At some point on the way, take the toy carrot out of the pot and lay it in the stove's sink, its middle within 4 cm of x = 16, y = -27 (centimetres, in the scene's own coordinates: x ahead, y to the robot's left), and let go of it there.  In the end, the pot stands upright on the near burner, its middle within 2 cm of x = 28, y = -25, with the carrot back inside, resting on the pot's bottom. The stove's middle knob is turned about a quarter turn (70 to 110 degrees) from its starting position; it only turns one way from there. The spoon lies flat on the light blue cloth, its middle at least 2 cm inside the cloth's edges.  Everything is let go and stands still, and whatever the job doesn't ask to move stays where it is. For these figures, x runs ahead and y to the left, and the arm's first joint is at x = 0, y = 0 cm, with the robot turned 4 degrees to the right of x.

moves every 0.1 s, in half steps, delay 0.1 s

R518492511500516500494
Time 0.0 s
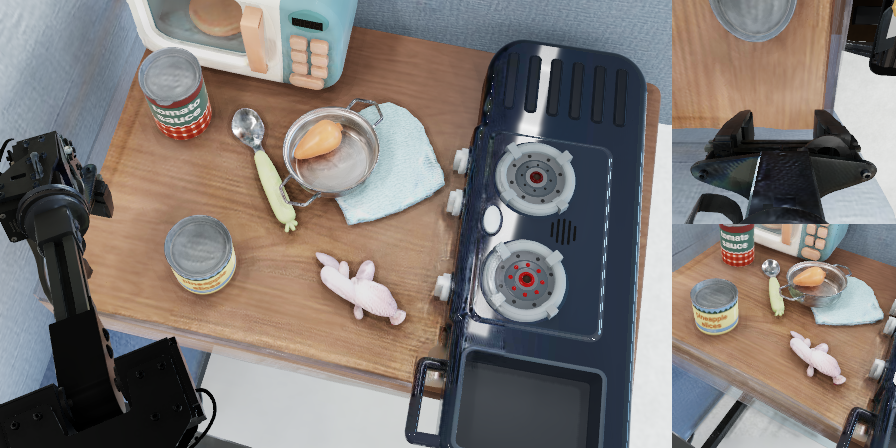C567 R442688323492600500479499402056

R539490515497532497494
R545492517497540497500
R542498514494542498500
R542500514494542498500
R543504516495542496500
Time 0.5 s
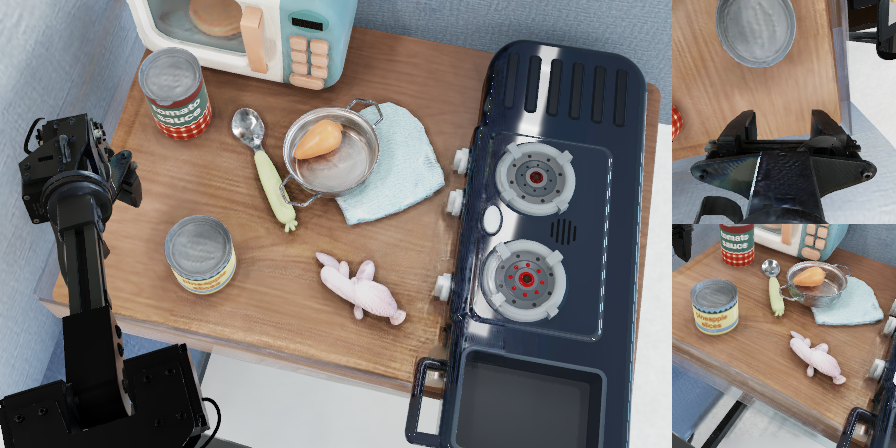C567 R449685328492600503451499413051

R549506518495542496500
R551508519494540498500
R553510519492542498500
R553510519492542498500
R553512519492542498500
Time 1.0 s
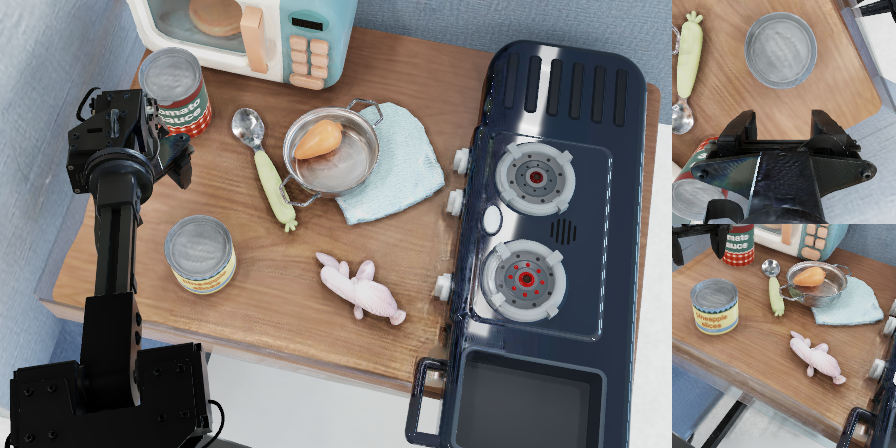C567 R459684334494600506424499435051

R553512519492542498500
R553512517492542500500
R553512517492542500500
R553512517492542498500
R551512517492540498500
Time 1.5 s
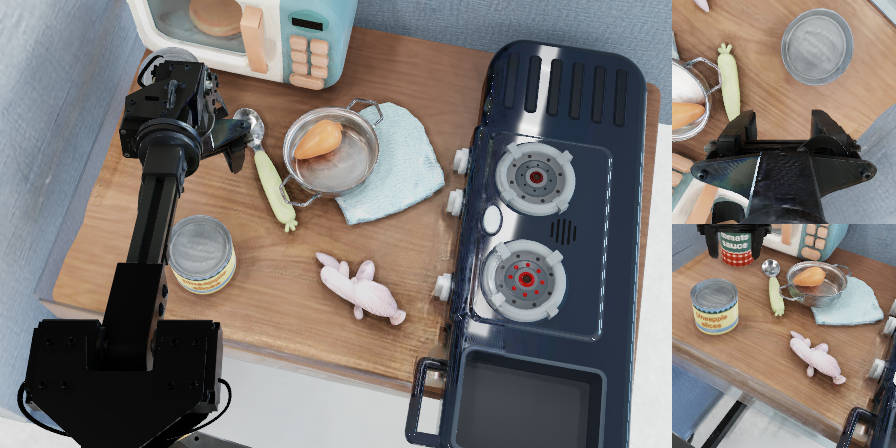C567 R471684341496600508406499467051

R551512517492540500500
R553514517492542500500
R553514517492542500500
R551514517492540500500
R551514517492540498500
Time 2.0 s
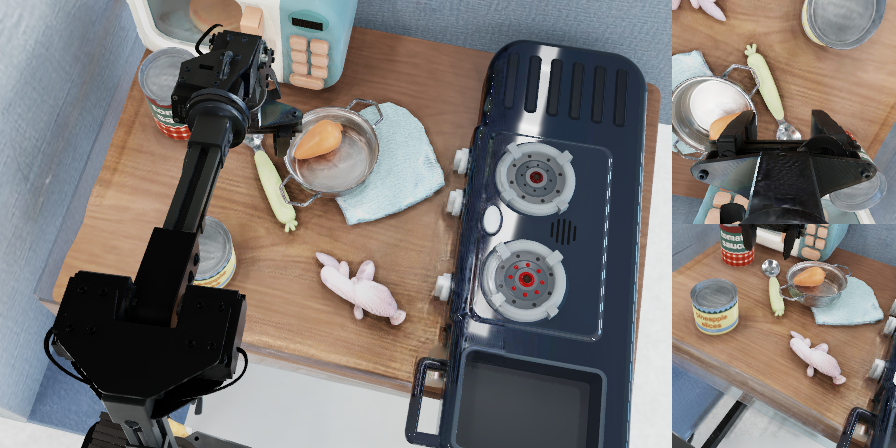C567 R481684348498600508400498502051

R550516514492540500500
R547518511492540500500
R545518511492542500500
R540520507492540500500
R534520506492538500500
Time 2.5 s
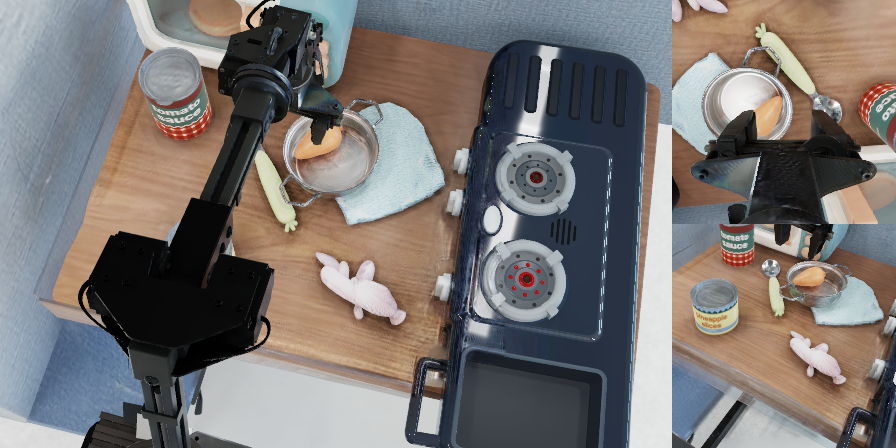C567 R491684353500600508407497537051

R523518498492524500500
R520522495492514500500
R518524497492514500500
R518526497494514500500
R516526494494514500500
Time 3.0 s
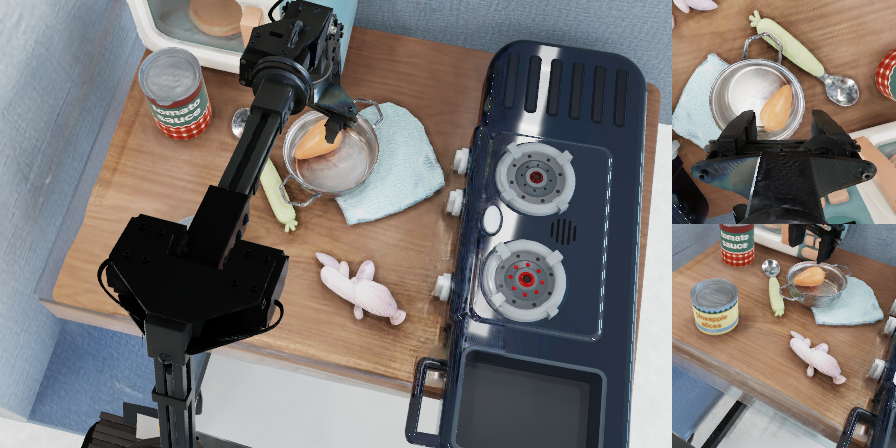C567 R494686355501600506414498550051

R518524495492514500500
R518524497494514500500
R516522496494512498500
R512518495494506498500
R509516492
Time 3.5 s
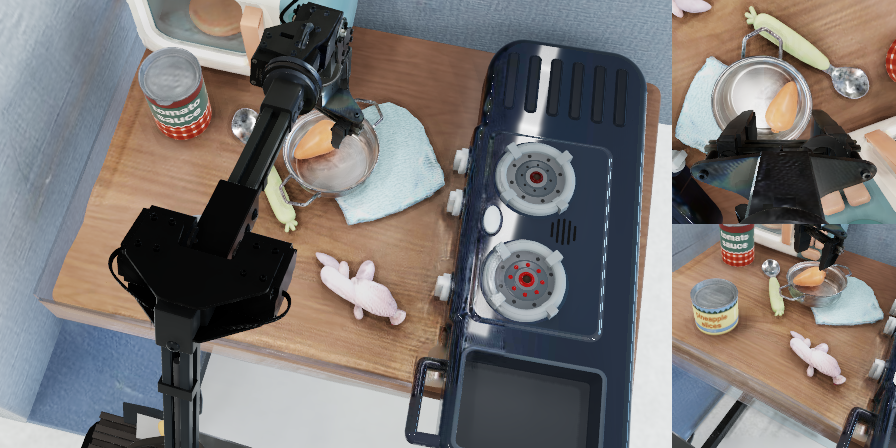C567 R495689356501600504418498558051

R509514492
R509512492
R509514492
R509512492
R507514491
R509512492
R509512492
R509512492
R509514492
R509512492
R509512492
R509512492
R509514492
R509512492
R509514492
R509512492
R509512492
R509512492
R509512492
R509512492
R509514492
R509512492
R509512492
R510518493
R513524491494504500500
R513528489494504500500
R513528489494502500500
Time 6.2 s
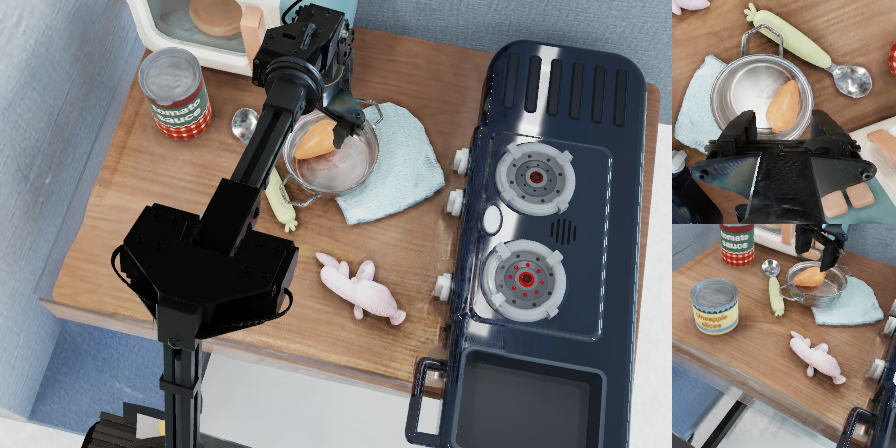C567 R496690356501600505419498558051

R513528489494502500500
R512530489494502500500
R512526489494502500500
R510526488494502500500
R508528488
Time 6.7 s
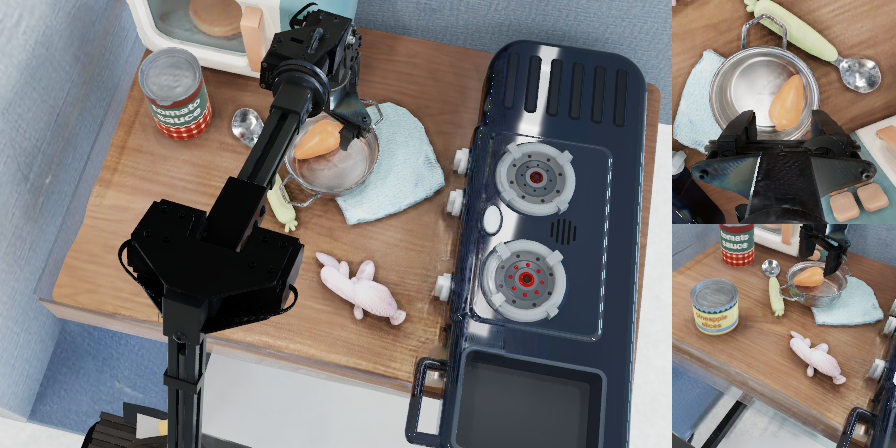C567 R498692357502600506419498559051

R508532488494502500500
R508530488494502500500
R508530486494502500500
R511528484494502500500
R511530484494500500500
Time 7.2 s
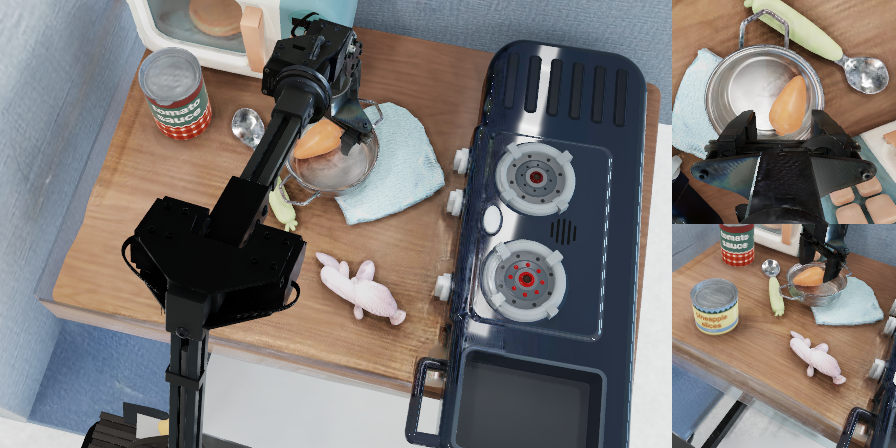C567 R498695357503600507419498559051

R511532482491502502500
R509528482491502502460
R510526480489502501460
R510526480489502501464
R509526482489502501473
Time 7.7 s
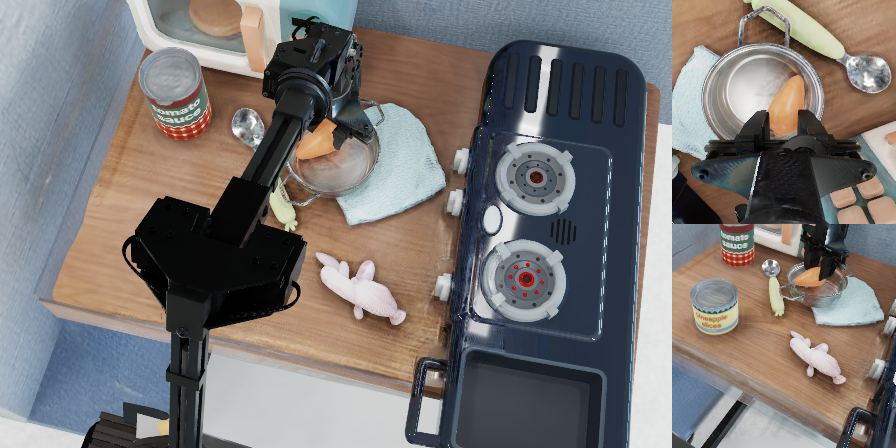C567 R498696357503600508419497559028

R509524482489502501473
R509524482491502502473
R509524482491502502490
R509524482489502501490
R509524482489502501490
R509524482491502502490
R509524482491502502490
R509524482489502501490
R509524482489502501490
R509524482491502502490
R509524482491502502490
R509524482489502501490
R509524482489502501490
R509524482491502502490
R509524482491502502490
R509524482489502501490
R509524482489502501490
R509524482491502502490
R509524482491502502490
R509524482489502501490
R509524482489502501490
R509524482491502502490
R509524482491502502490
R509524482489502501490
R509524482489502501490
R509524482491502502490
R509524482491502502490
R505490489489502501490
R503454497489502501490
R521440471493500502490
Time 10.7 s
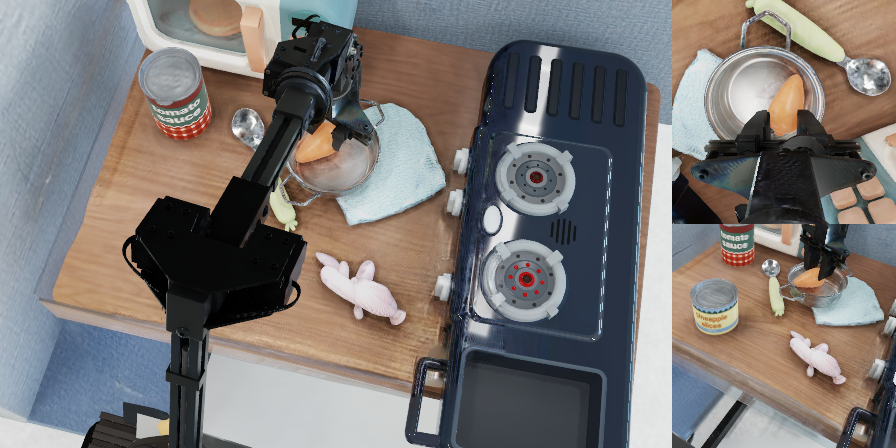C567 R498693356501600504419499559009

R539438445498496499491
R549458429
R500500500500500500500
R500500500
R499502487
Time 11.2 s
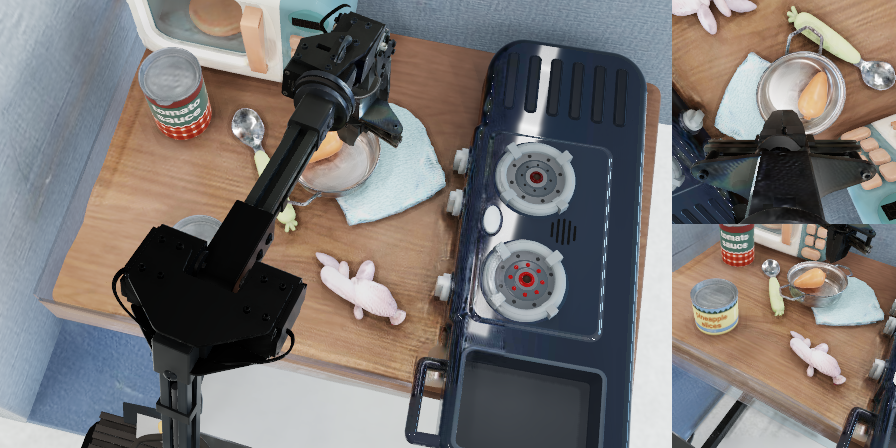C567 R502683352503600507417498556000

R506504485
R505506489
R503508488
R503508488
R495520496496502501540
R489528501496504501540
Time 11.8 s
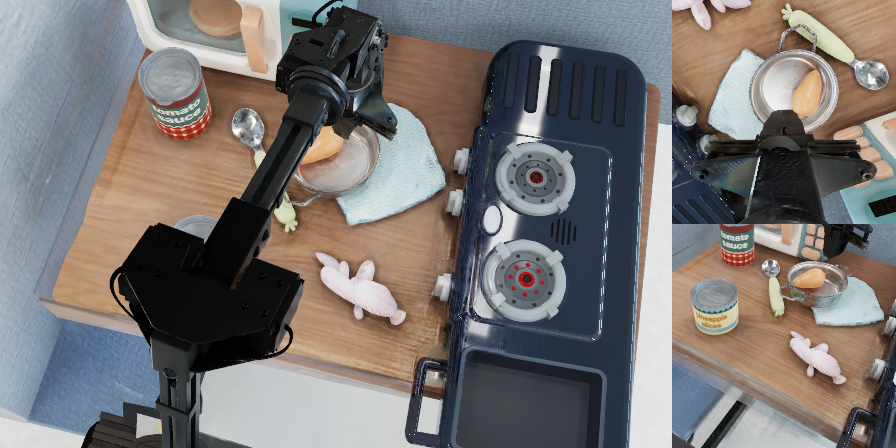C567 R503683351503600507417498556011

R485532502493502502539
R485530502491502502519
R487530501491502502506
R492528500493502502500
R492526500494502500500
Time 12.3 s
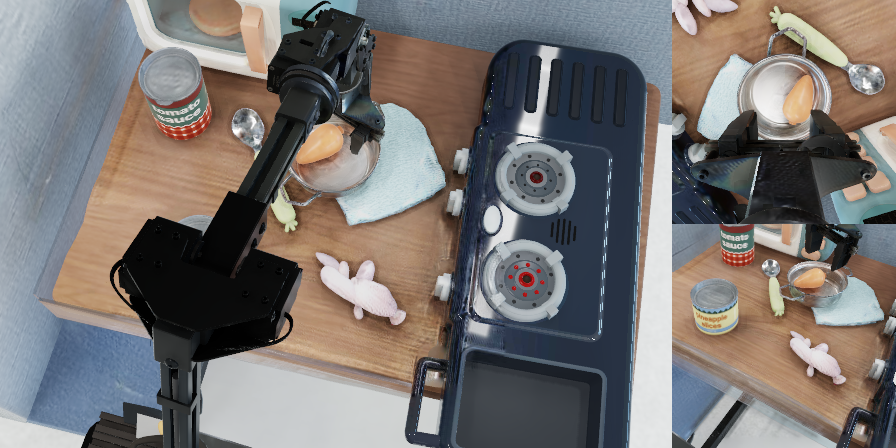C567 R500686353502600506418498558049

R492526500494502500500
R492524500494500500500
R495522496494500500500
R500518494494502500500
R502514494494502500500
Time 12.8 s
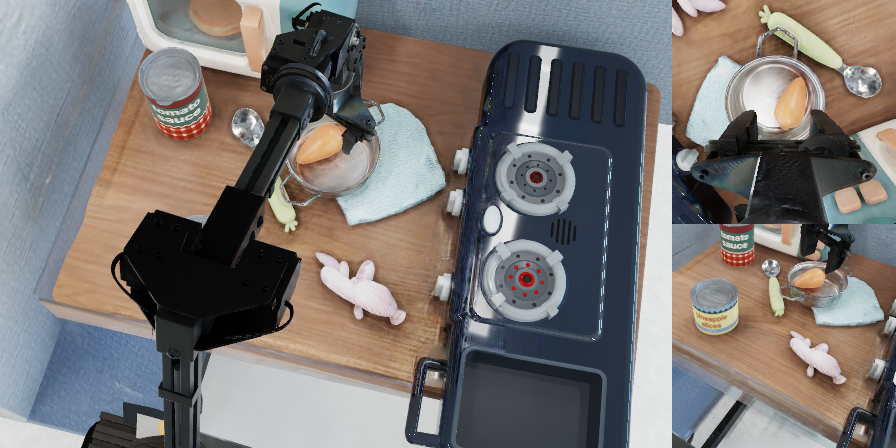C567 R498688354502600505419499558049

R502514494494502500500
R500514492494500500500
R501516490494500500500
R500514492494500500500
R500512492494500500500
R500512492494500500500
R500512492494500500500
R500512492
R500514492494500500500
R500512492
R500512492494500500500
R500512492494500500500
R500512492
R500514492494500500500
R500512492
R500512492494500500500
R500512492
R500512492
R500512492
R500512492
R502512492494502500500
R501510496
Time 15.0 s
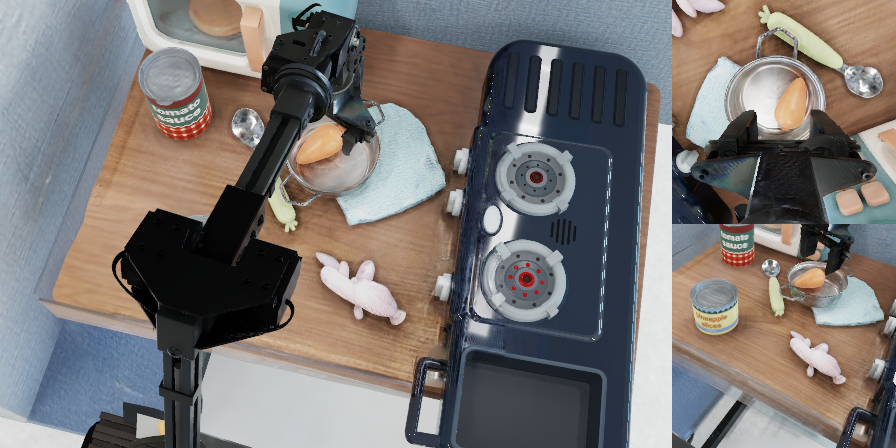C567 R498689354502600504419499558049

R501508496
R501506496
R501506496
R501512498
R498518499
R498520499
R498520499
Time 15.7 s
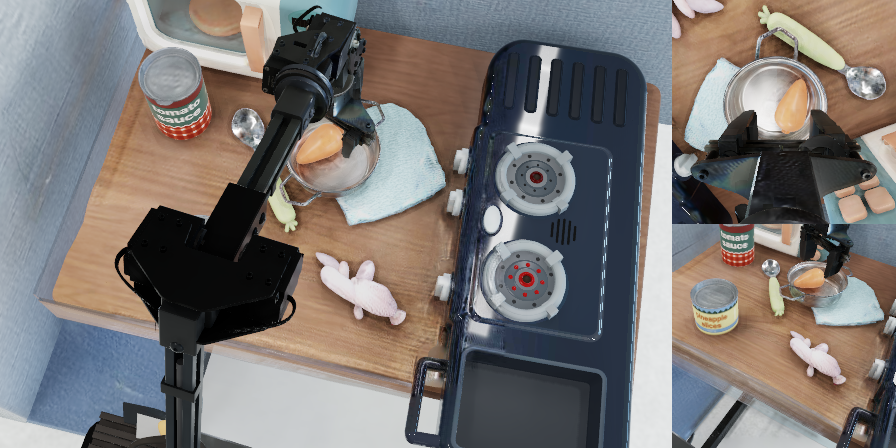C567 R498691354502600504419499559049

R498520499
R498522499
R496524499498498501500
R499522498
R499522496
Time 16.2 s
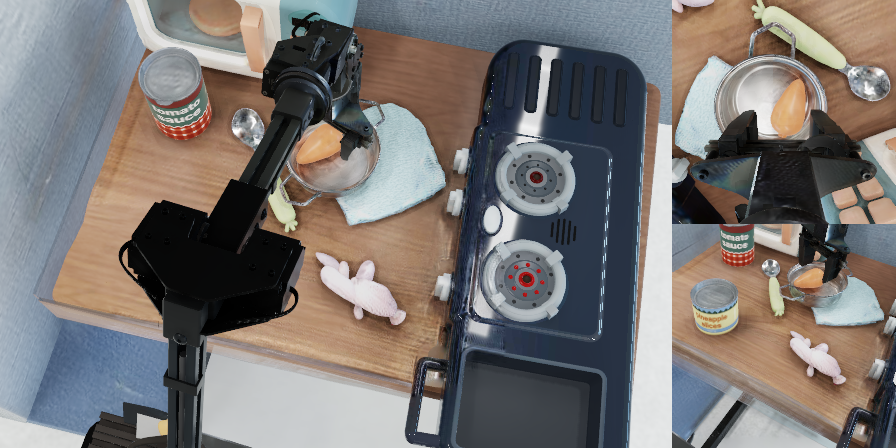C567 R498694355502600504419499559049

R499522496
R499524496
R501518496
R502518494
R502522492
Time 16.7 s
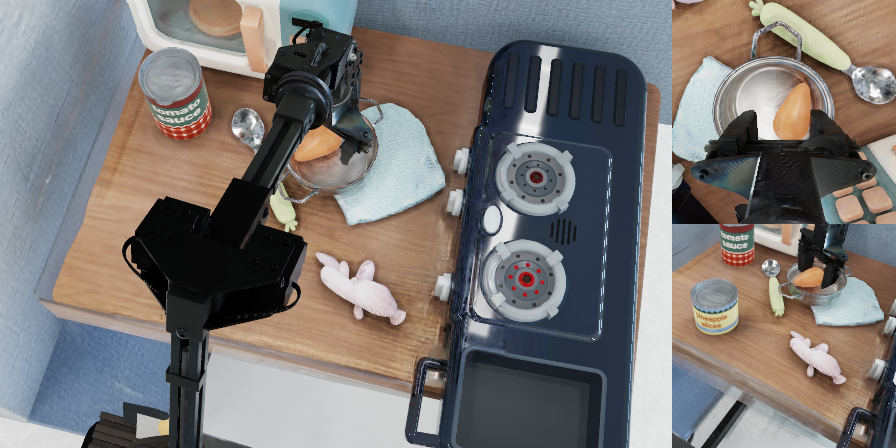C567 R498697355502600504419499559049

R505524491
R503522490
R502516492498500501460
R504508495498500499460
R501506496498500499466
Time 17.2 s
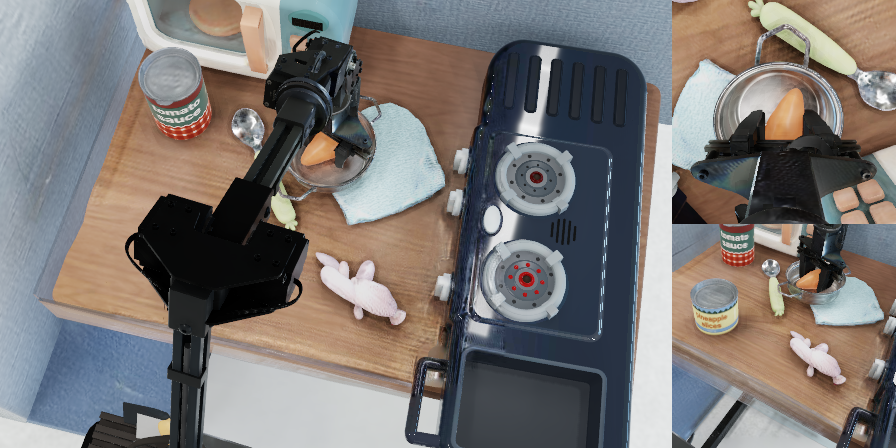C567 R498699354502600504419500558034

R503506497498500501468
R504506495498500501468
R502506494498500499468
R503508497
R503506497
R504506495
R504508495
R504506495
R504506495
R504506495
R503506497
R504506495
R503506497
R501506496
R501506496
R503506497
R503504497
R503504497
R503506497
R503506497
R503504497
R501506496
R501506496
R503504497
R501506496
R503506497
R503506497
R503504497
R501480496
R501458496
R514428479
R529404465502496501490
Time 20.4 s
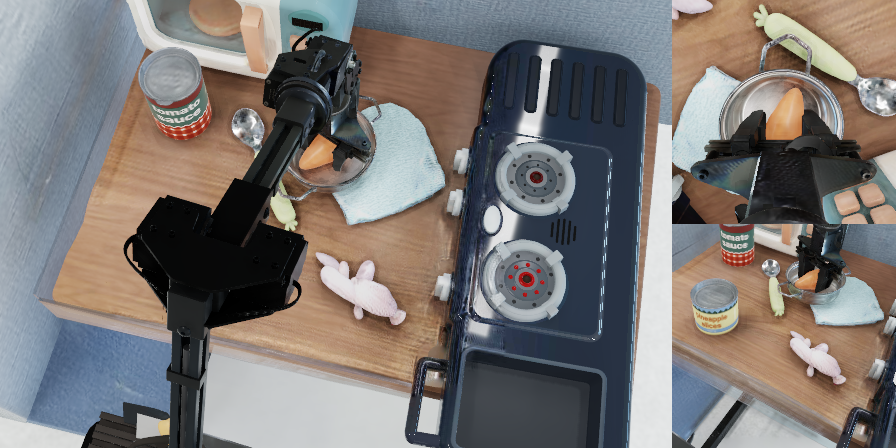C567 R497695352501600499418501557034

R542426454504496499490
R549462443
R547480437502500499490
R529488456
R532490459
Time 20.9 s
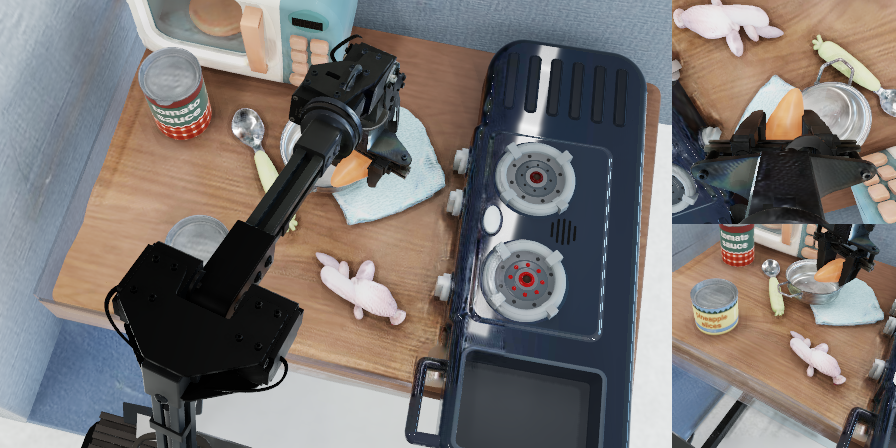C567 R507684340501600502417500555034

R540494447500498500490
R545494436
R533494457
R531494457502502499490
R538494446
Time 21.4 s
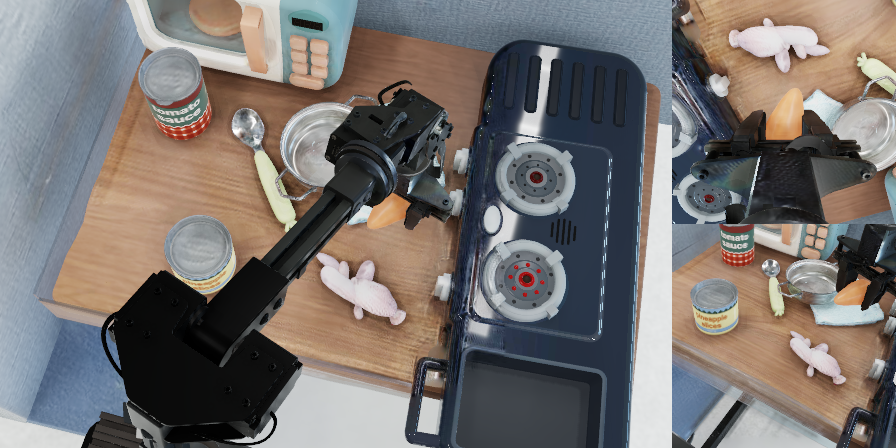C567 R515684329501600501414501552034

R545494436502500499490
R533494457
R531496457
R536496446500498500490
R543496435
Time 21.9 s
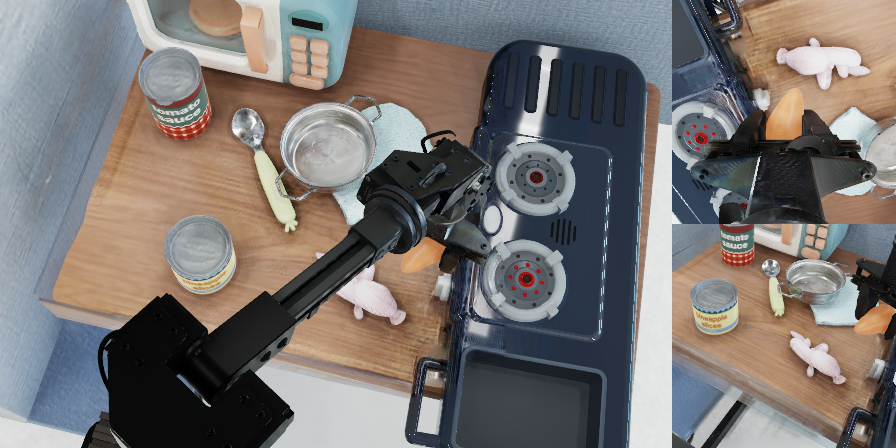C567 R524684317502600502413501549034

R532496455
R531496457502502501490
R537496444
R544496434502502499490
R530496454
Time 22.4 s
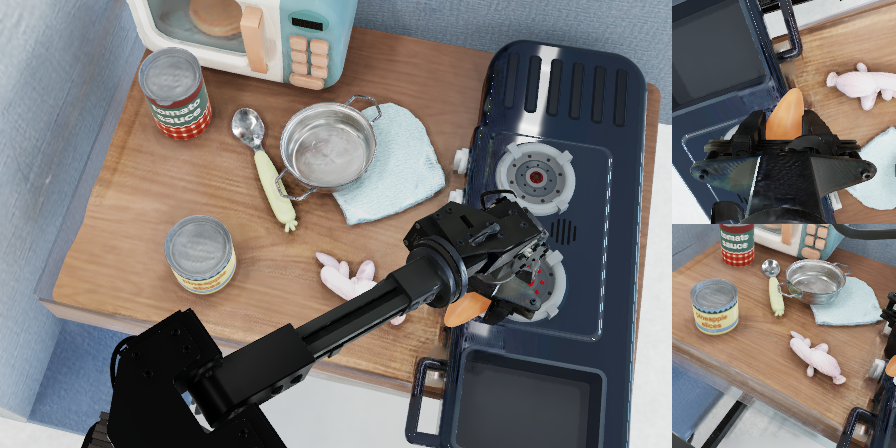C567 R534684303502600501412502548034

R527498456
R534500447502498501490
R543502435
R529502456
R520524466499502502490
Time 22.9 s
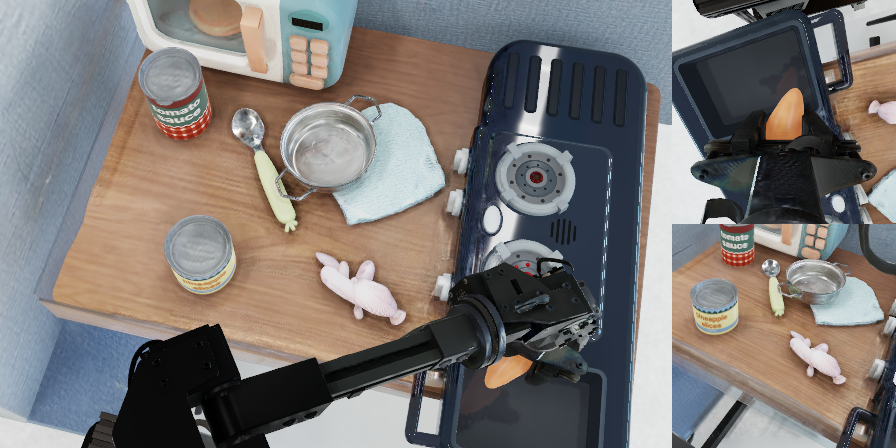C567 R541684291502600501412502548034

R523536469
R522540467501500502490
R517536470
R509522482
R500520492
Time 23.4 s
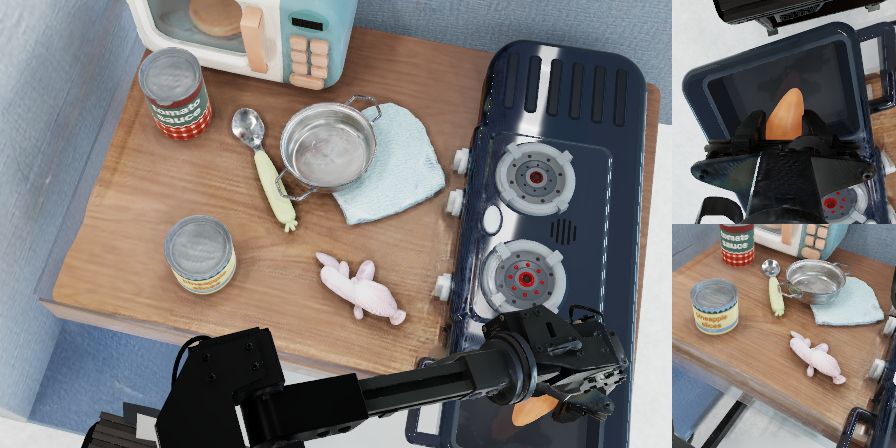C567 R546691285504600501411503545034

R499524498
R498524499
R498516499
R498514499
R498516499
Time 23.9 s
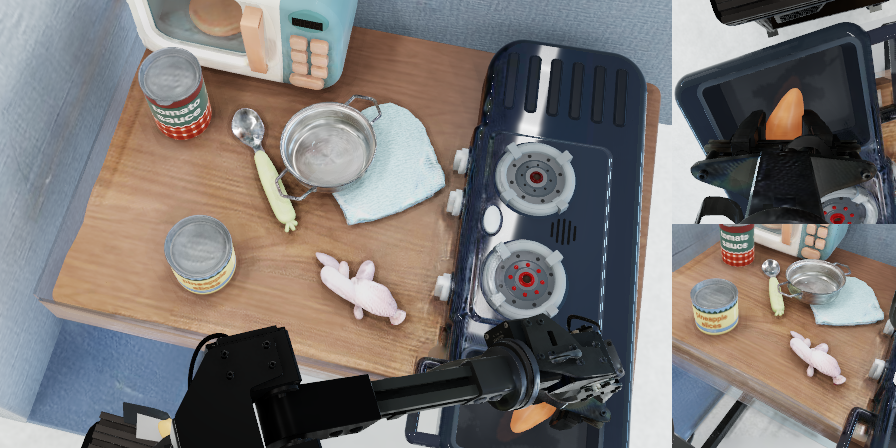C567 R547694285505600501411504545034

R498518499
R498520499
R498518499
R498510499
R496506499
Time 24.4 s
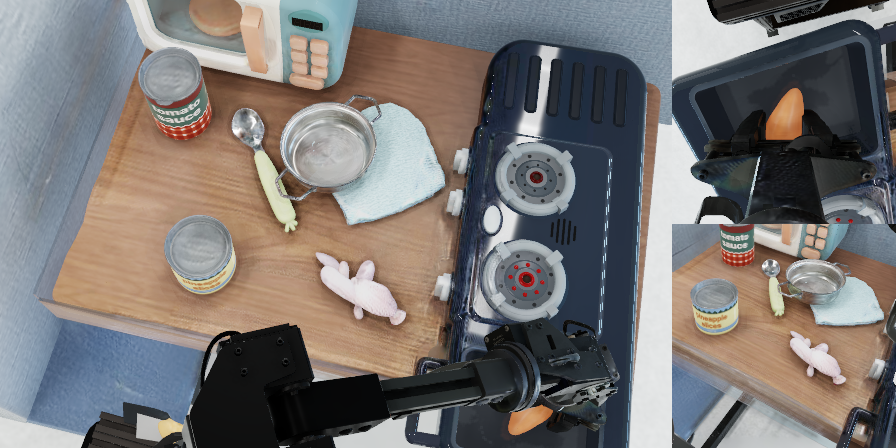C567 R547698285504600501411504545034

R498504499
hold
R500502500502500501514
R500502500502500501513
R498502499502502501511
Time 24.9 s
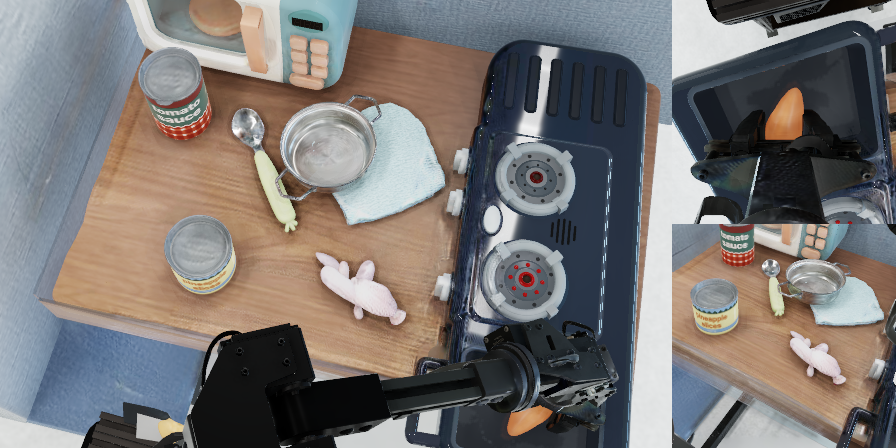C567 R547698285504600501411503545044

hold
hold
hold
hold
hold
hold
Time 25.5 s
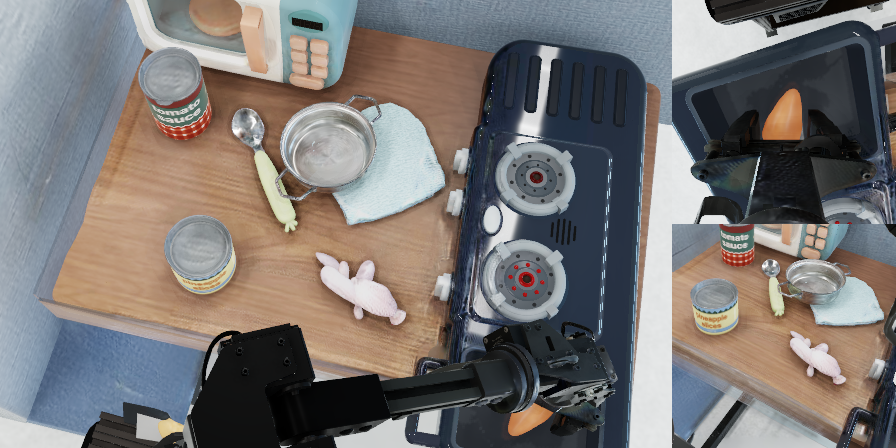C567 R546698285504600501411503545046

hold
hold
R500470500
R501440498
R484432527500504500500
R471432558501506496500
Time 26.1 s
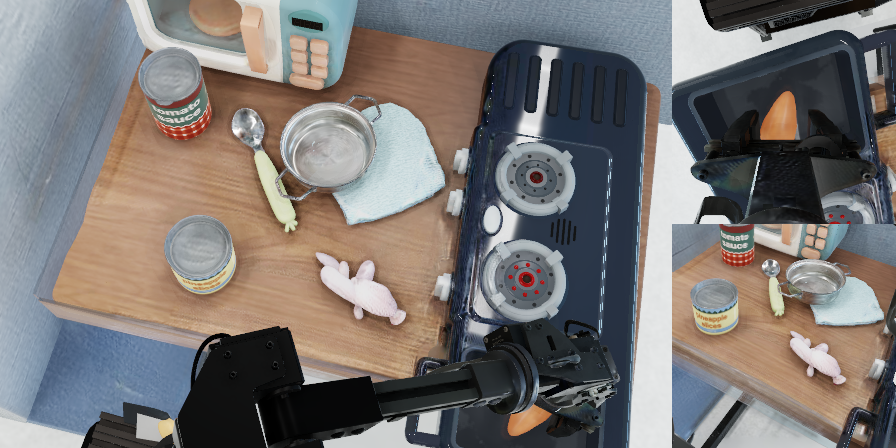C567 R545692285501600501412501548046

R461458572501504496500
R458480573
R460490568501500498500
R460492566500502500495
R458492567500502500495
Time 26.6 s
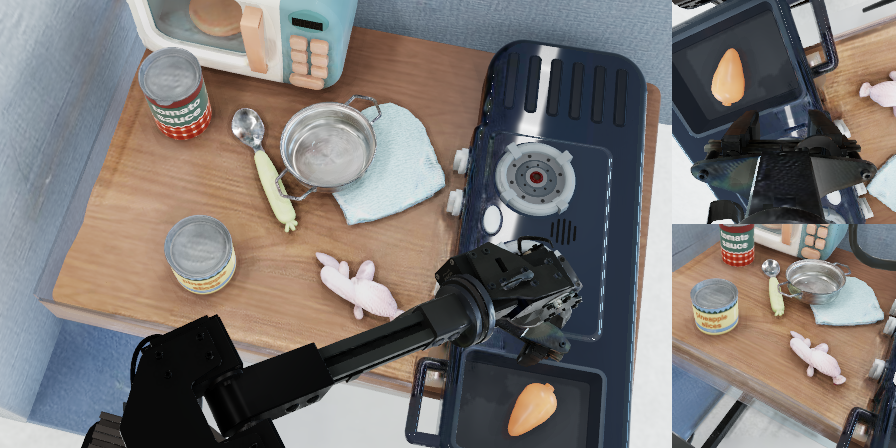C567 R537686301503600502415502552045

R456492566
R456494566498500499491
R456496566498502499491
R457496565500500500495
R457498565498500501500
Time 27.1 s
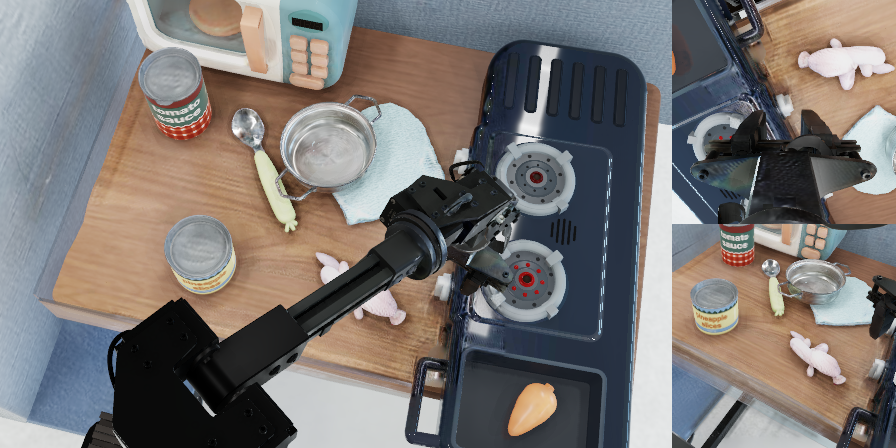C567 R525685318503600504417501557033

R457500565498502501500
R457502565
R457502563498500499500
R457502563496502499500
R461502555
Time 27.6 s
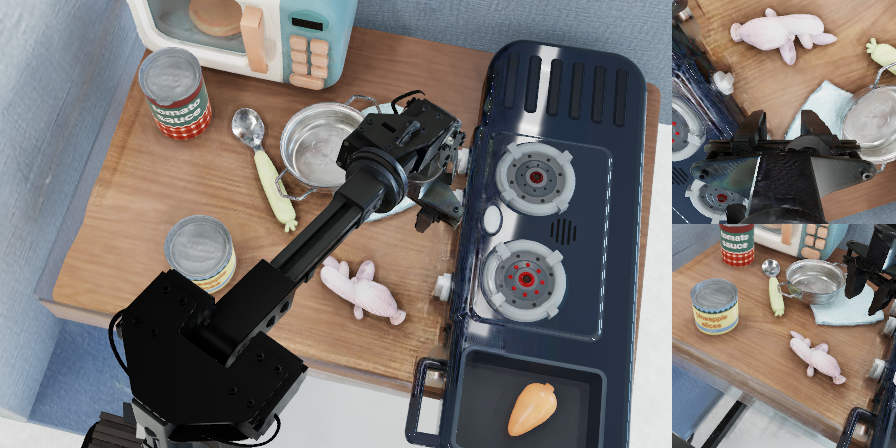C567 R515685334503600504421499561033

R472502540498500501500
R479510529
R480514526
R481514524498502499500
R484514520
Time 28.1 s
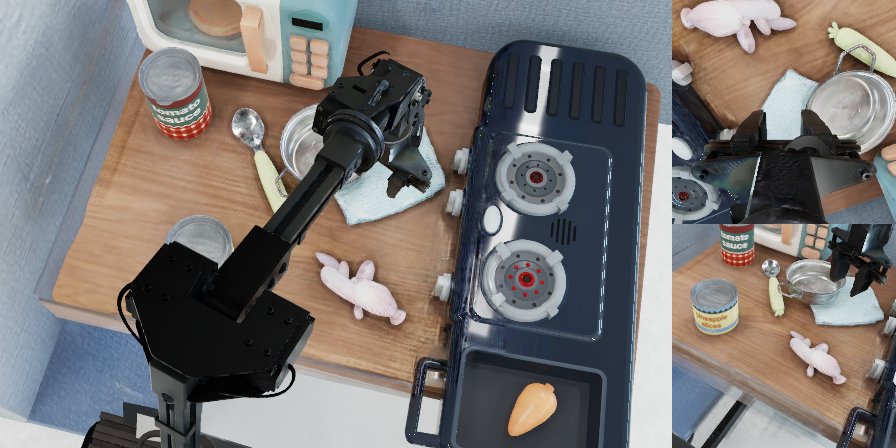C567 R510688341501600503421499562033

R489510518
R489508516
R489506516
R491504516501502498500
R491506516
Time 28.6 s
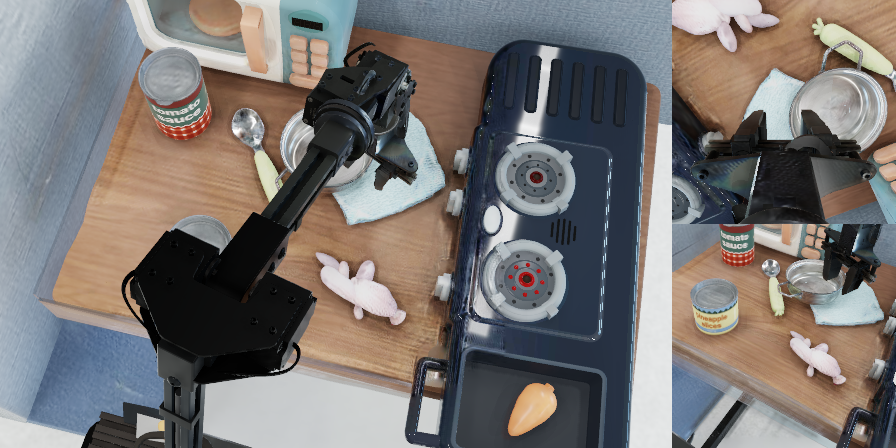C567 R508690344501600502422499563033

R492506512
R493504509
R496500505
R499498504
R499498504
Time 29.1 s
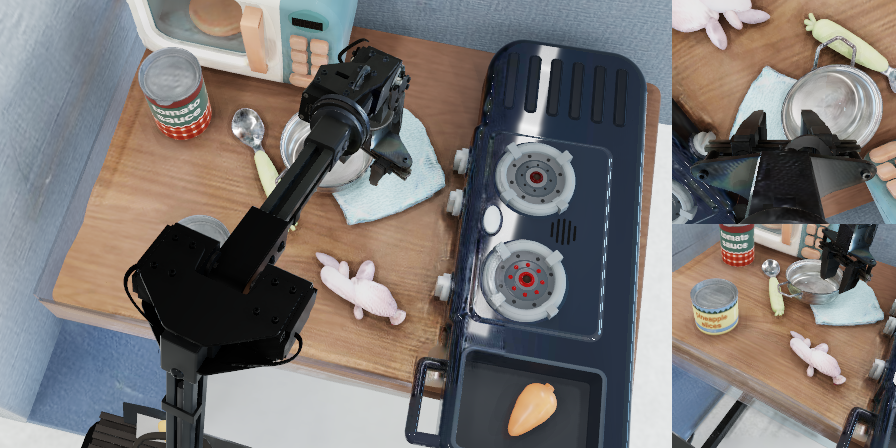C567 R507690345501600503422499563033

R497500503
hold
R499498504
R499498504
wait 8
R500516500
R501528502
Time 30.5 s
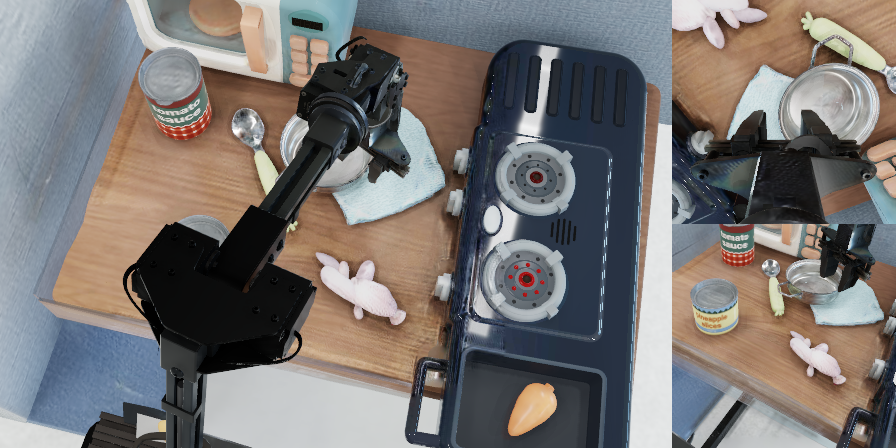C567 R507691346502600503422499563033

R501530502
R499524502
R500520500
R499520498
R499518498
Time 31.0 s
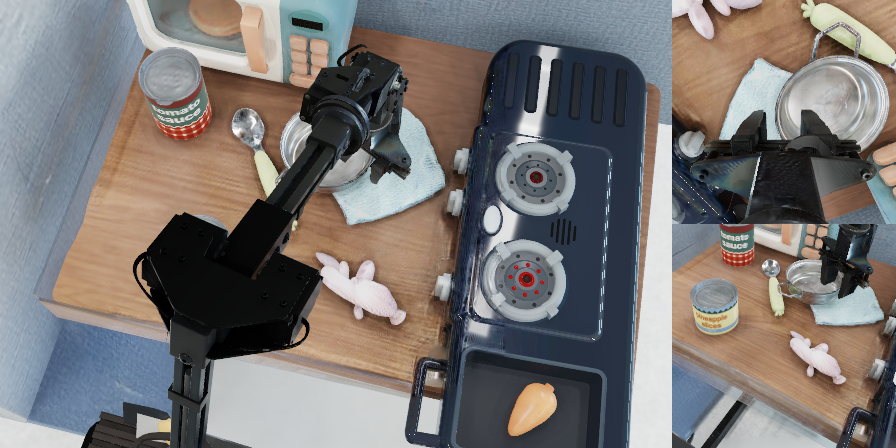C567 R507696348502600504422499563033

R499518498
R499518498
R499514498
R499508498498500499467
R499504498500500500467
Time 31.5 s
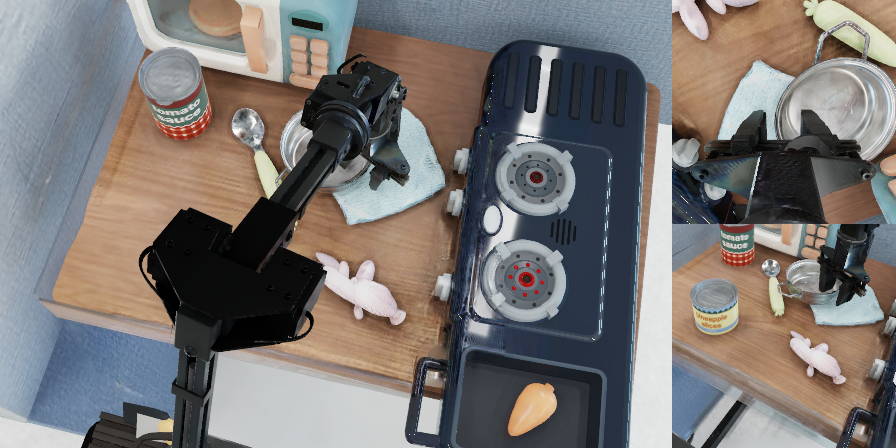C567 R507698347502600504422499563026

R501504498500500500482
R501504498498500499491
R499504496498500499491
R499504496498500499491
R501504496
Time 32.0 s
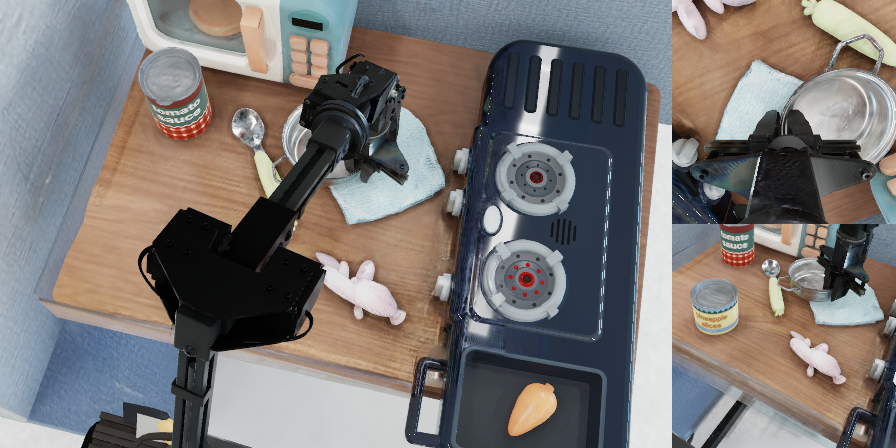C567 R507698348502600504423499563010

R501504496
R499504496
R501504496
R501504496
R501504496
R501504496
R501504496
R501504496
R501504496
R501506496
R501504496
R501504496
R501504496
R501504496
R501504496
R501504496
R501504496
R501504496
R501504496
R499504496
R501504496
R501504496
R501504496
R501506496
R501486498
R501472498
R512442487500504500491
R523416477502506501491
R542422470506508500491
R558448458508510500491
R555468453504510501491
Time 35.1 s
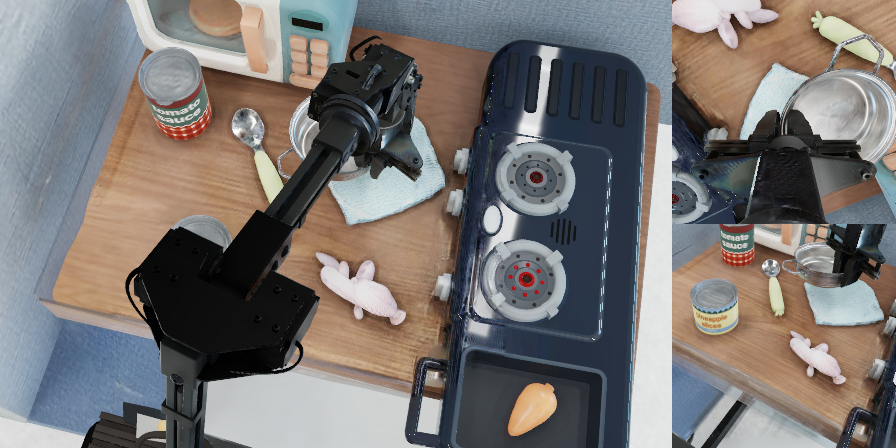C567 R513686342502600503425500566010

R553476453504510501491
R554480451504508501491
R551484452504508501491
R550484448503508503491
R552486448503508503491
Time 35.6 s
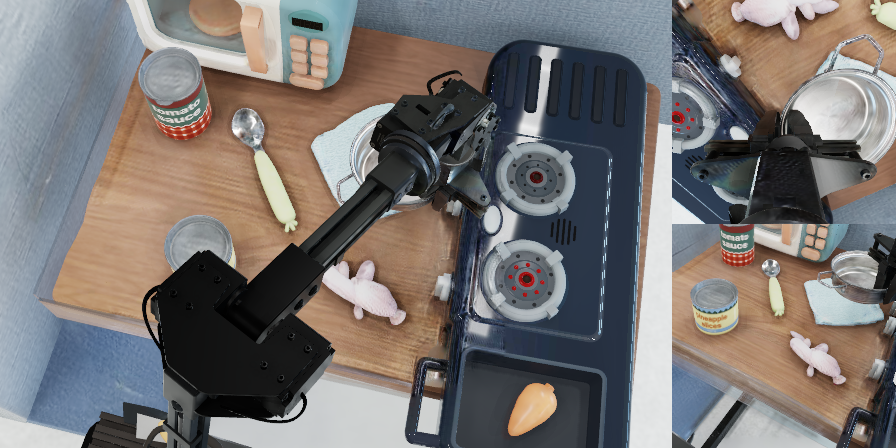C567 R526683331502600504428499570010

R549486452503508503491
R550484450503508503491
R552486448504508501491
R551486452504508501491
R554486451504510501491
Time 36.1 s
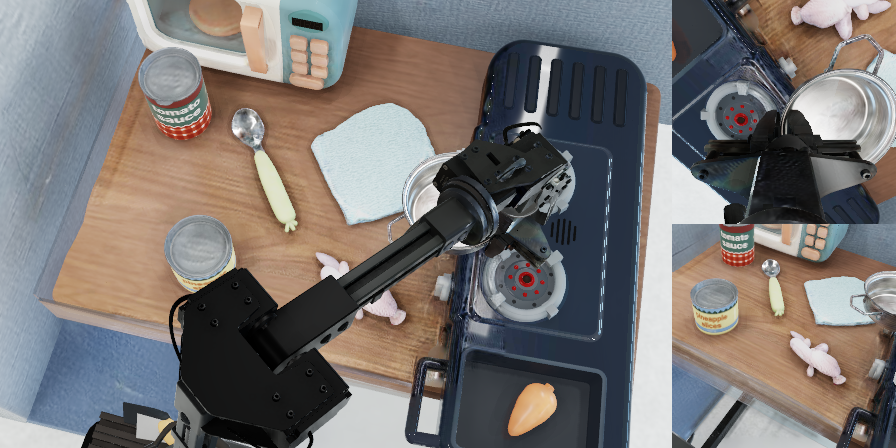C567 R538681319501600504432498573010

R554490449504508501491
R551494452503508503491
R541506460503508503491
R532514468503508503491
R526516476503506503491
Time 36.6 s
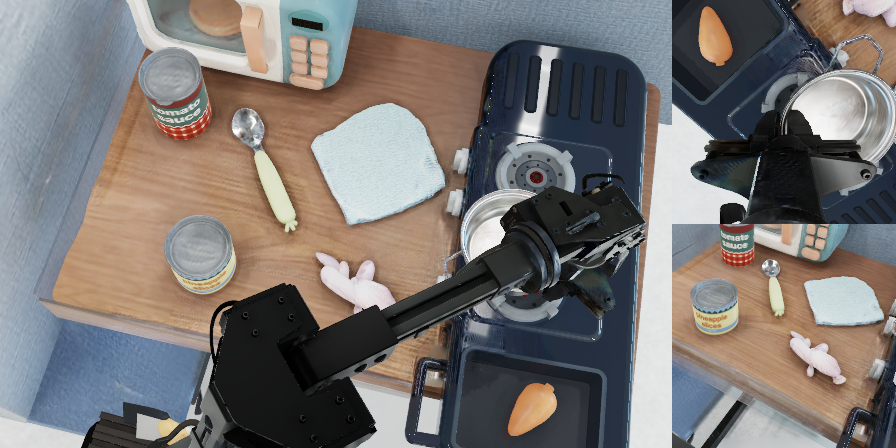C567 R549681309500600505437496577010

R522514481
R517510484
R514508487504504501491
R511502491
R508506494
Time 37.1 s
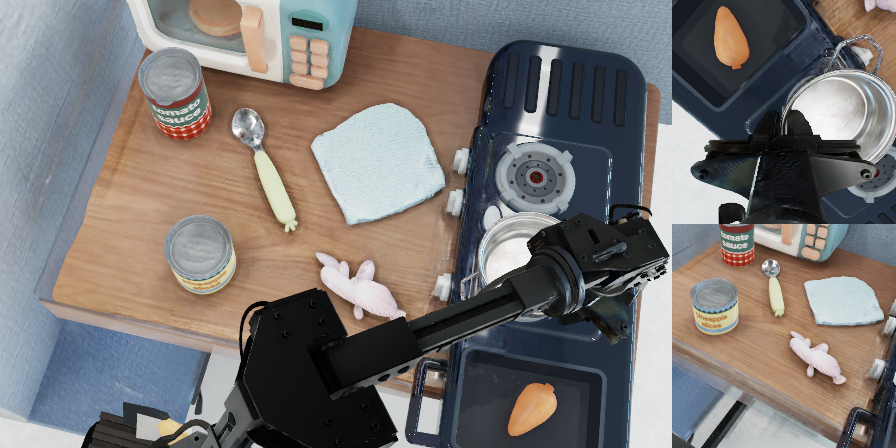C567 R552684306498600505439495579010

R504510499
R502514499
R501514498
R501508498
hold
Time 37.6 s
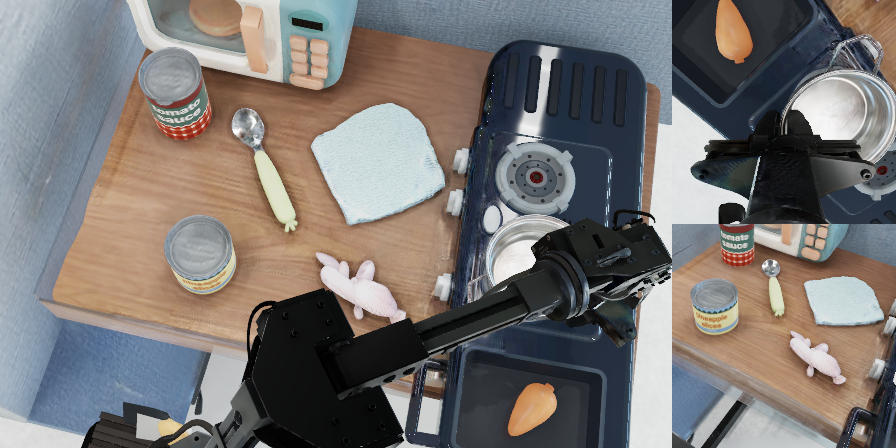C567 R554686306500600506439495579010

hold
hold
hold
hold
hold
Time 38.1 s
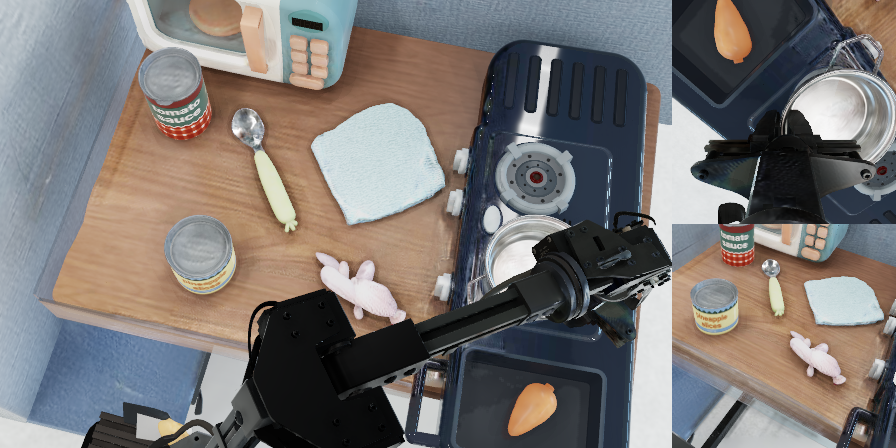C567 R554686306500600507438494579010

R501500498500500500521
R500500500500500500521
R500502500500500500516
hold
hold
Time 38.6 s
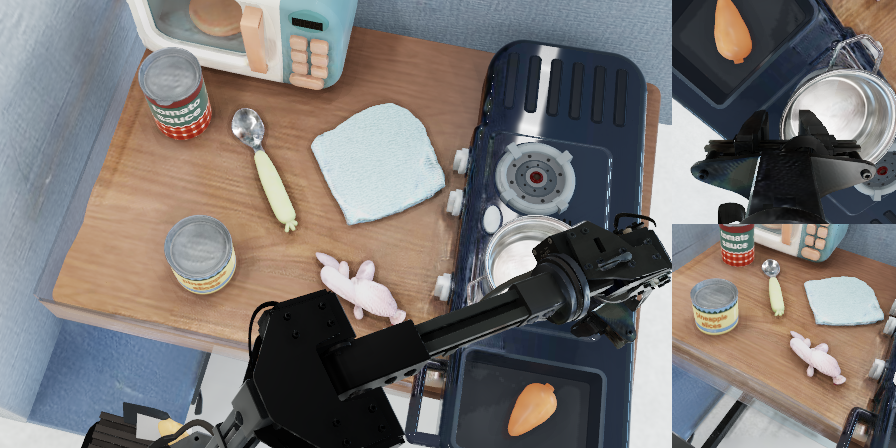C567 R554686306500600507439494579030

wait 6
R500472500
R501448498
R489452472497492497511
R483458451496486493511
R480464446496488493506
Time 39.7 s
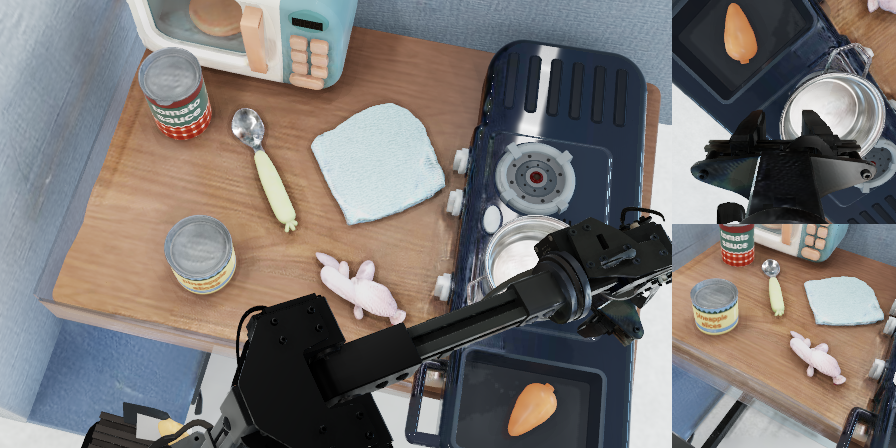C567 R552679302500600507434495575040

R490482464495496496500
R491498473497496497512
R489510472495494496512
R490510470495494496507
R493506475497496497500
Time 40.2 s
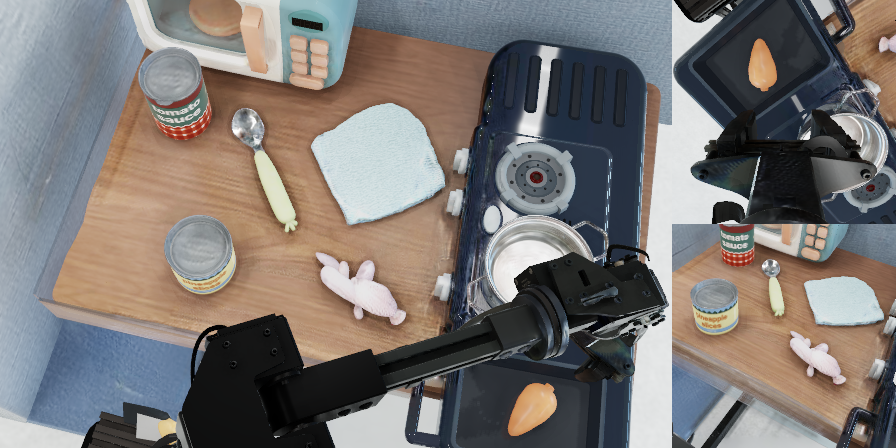C567 R549679295501600505430497571052

R496504478497496497500
R495502480497496497500
R497502482497498495500
R496502484495496495500
R496502484495496496500
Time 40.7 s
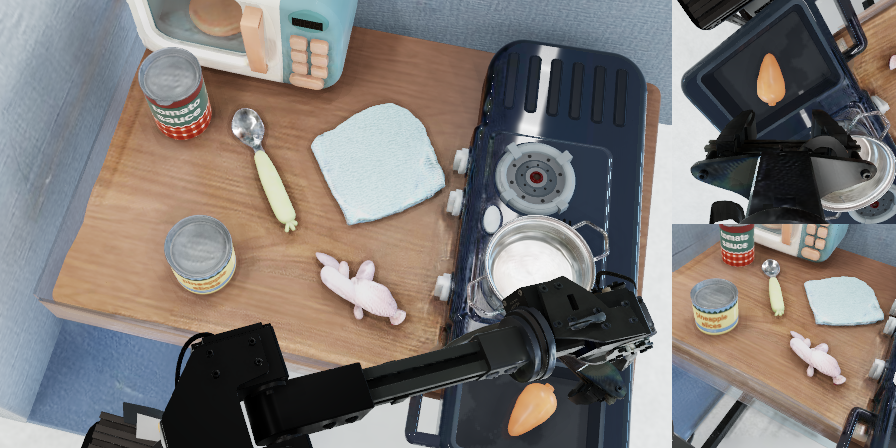C567 R547682291502600504428499569052

R498500487
R501496490
R500496494
R501496496
R501496496
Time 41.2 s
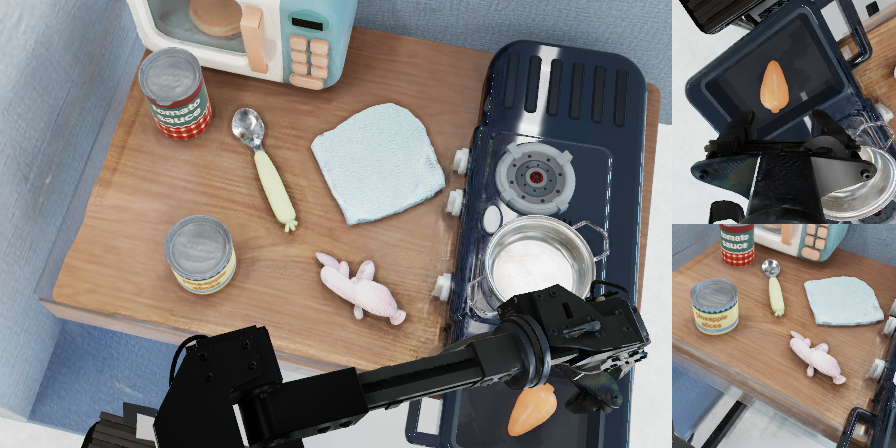C567 R547682290502600504428499569052

R501494496
R501494496
R501496496
R501494496
R501494496
R501496496
R501494496
R501494496
R501496496
R501494496
R501494496
R501496496
R501494496
R501494496
R501494496
R501494496
R501496496
R501494496
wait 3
R502524492
R506546487
R501538488
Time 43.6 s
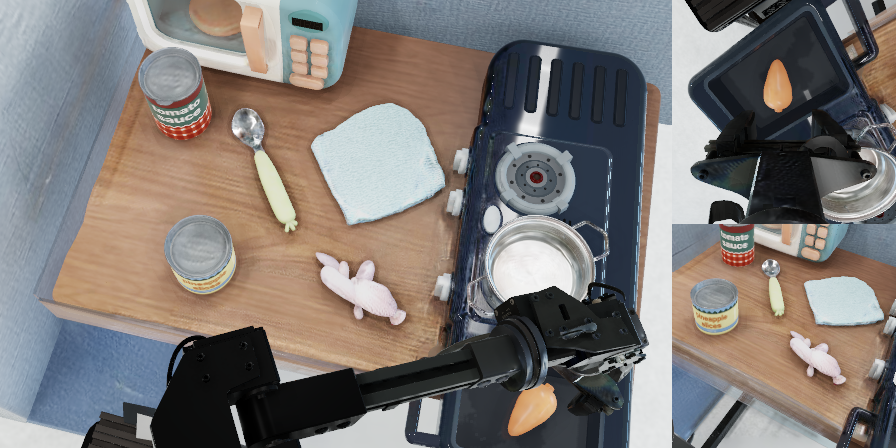C567 R548685289506600503427502568052

R501536490
R502540492
R500540492
R500536494
R499528498
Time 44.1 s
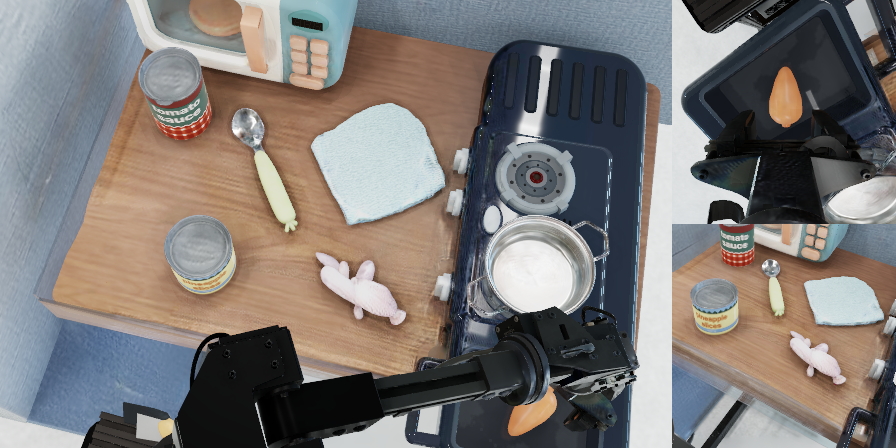C567 R549692287506600503427502569052

R496526499
R496520499
R498518499
R500520500
R498522499
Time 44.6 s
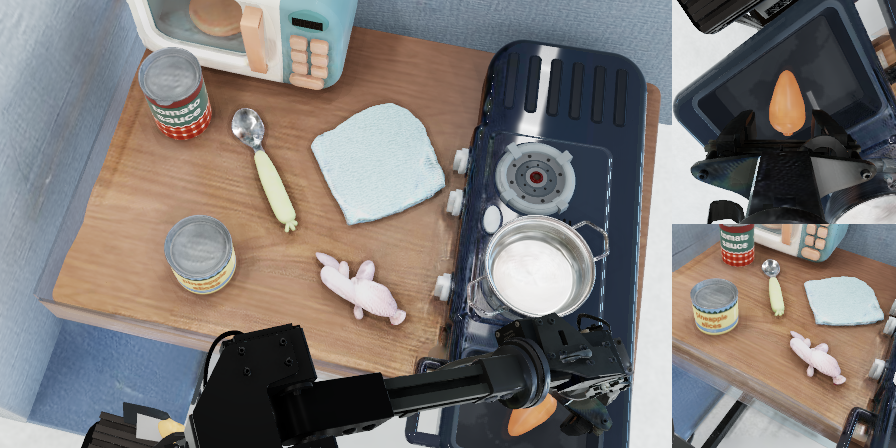C567 R549695287506600503427502569052

R496520499
R496514499499500502460
R498510499499500502460
R498508501499498502463
R498506501501498502469
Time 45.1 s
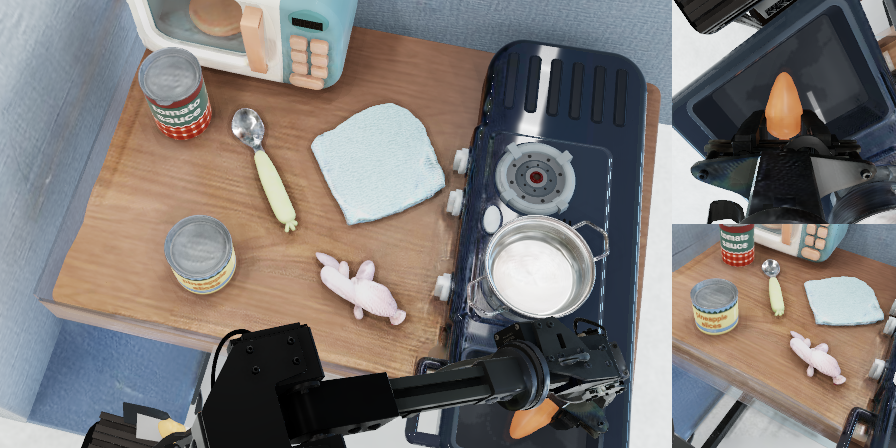C567 R549697287506600503427502569032

R500506500499500502469
R498508499499500504469
R499506502
R498506501
R498508499
R498508499
R498508501
R498508501
R498508501
R496508499
R498506499
hold
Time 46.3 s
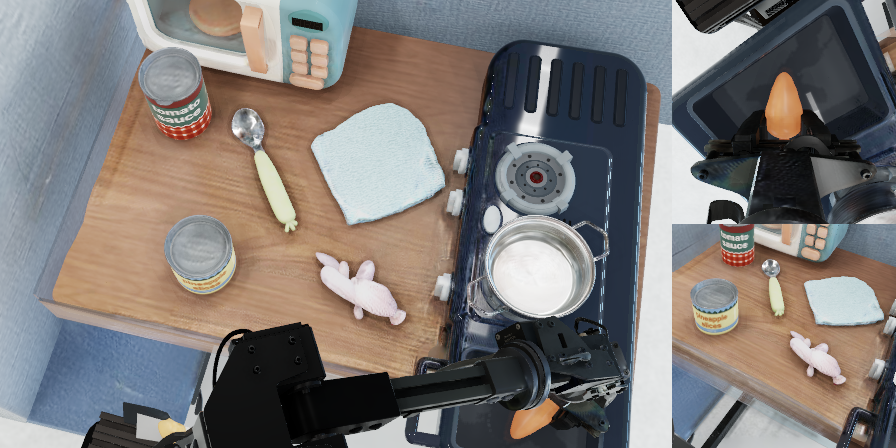C567 R549697287505600502427502568032

R500504500
R498504499
R498504499
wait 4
R500476500
R501448498
R501416511501488498490
R506388523502476494490
R506392558503468490490
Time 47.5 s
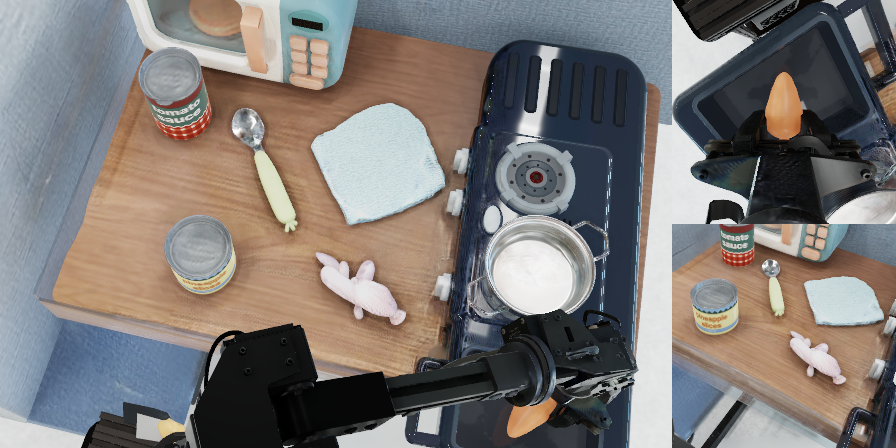C567 R548687287499600502422498563032

R504416587502466492490
R498448593502468494490
R497472584501474496490
R497486576500478500490
R499488548499486498490
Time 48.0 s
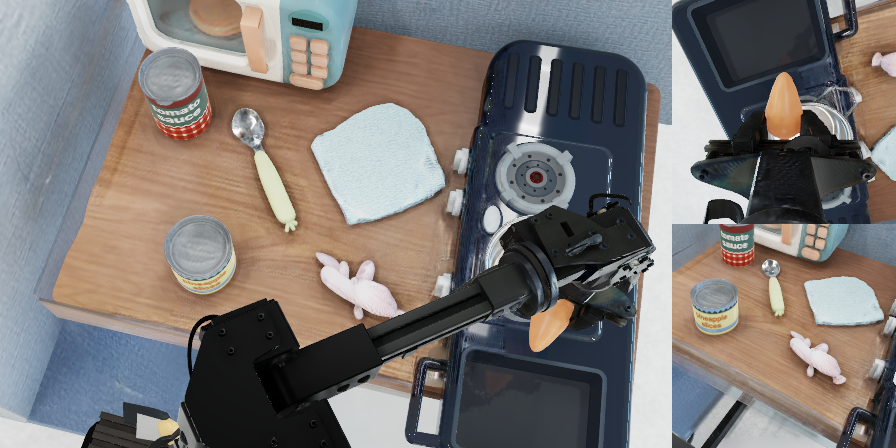C567 R548676307502600504410500543032

R496504543501486498490
R496514543501482498490
R498516545501482496490
R497512541501484496490
R500512523501490496490
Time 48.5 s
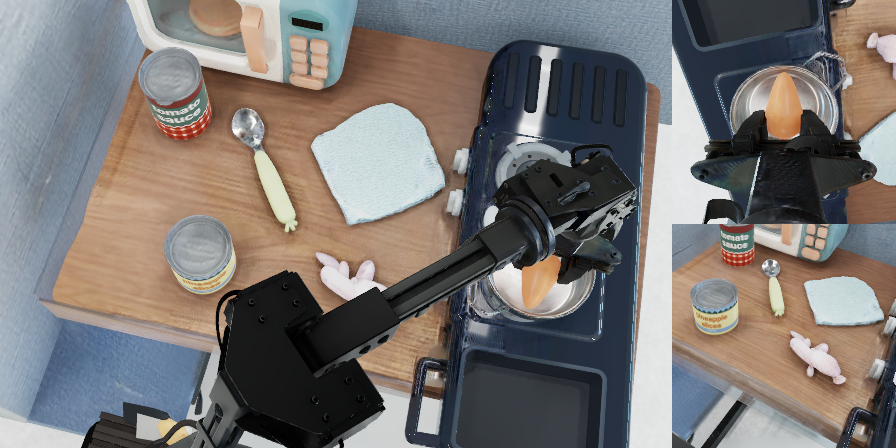C567 R547681316500600503406499533032

R502512509501494496490
R501510502
hold
R499502502
R501504502
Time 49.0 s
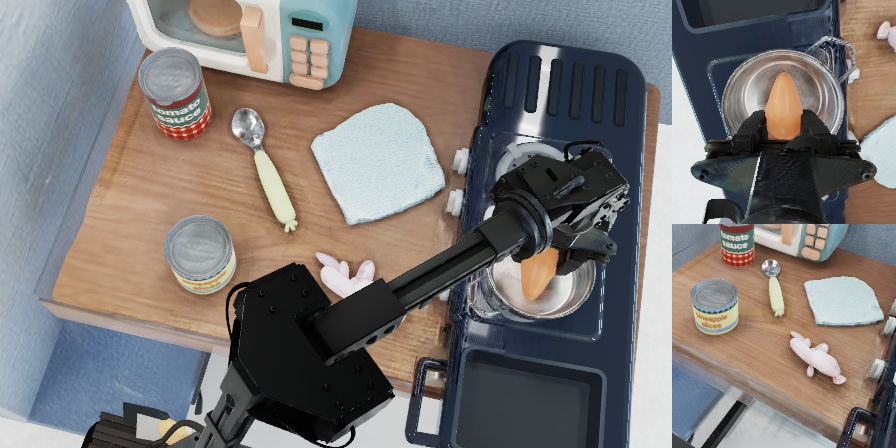C567 R548684318502600504405501532032

R499506502
R499506502
R499502502
hold
hold
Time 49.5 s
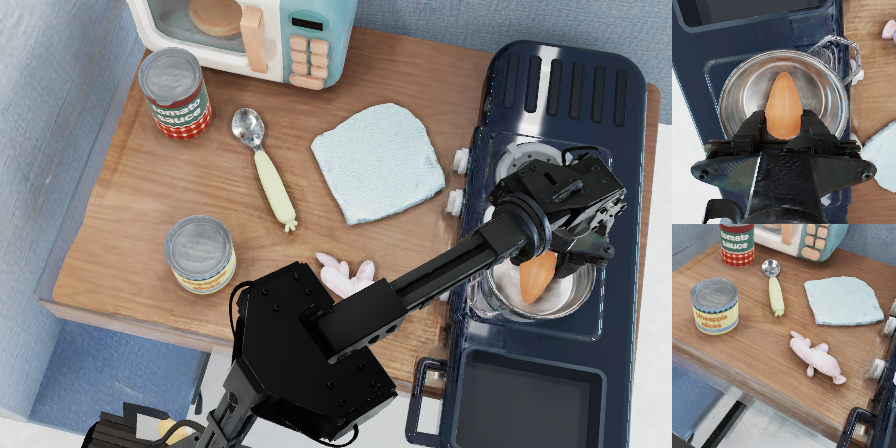C567 R548686318502600504405501532032

hold
hold
hold
hold
R499500502500500500514
R499500502500500500513
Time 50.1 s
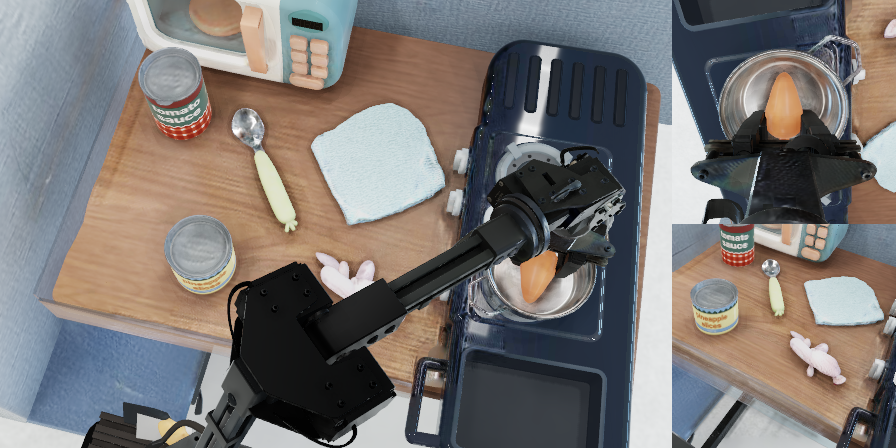C567 R548686318503600504405502531033

R499500502500500500511
R500496500
R502494501
R502494501
R502494501
R502496501
R502496501
R502494501
R502494501
R502494501
R502494501
R502494501
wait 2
R500468500
R499438498
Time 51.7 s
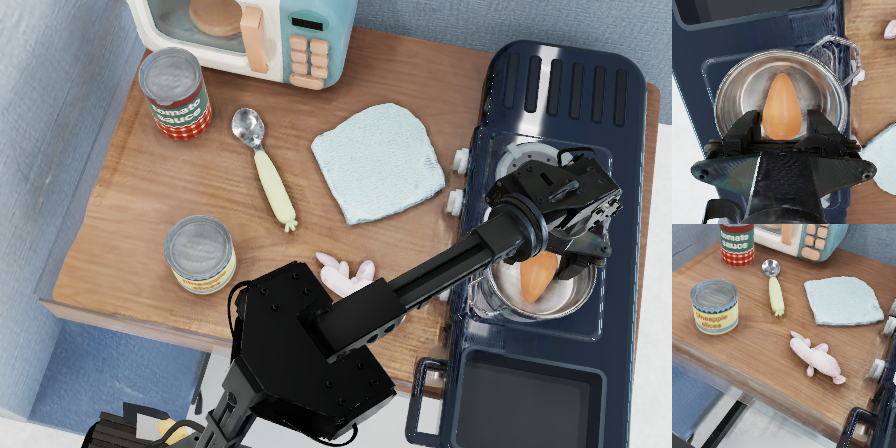C567 R548686318502600504405501531044

R476440512501490498500
R452454524501482496500
R442464527502480499500
R438480528502480501500
R434492527500482500500
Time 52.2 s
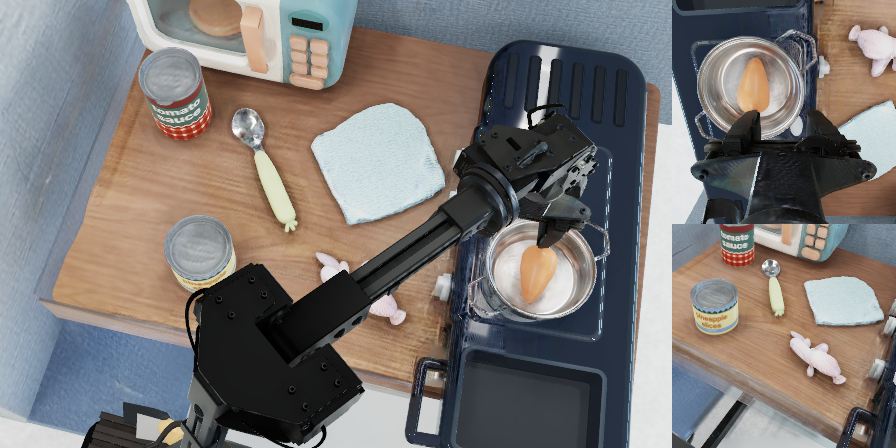C567 R538677323502600504402501519044

R429496530501482498500
R452494522502488499500
R455496520502490499500
R445498526503488497500
R432498533502484499500
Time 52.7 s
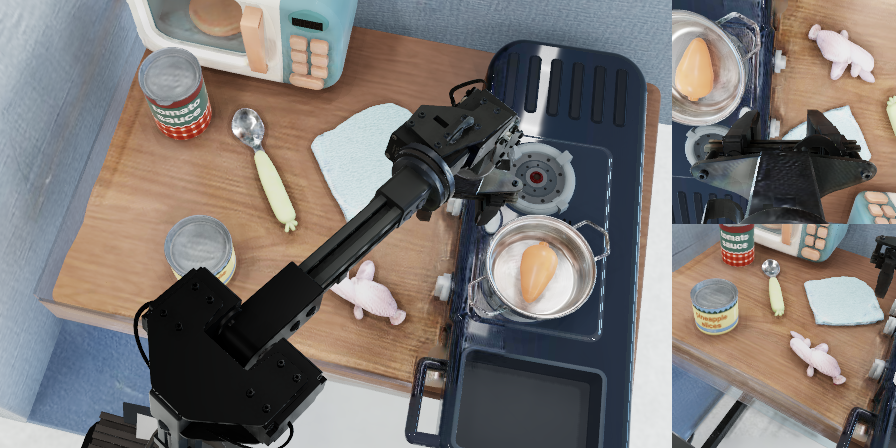C567 R524678328500600503400500505044

R454494522502488499500
R455496520502490499500
R443500525503488497500
R431500530502484499500
R452496522502488499500
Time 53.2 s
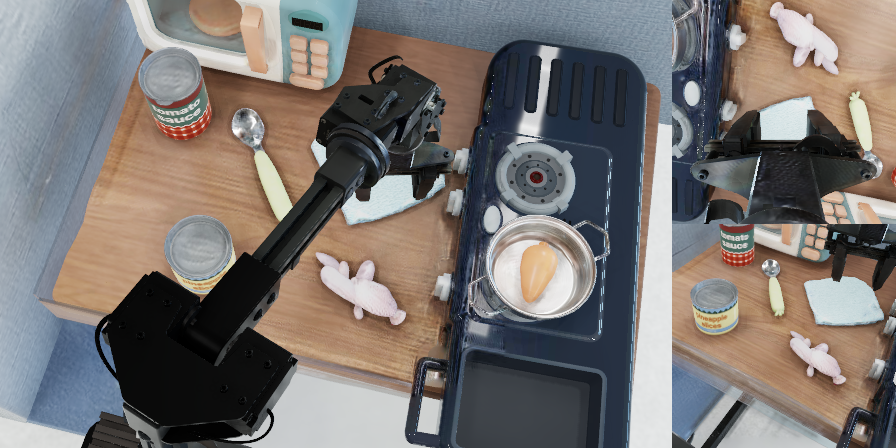C567 R509680335500600503400500492044

R457496521502490499500
R445498526502488499500
R431500530502484499500
R452498522502488499500
R457508519502488499500
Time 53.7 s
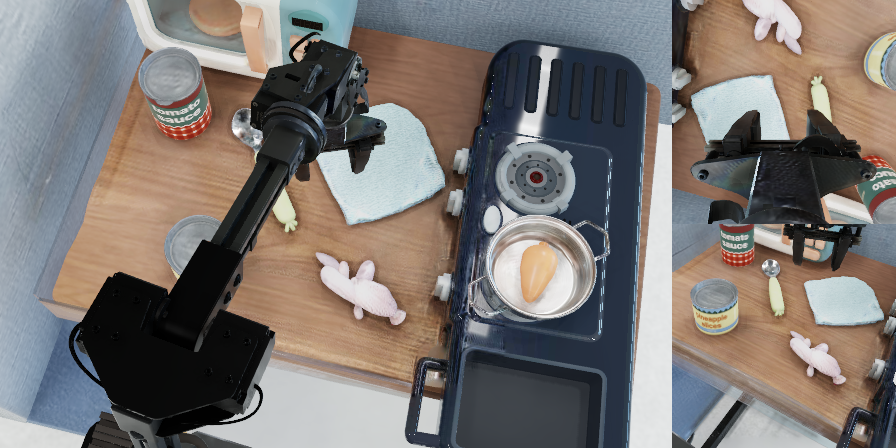C567 R496680341499600504402500480044

R448520523502484499500
R441524525500482500500
R458518517498488501500
R477526508500492500500
R488532507502492501500
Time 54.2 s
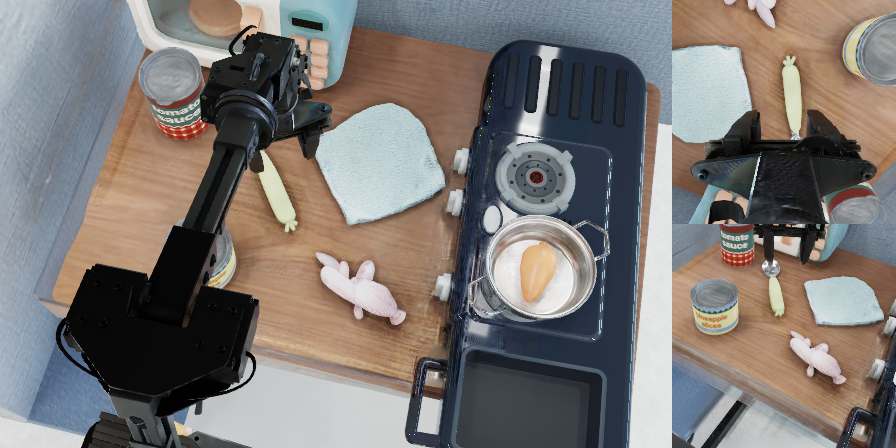C567 R487685345500600506405502469044

R489532503498492499500
R491528502498494499500
R493522502500494500500
R496518501500494500500
R495516503
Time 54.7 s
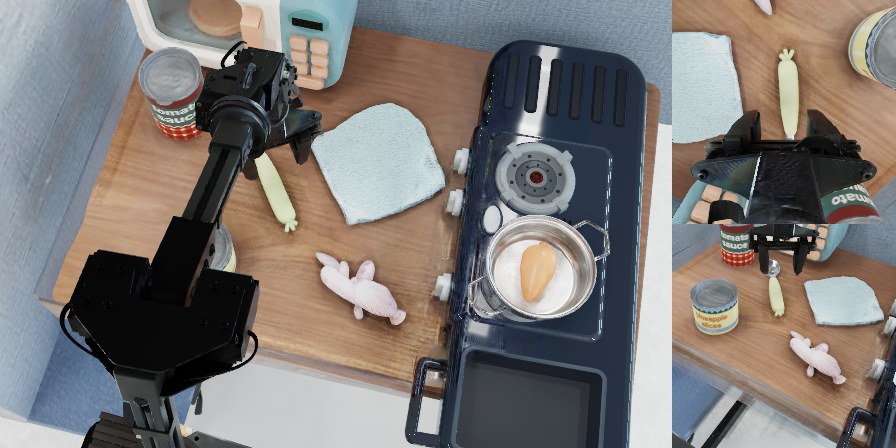C567 R485691346500600505407502465044

R496514501499496502500
R494514500
R493514502500498500500
R495510503
R498504501
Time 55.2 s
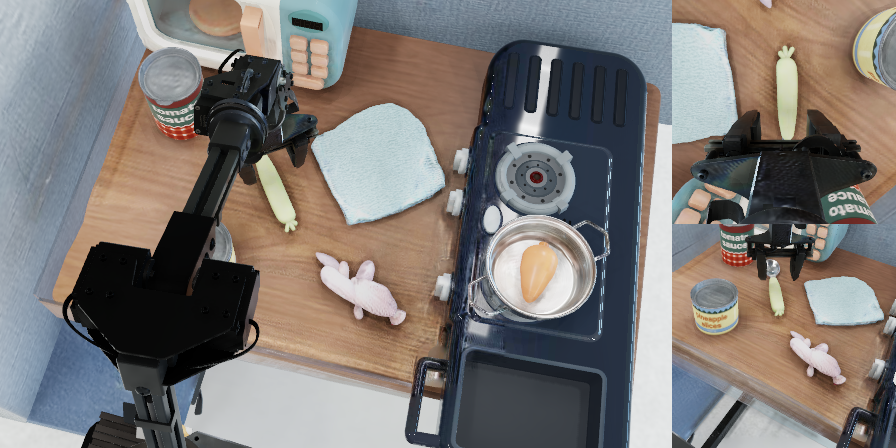C567 R484694346500600505408502462044

hold
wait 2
R500506500
R499512498
R499516498
R499516498
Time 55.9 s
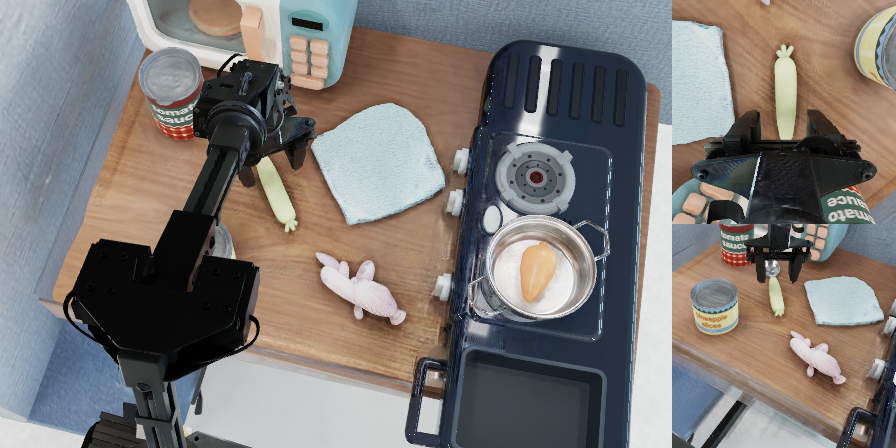C567 R483696346500600505408502462044

R501516498
R499512498
R499512498
R500514500
R500510500
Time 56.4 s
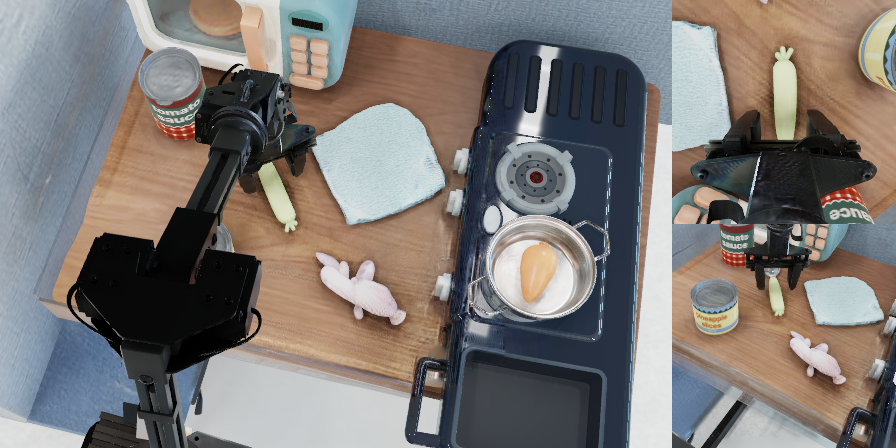C567 R483699346500600505408502461044

R498512499
R500514500
R501512498
R500510500
R500514500
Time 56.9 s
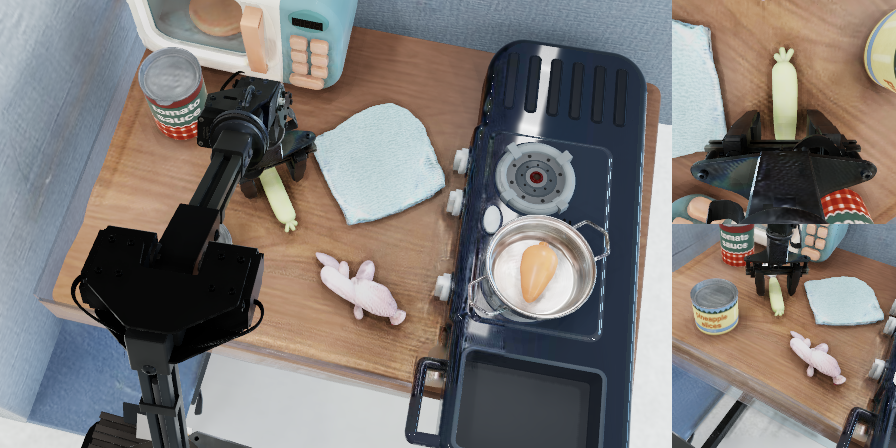C567 R483702346500600505408502461044

R498512499
R499512498
R500512500
R500500500
R500500500
R499502498
R501498498
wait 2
R499498498500500500460
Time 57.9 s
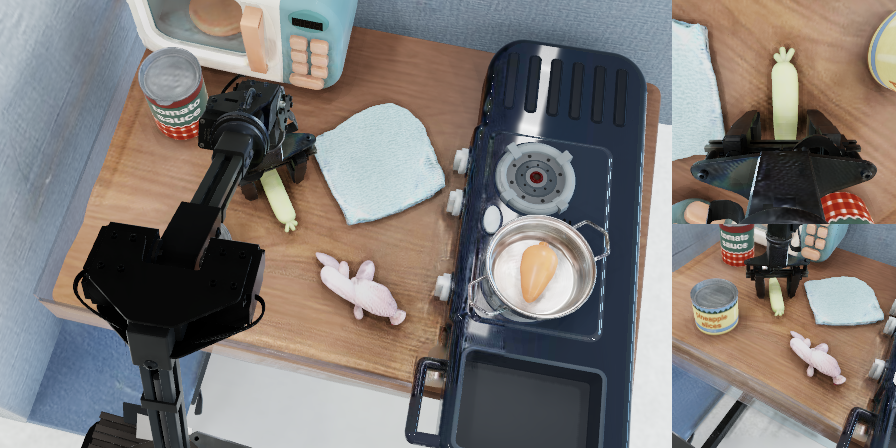C567 R483703346500600505408502461044

R499496498500500500460
R502496501500500500471
R502498501500500500481
R502496501500500500481
R502496501500500500481
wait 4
R500486500
R500476500
R535456502
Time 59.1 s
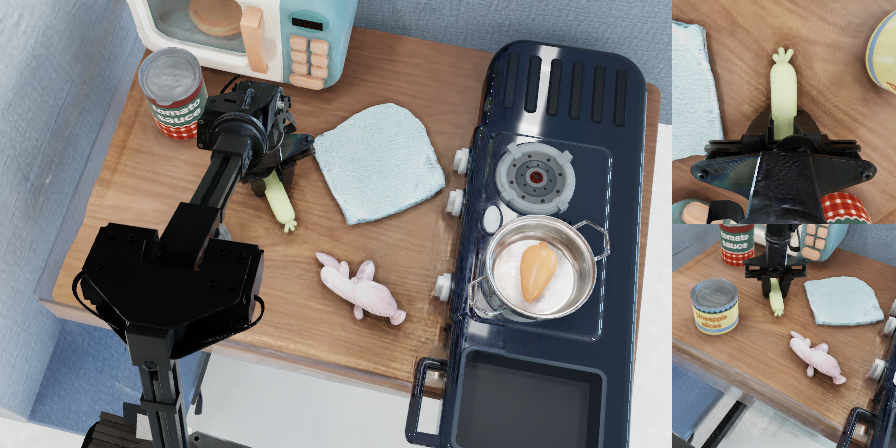C567 R483703345500600504408501461020

R569436505
R587454510504504499490
R587482508504506499490
R579496506
R551502502
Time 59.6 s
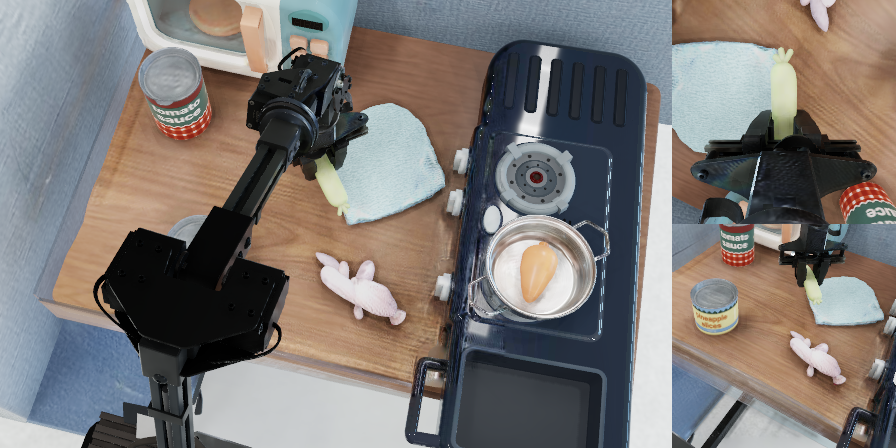C567 R500694347501600505409503459020

R543512502
R541518501
R539520501
R537518500
R529514502
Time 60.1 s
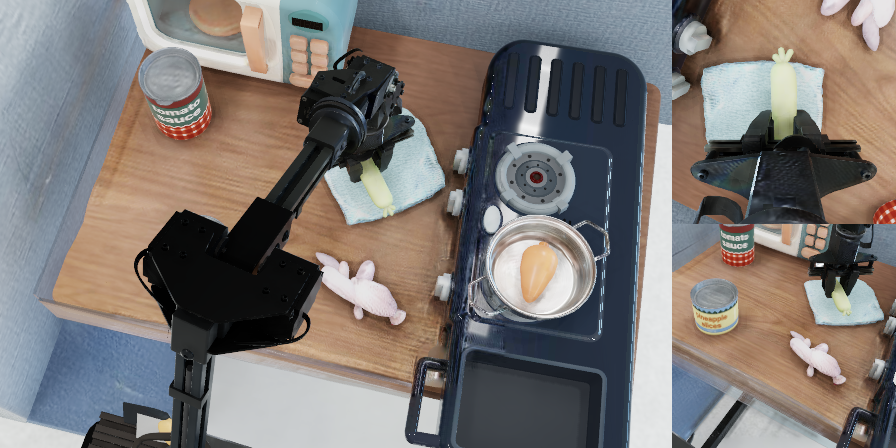C567 R510697347501600504409503460020

R522510502
R518508501
R512510501
R506514500
R502516501
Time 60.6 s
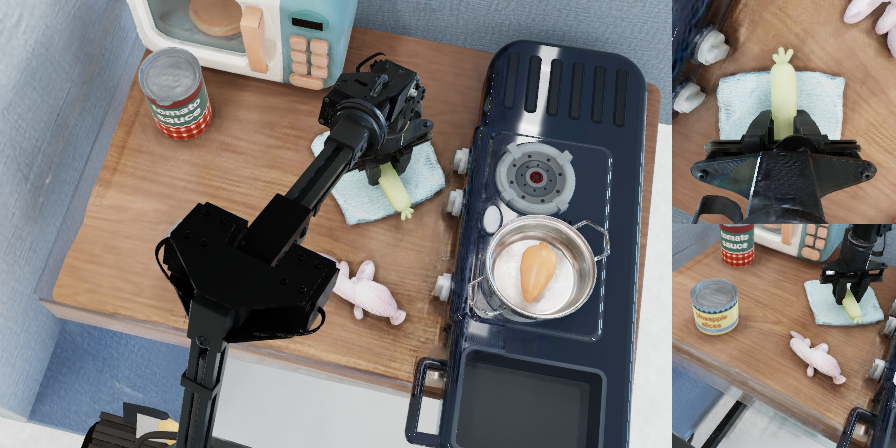C567 R513700348501600503408502460020

R502516501
R502512501
R500508500
hold
hold
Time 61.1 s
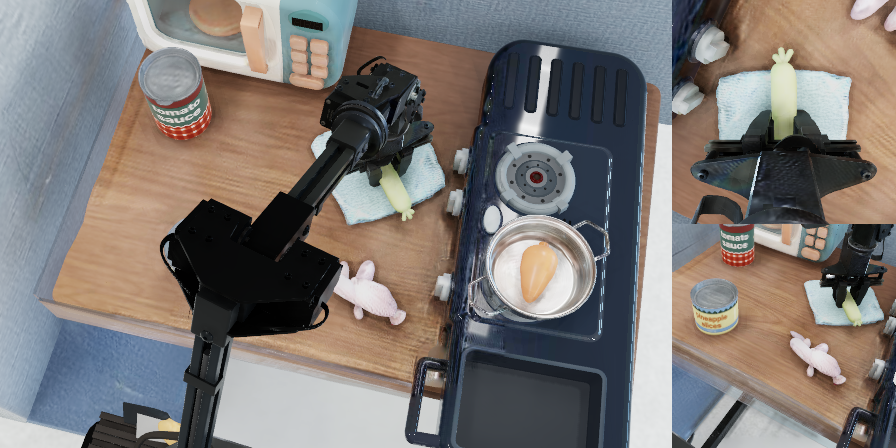C567 R513701348501600504408503460020

hold
R502502501499502502515
R502500501499502502515
R500502500499500502512
hold
hold
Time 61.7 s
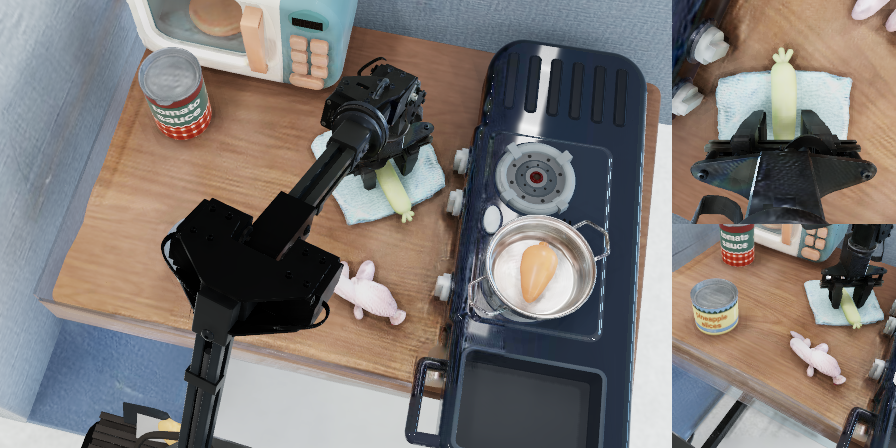C567 R513702348501600504409502460033

hold
hold
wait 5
R500482500
R500464500
R502464501498486501500
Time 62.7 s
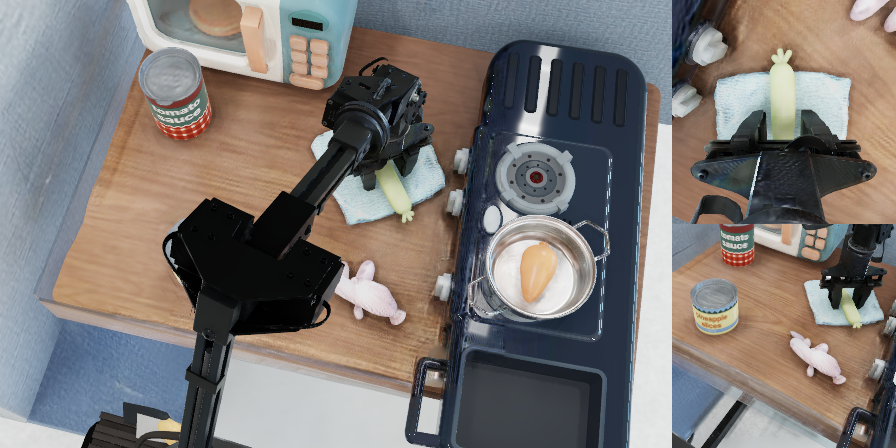C567 R513701348499600502408500460033

R504470501495472505500
R506476500491470504500
R508480500491470504500
R510488501490468505500
R513492499488468505500
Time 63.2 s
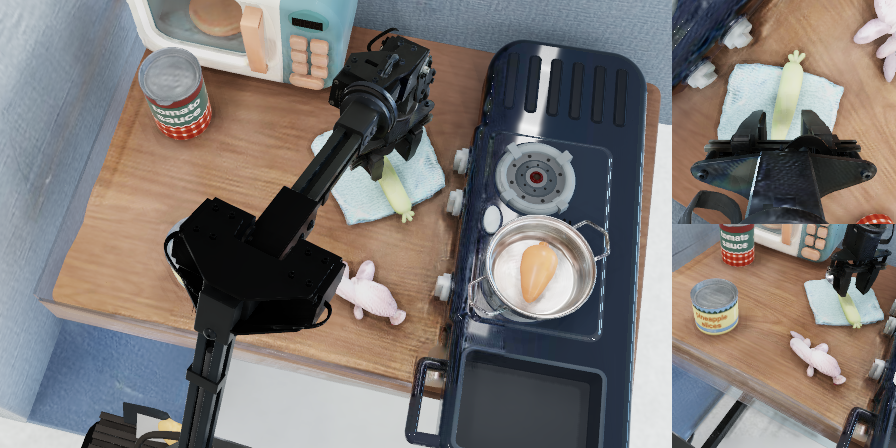C567 R514694348495600495424493436033

R513494498486468504492
R516494496487468502492
R518498497487468502491
R520496497489468503495
R521496498487468502492
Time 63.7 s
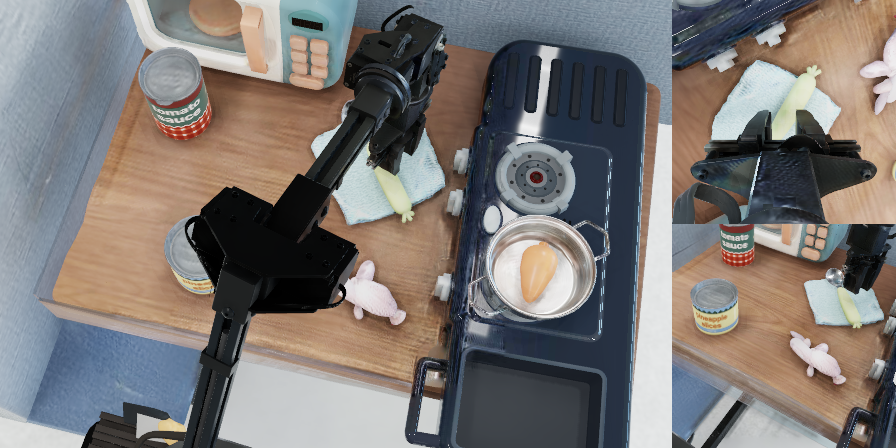C567 R517693349493598484448482416022

R520496495487468502494
R520498497489468503489
R521496498487468502491
R522498496487468502500
R520500495487468502500
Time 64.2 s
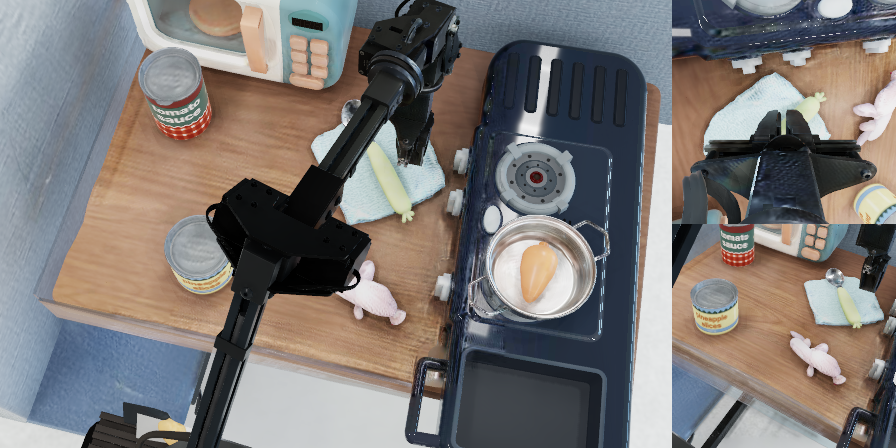C567 R521692349496596472477472407007

R519506491492482500500
R519512491
R517512490
R517510490
R517510492
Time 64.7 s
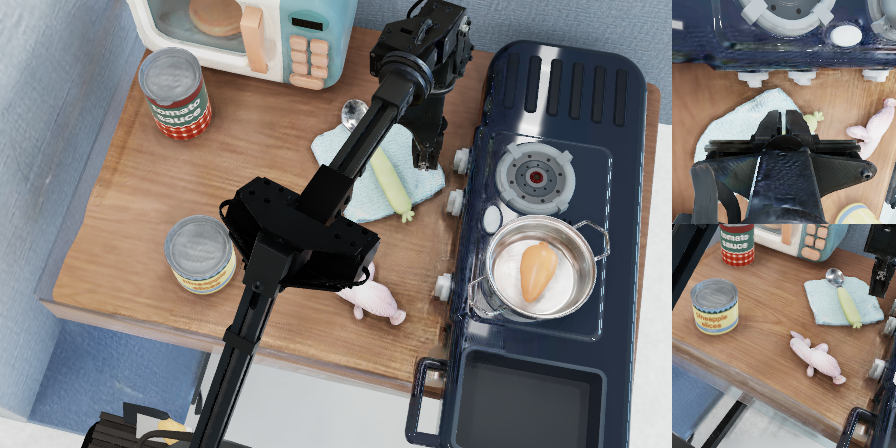C567 R525693348497595470485470406007

R517510492
R515510492
R512508493
R508504494
R505502497
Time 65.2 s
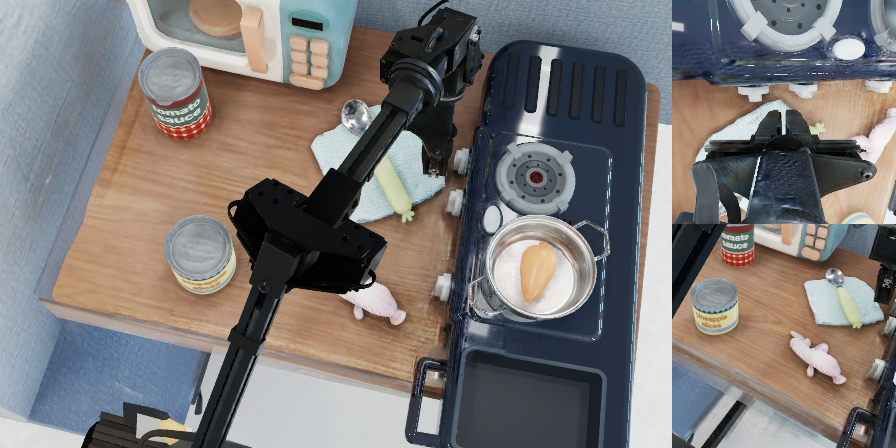C567 R527695347497595470485470406007

R505500497
R505498497
R505500497
R505500497
R505500497
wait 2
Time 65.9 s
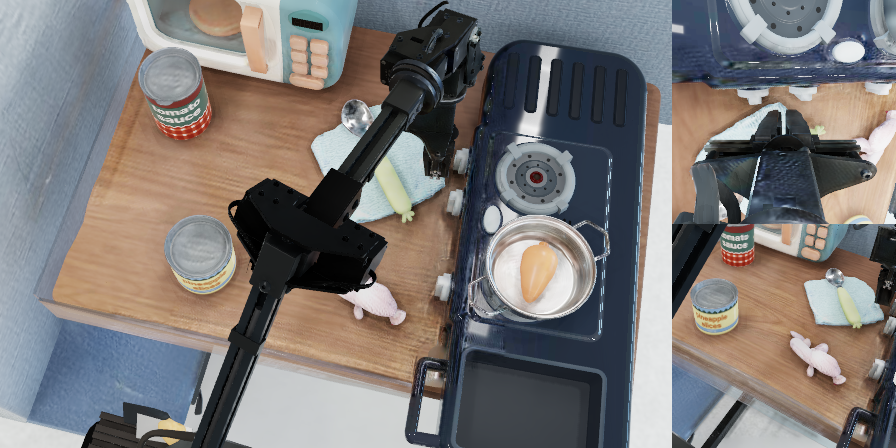C567 R527695346498595469485469406007

hold
hold
R504512493
R507526490
R513518485
R519508485
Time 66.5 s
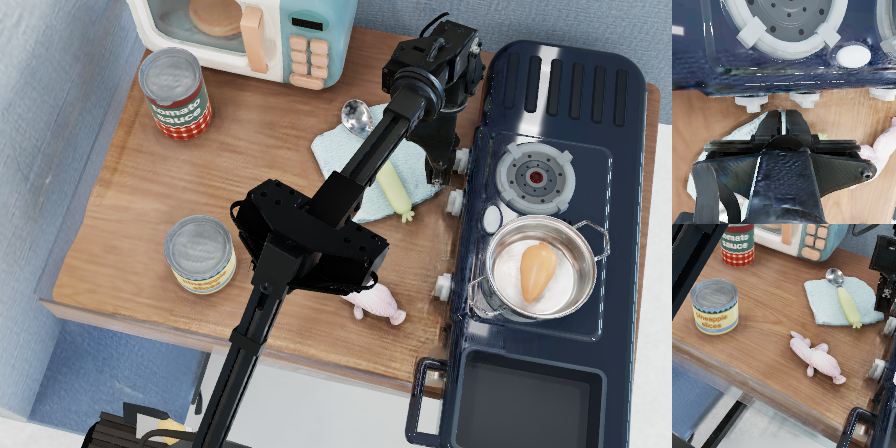C567 R529699345499595469485469406007

R515498485511502497500
R504492485522502496500
R502490478521502498500
R501490473519504499500
R504492478513506499500
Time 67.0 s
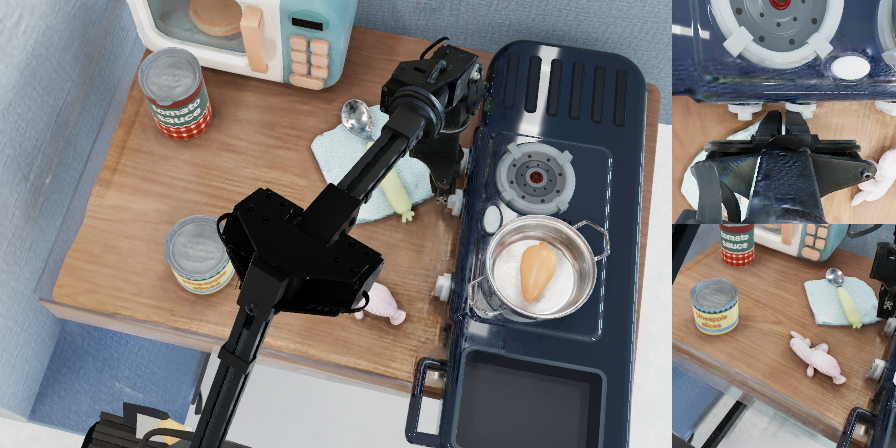C567 R529699343503599483486484402007

R506494479511506499500
R506496481515504498500
R504498478513504499500
R506504479506506502500
R505510483
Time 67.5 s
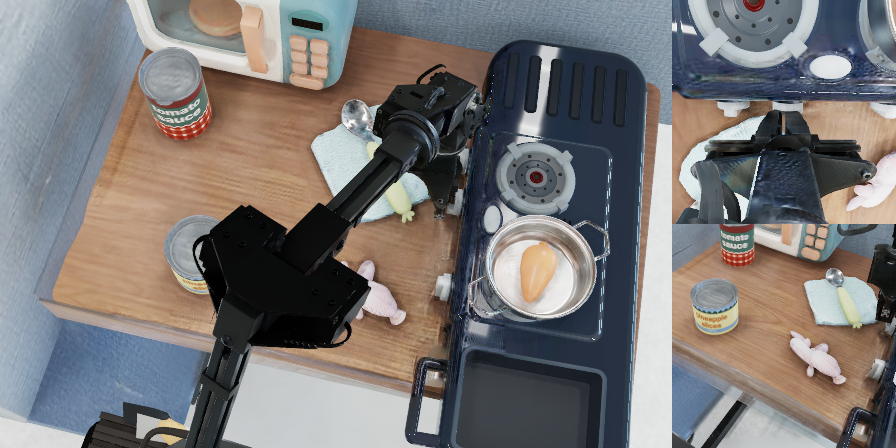C567 R529698341505600494486495401007

R506508487
R508506488
R506508487497506503500
R506508487497506503500
R506506487497504503500
R506506487497504503500
R506506487499506504500
R506506487499506504500
R508508488
R506508487497504503500
R506506487497506503500
R506506487497506503500
R508506488
R506506487
R506508487
R507508490
R507506490
R506506487
R507506490
R507508490
R507508490
R507506490
R506506487
R507508490
R507506490
R506506487
R500498494
R492488500
R484466499
R476446504
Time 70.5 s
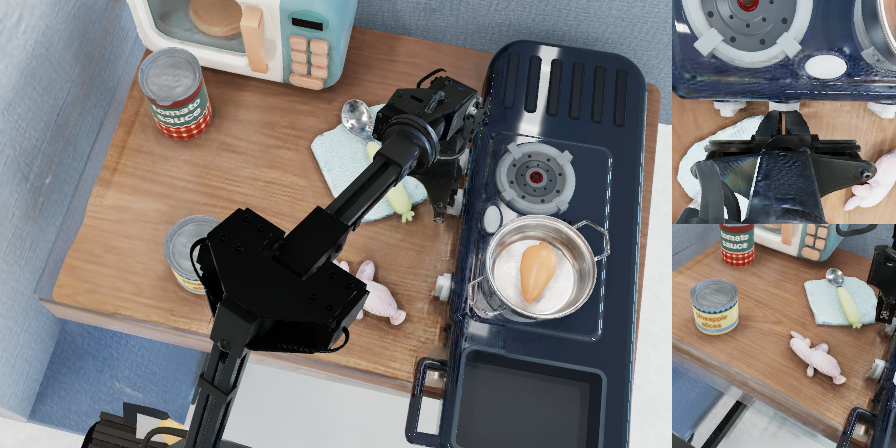C567 R528697339503600492485492401007

R469422508506506500522
R462408508512510501522
R444416492515512504525
R431434472515512504515
R440456468509508505522
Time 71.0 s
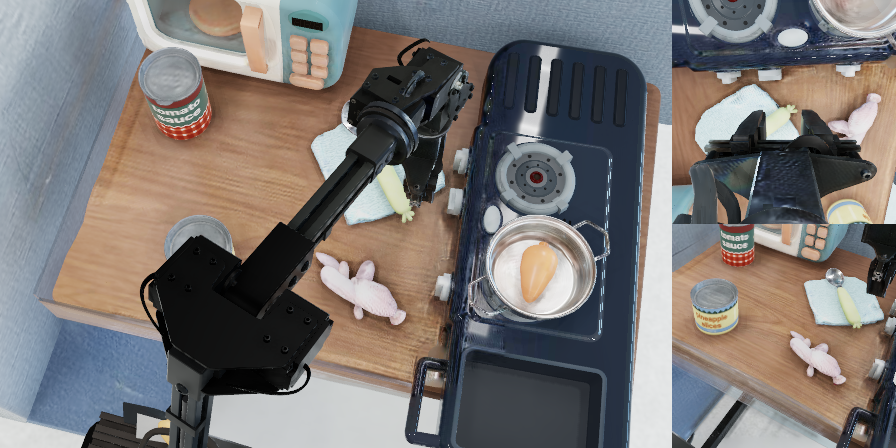C567 R519680335501600498476498403040

R458474480507506504516
R468484487506506502508
R474486490506504502500
R477488493505502504500
R480488496505502504500
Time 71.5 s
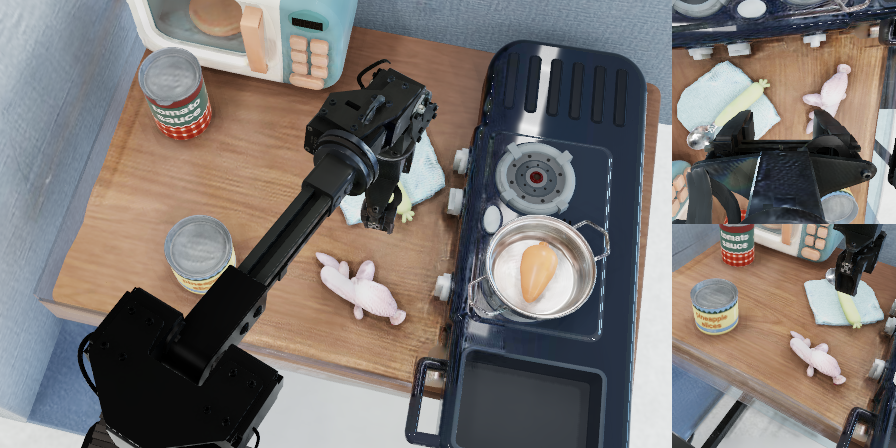C567 R513677330500600500473500404055

R480490496
R480490496
R478490496506502502500
R484490499506504502500
R489492503
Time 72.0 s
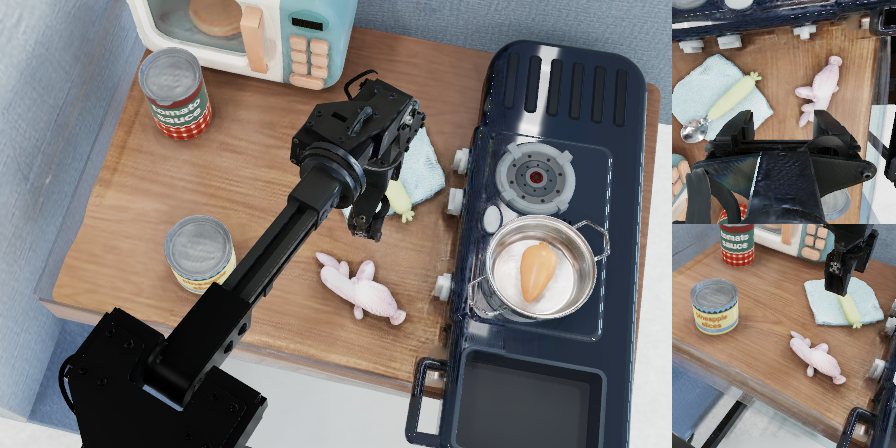C567 R510676328499600501471501404055

R490494505
R490494505
R491494504
R493496502
R497498503
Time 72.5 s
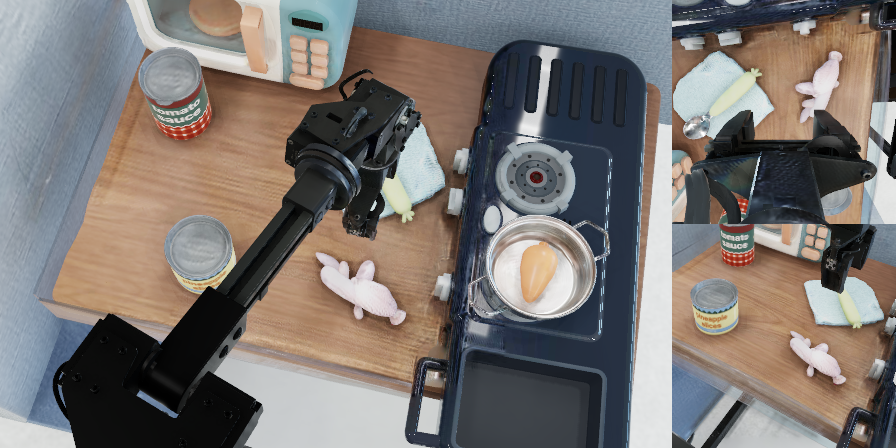C567 R509675328499600502471502404055

hold
hold
hold
hold
hold
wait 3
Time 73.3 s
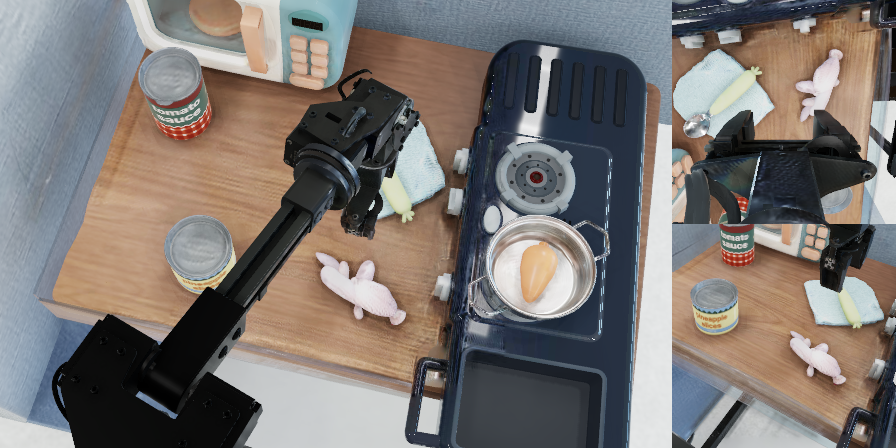C567 R509675329498600502470502404055

hold
hold
hold
hold
hold
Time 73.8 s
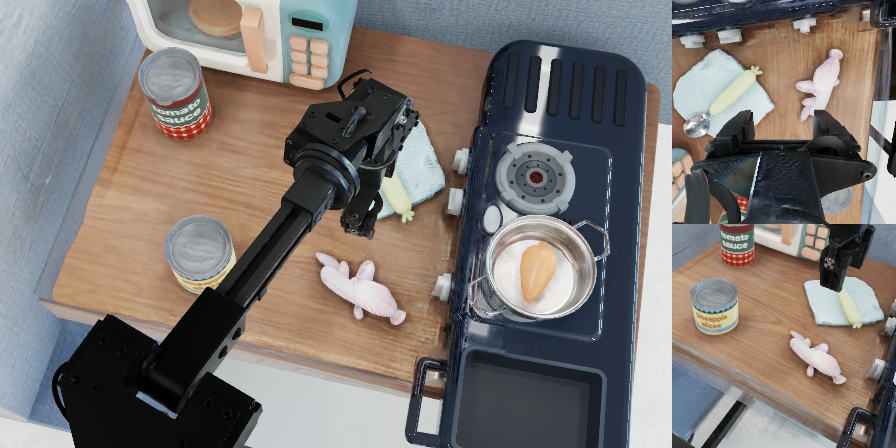C567 R509675329498600502470502404055

hold
hold
hold
hold
hold
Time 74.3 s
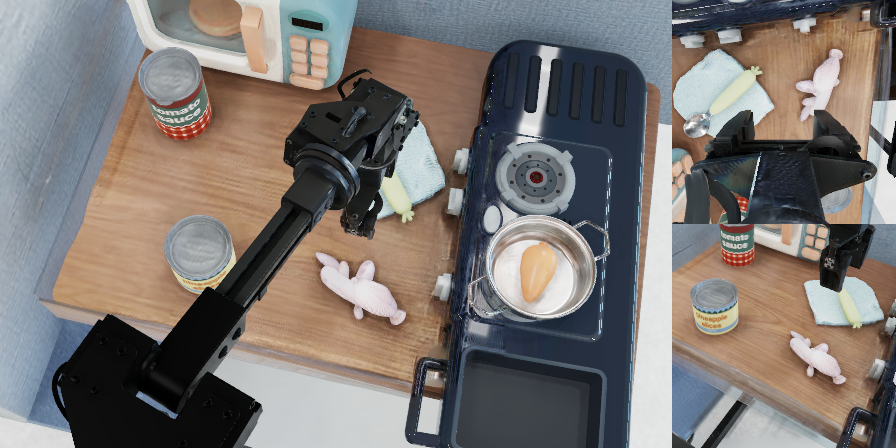C567 R509675329498600502470502404055

done
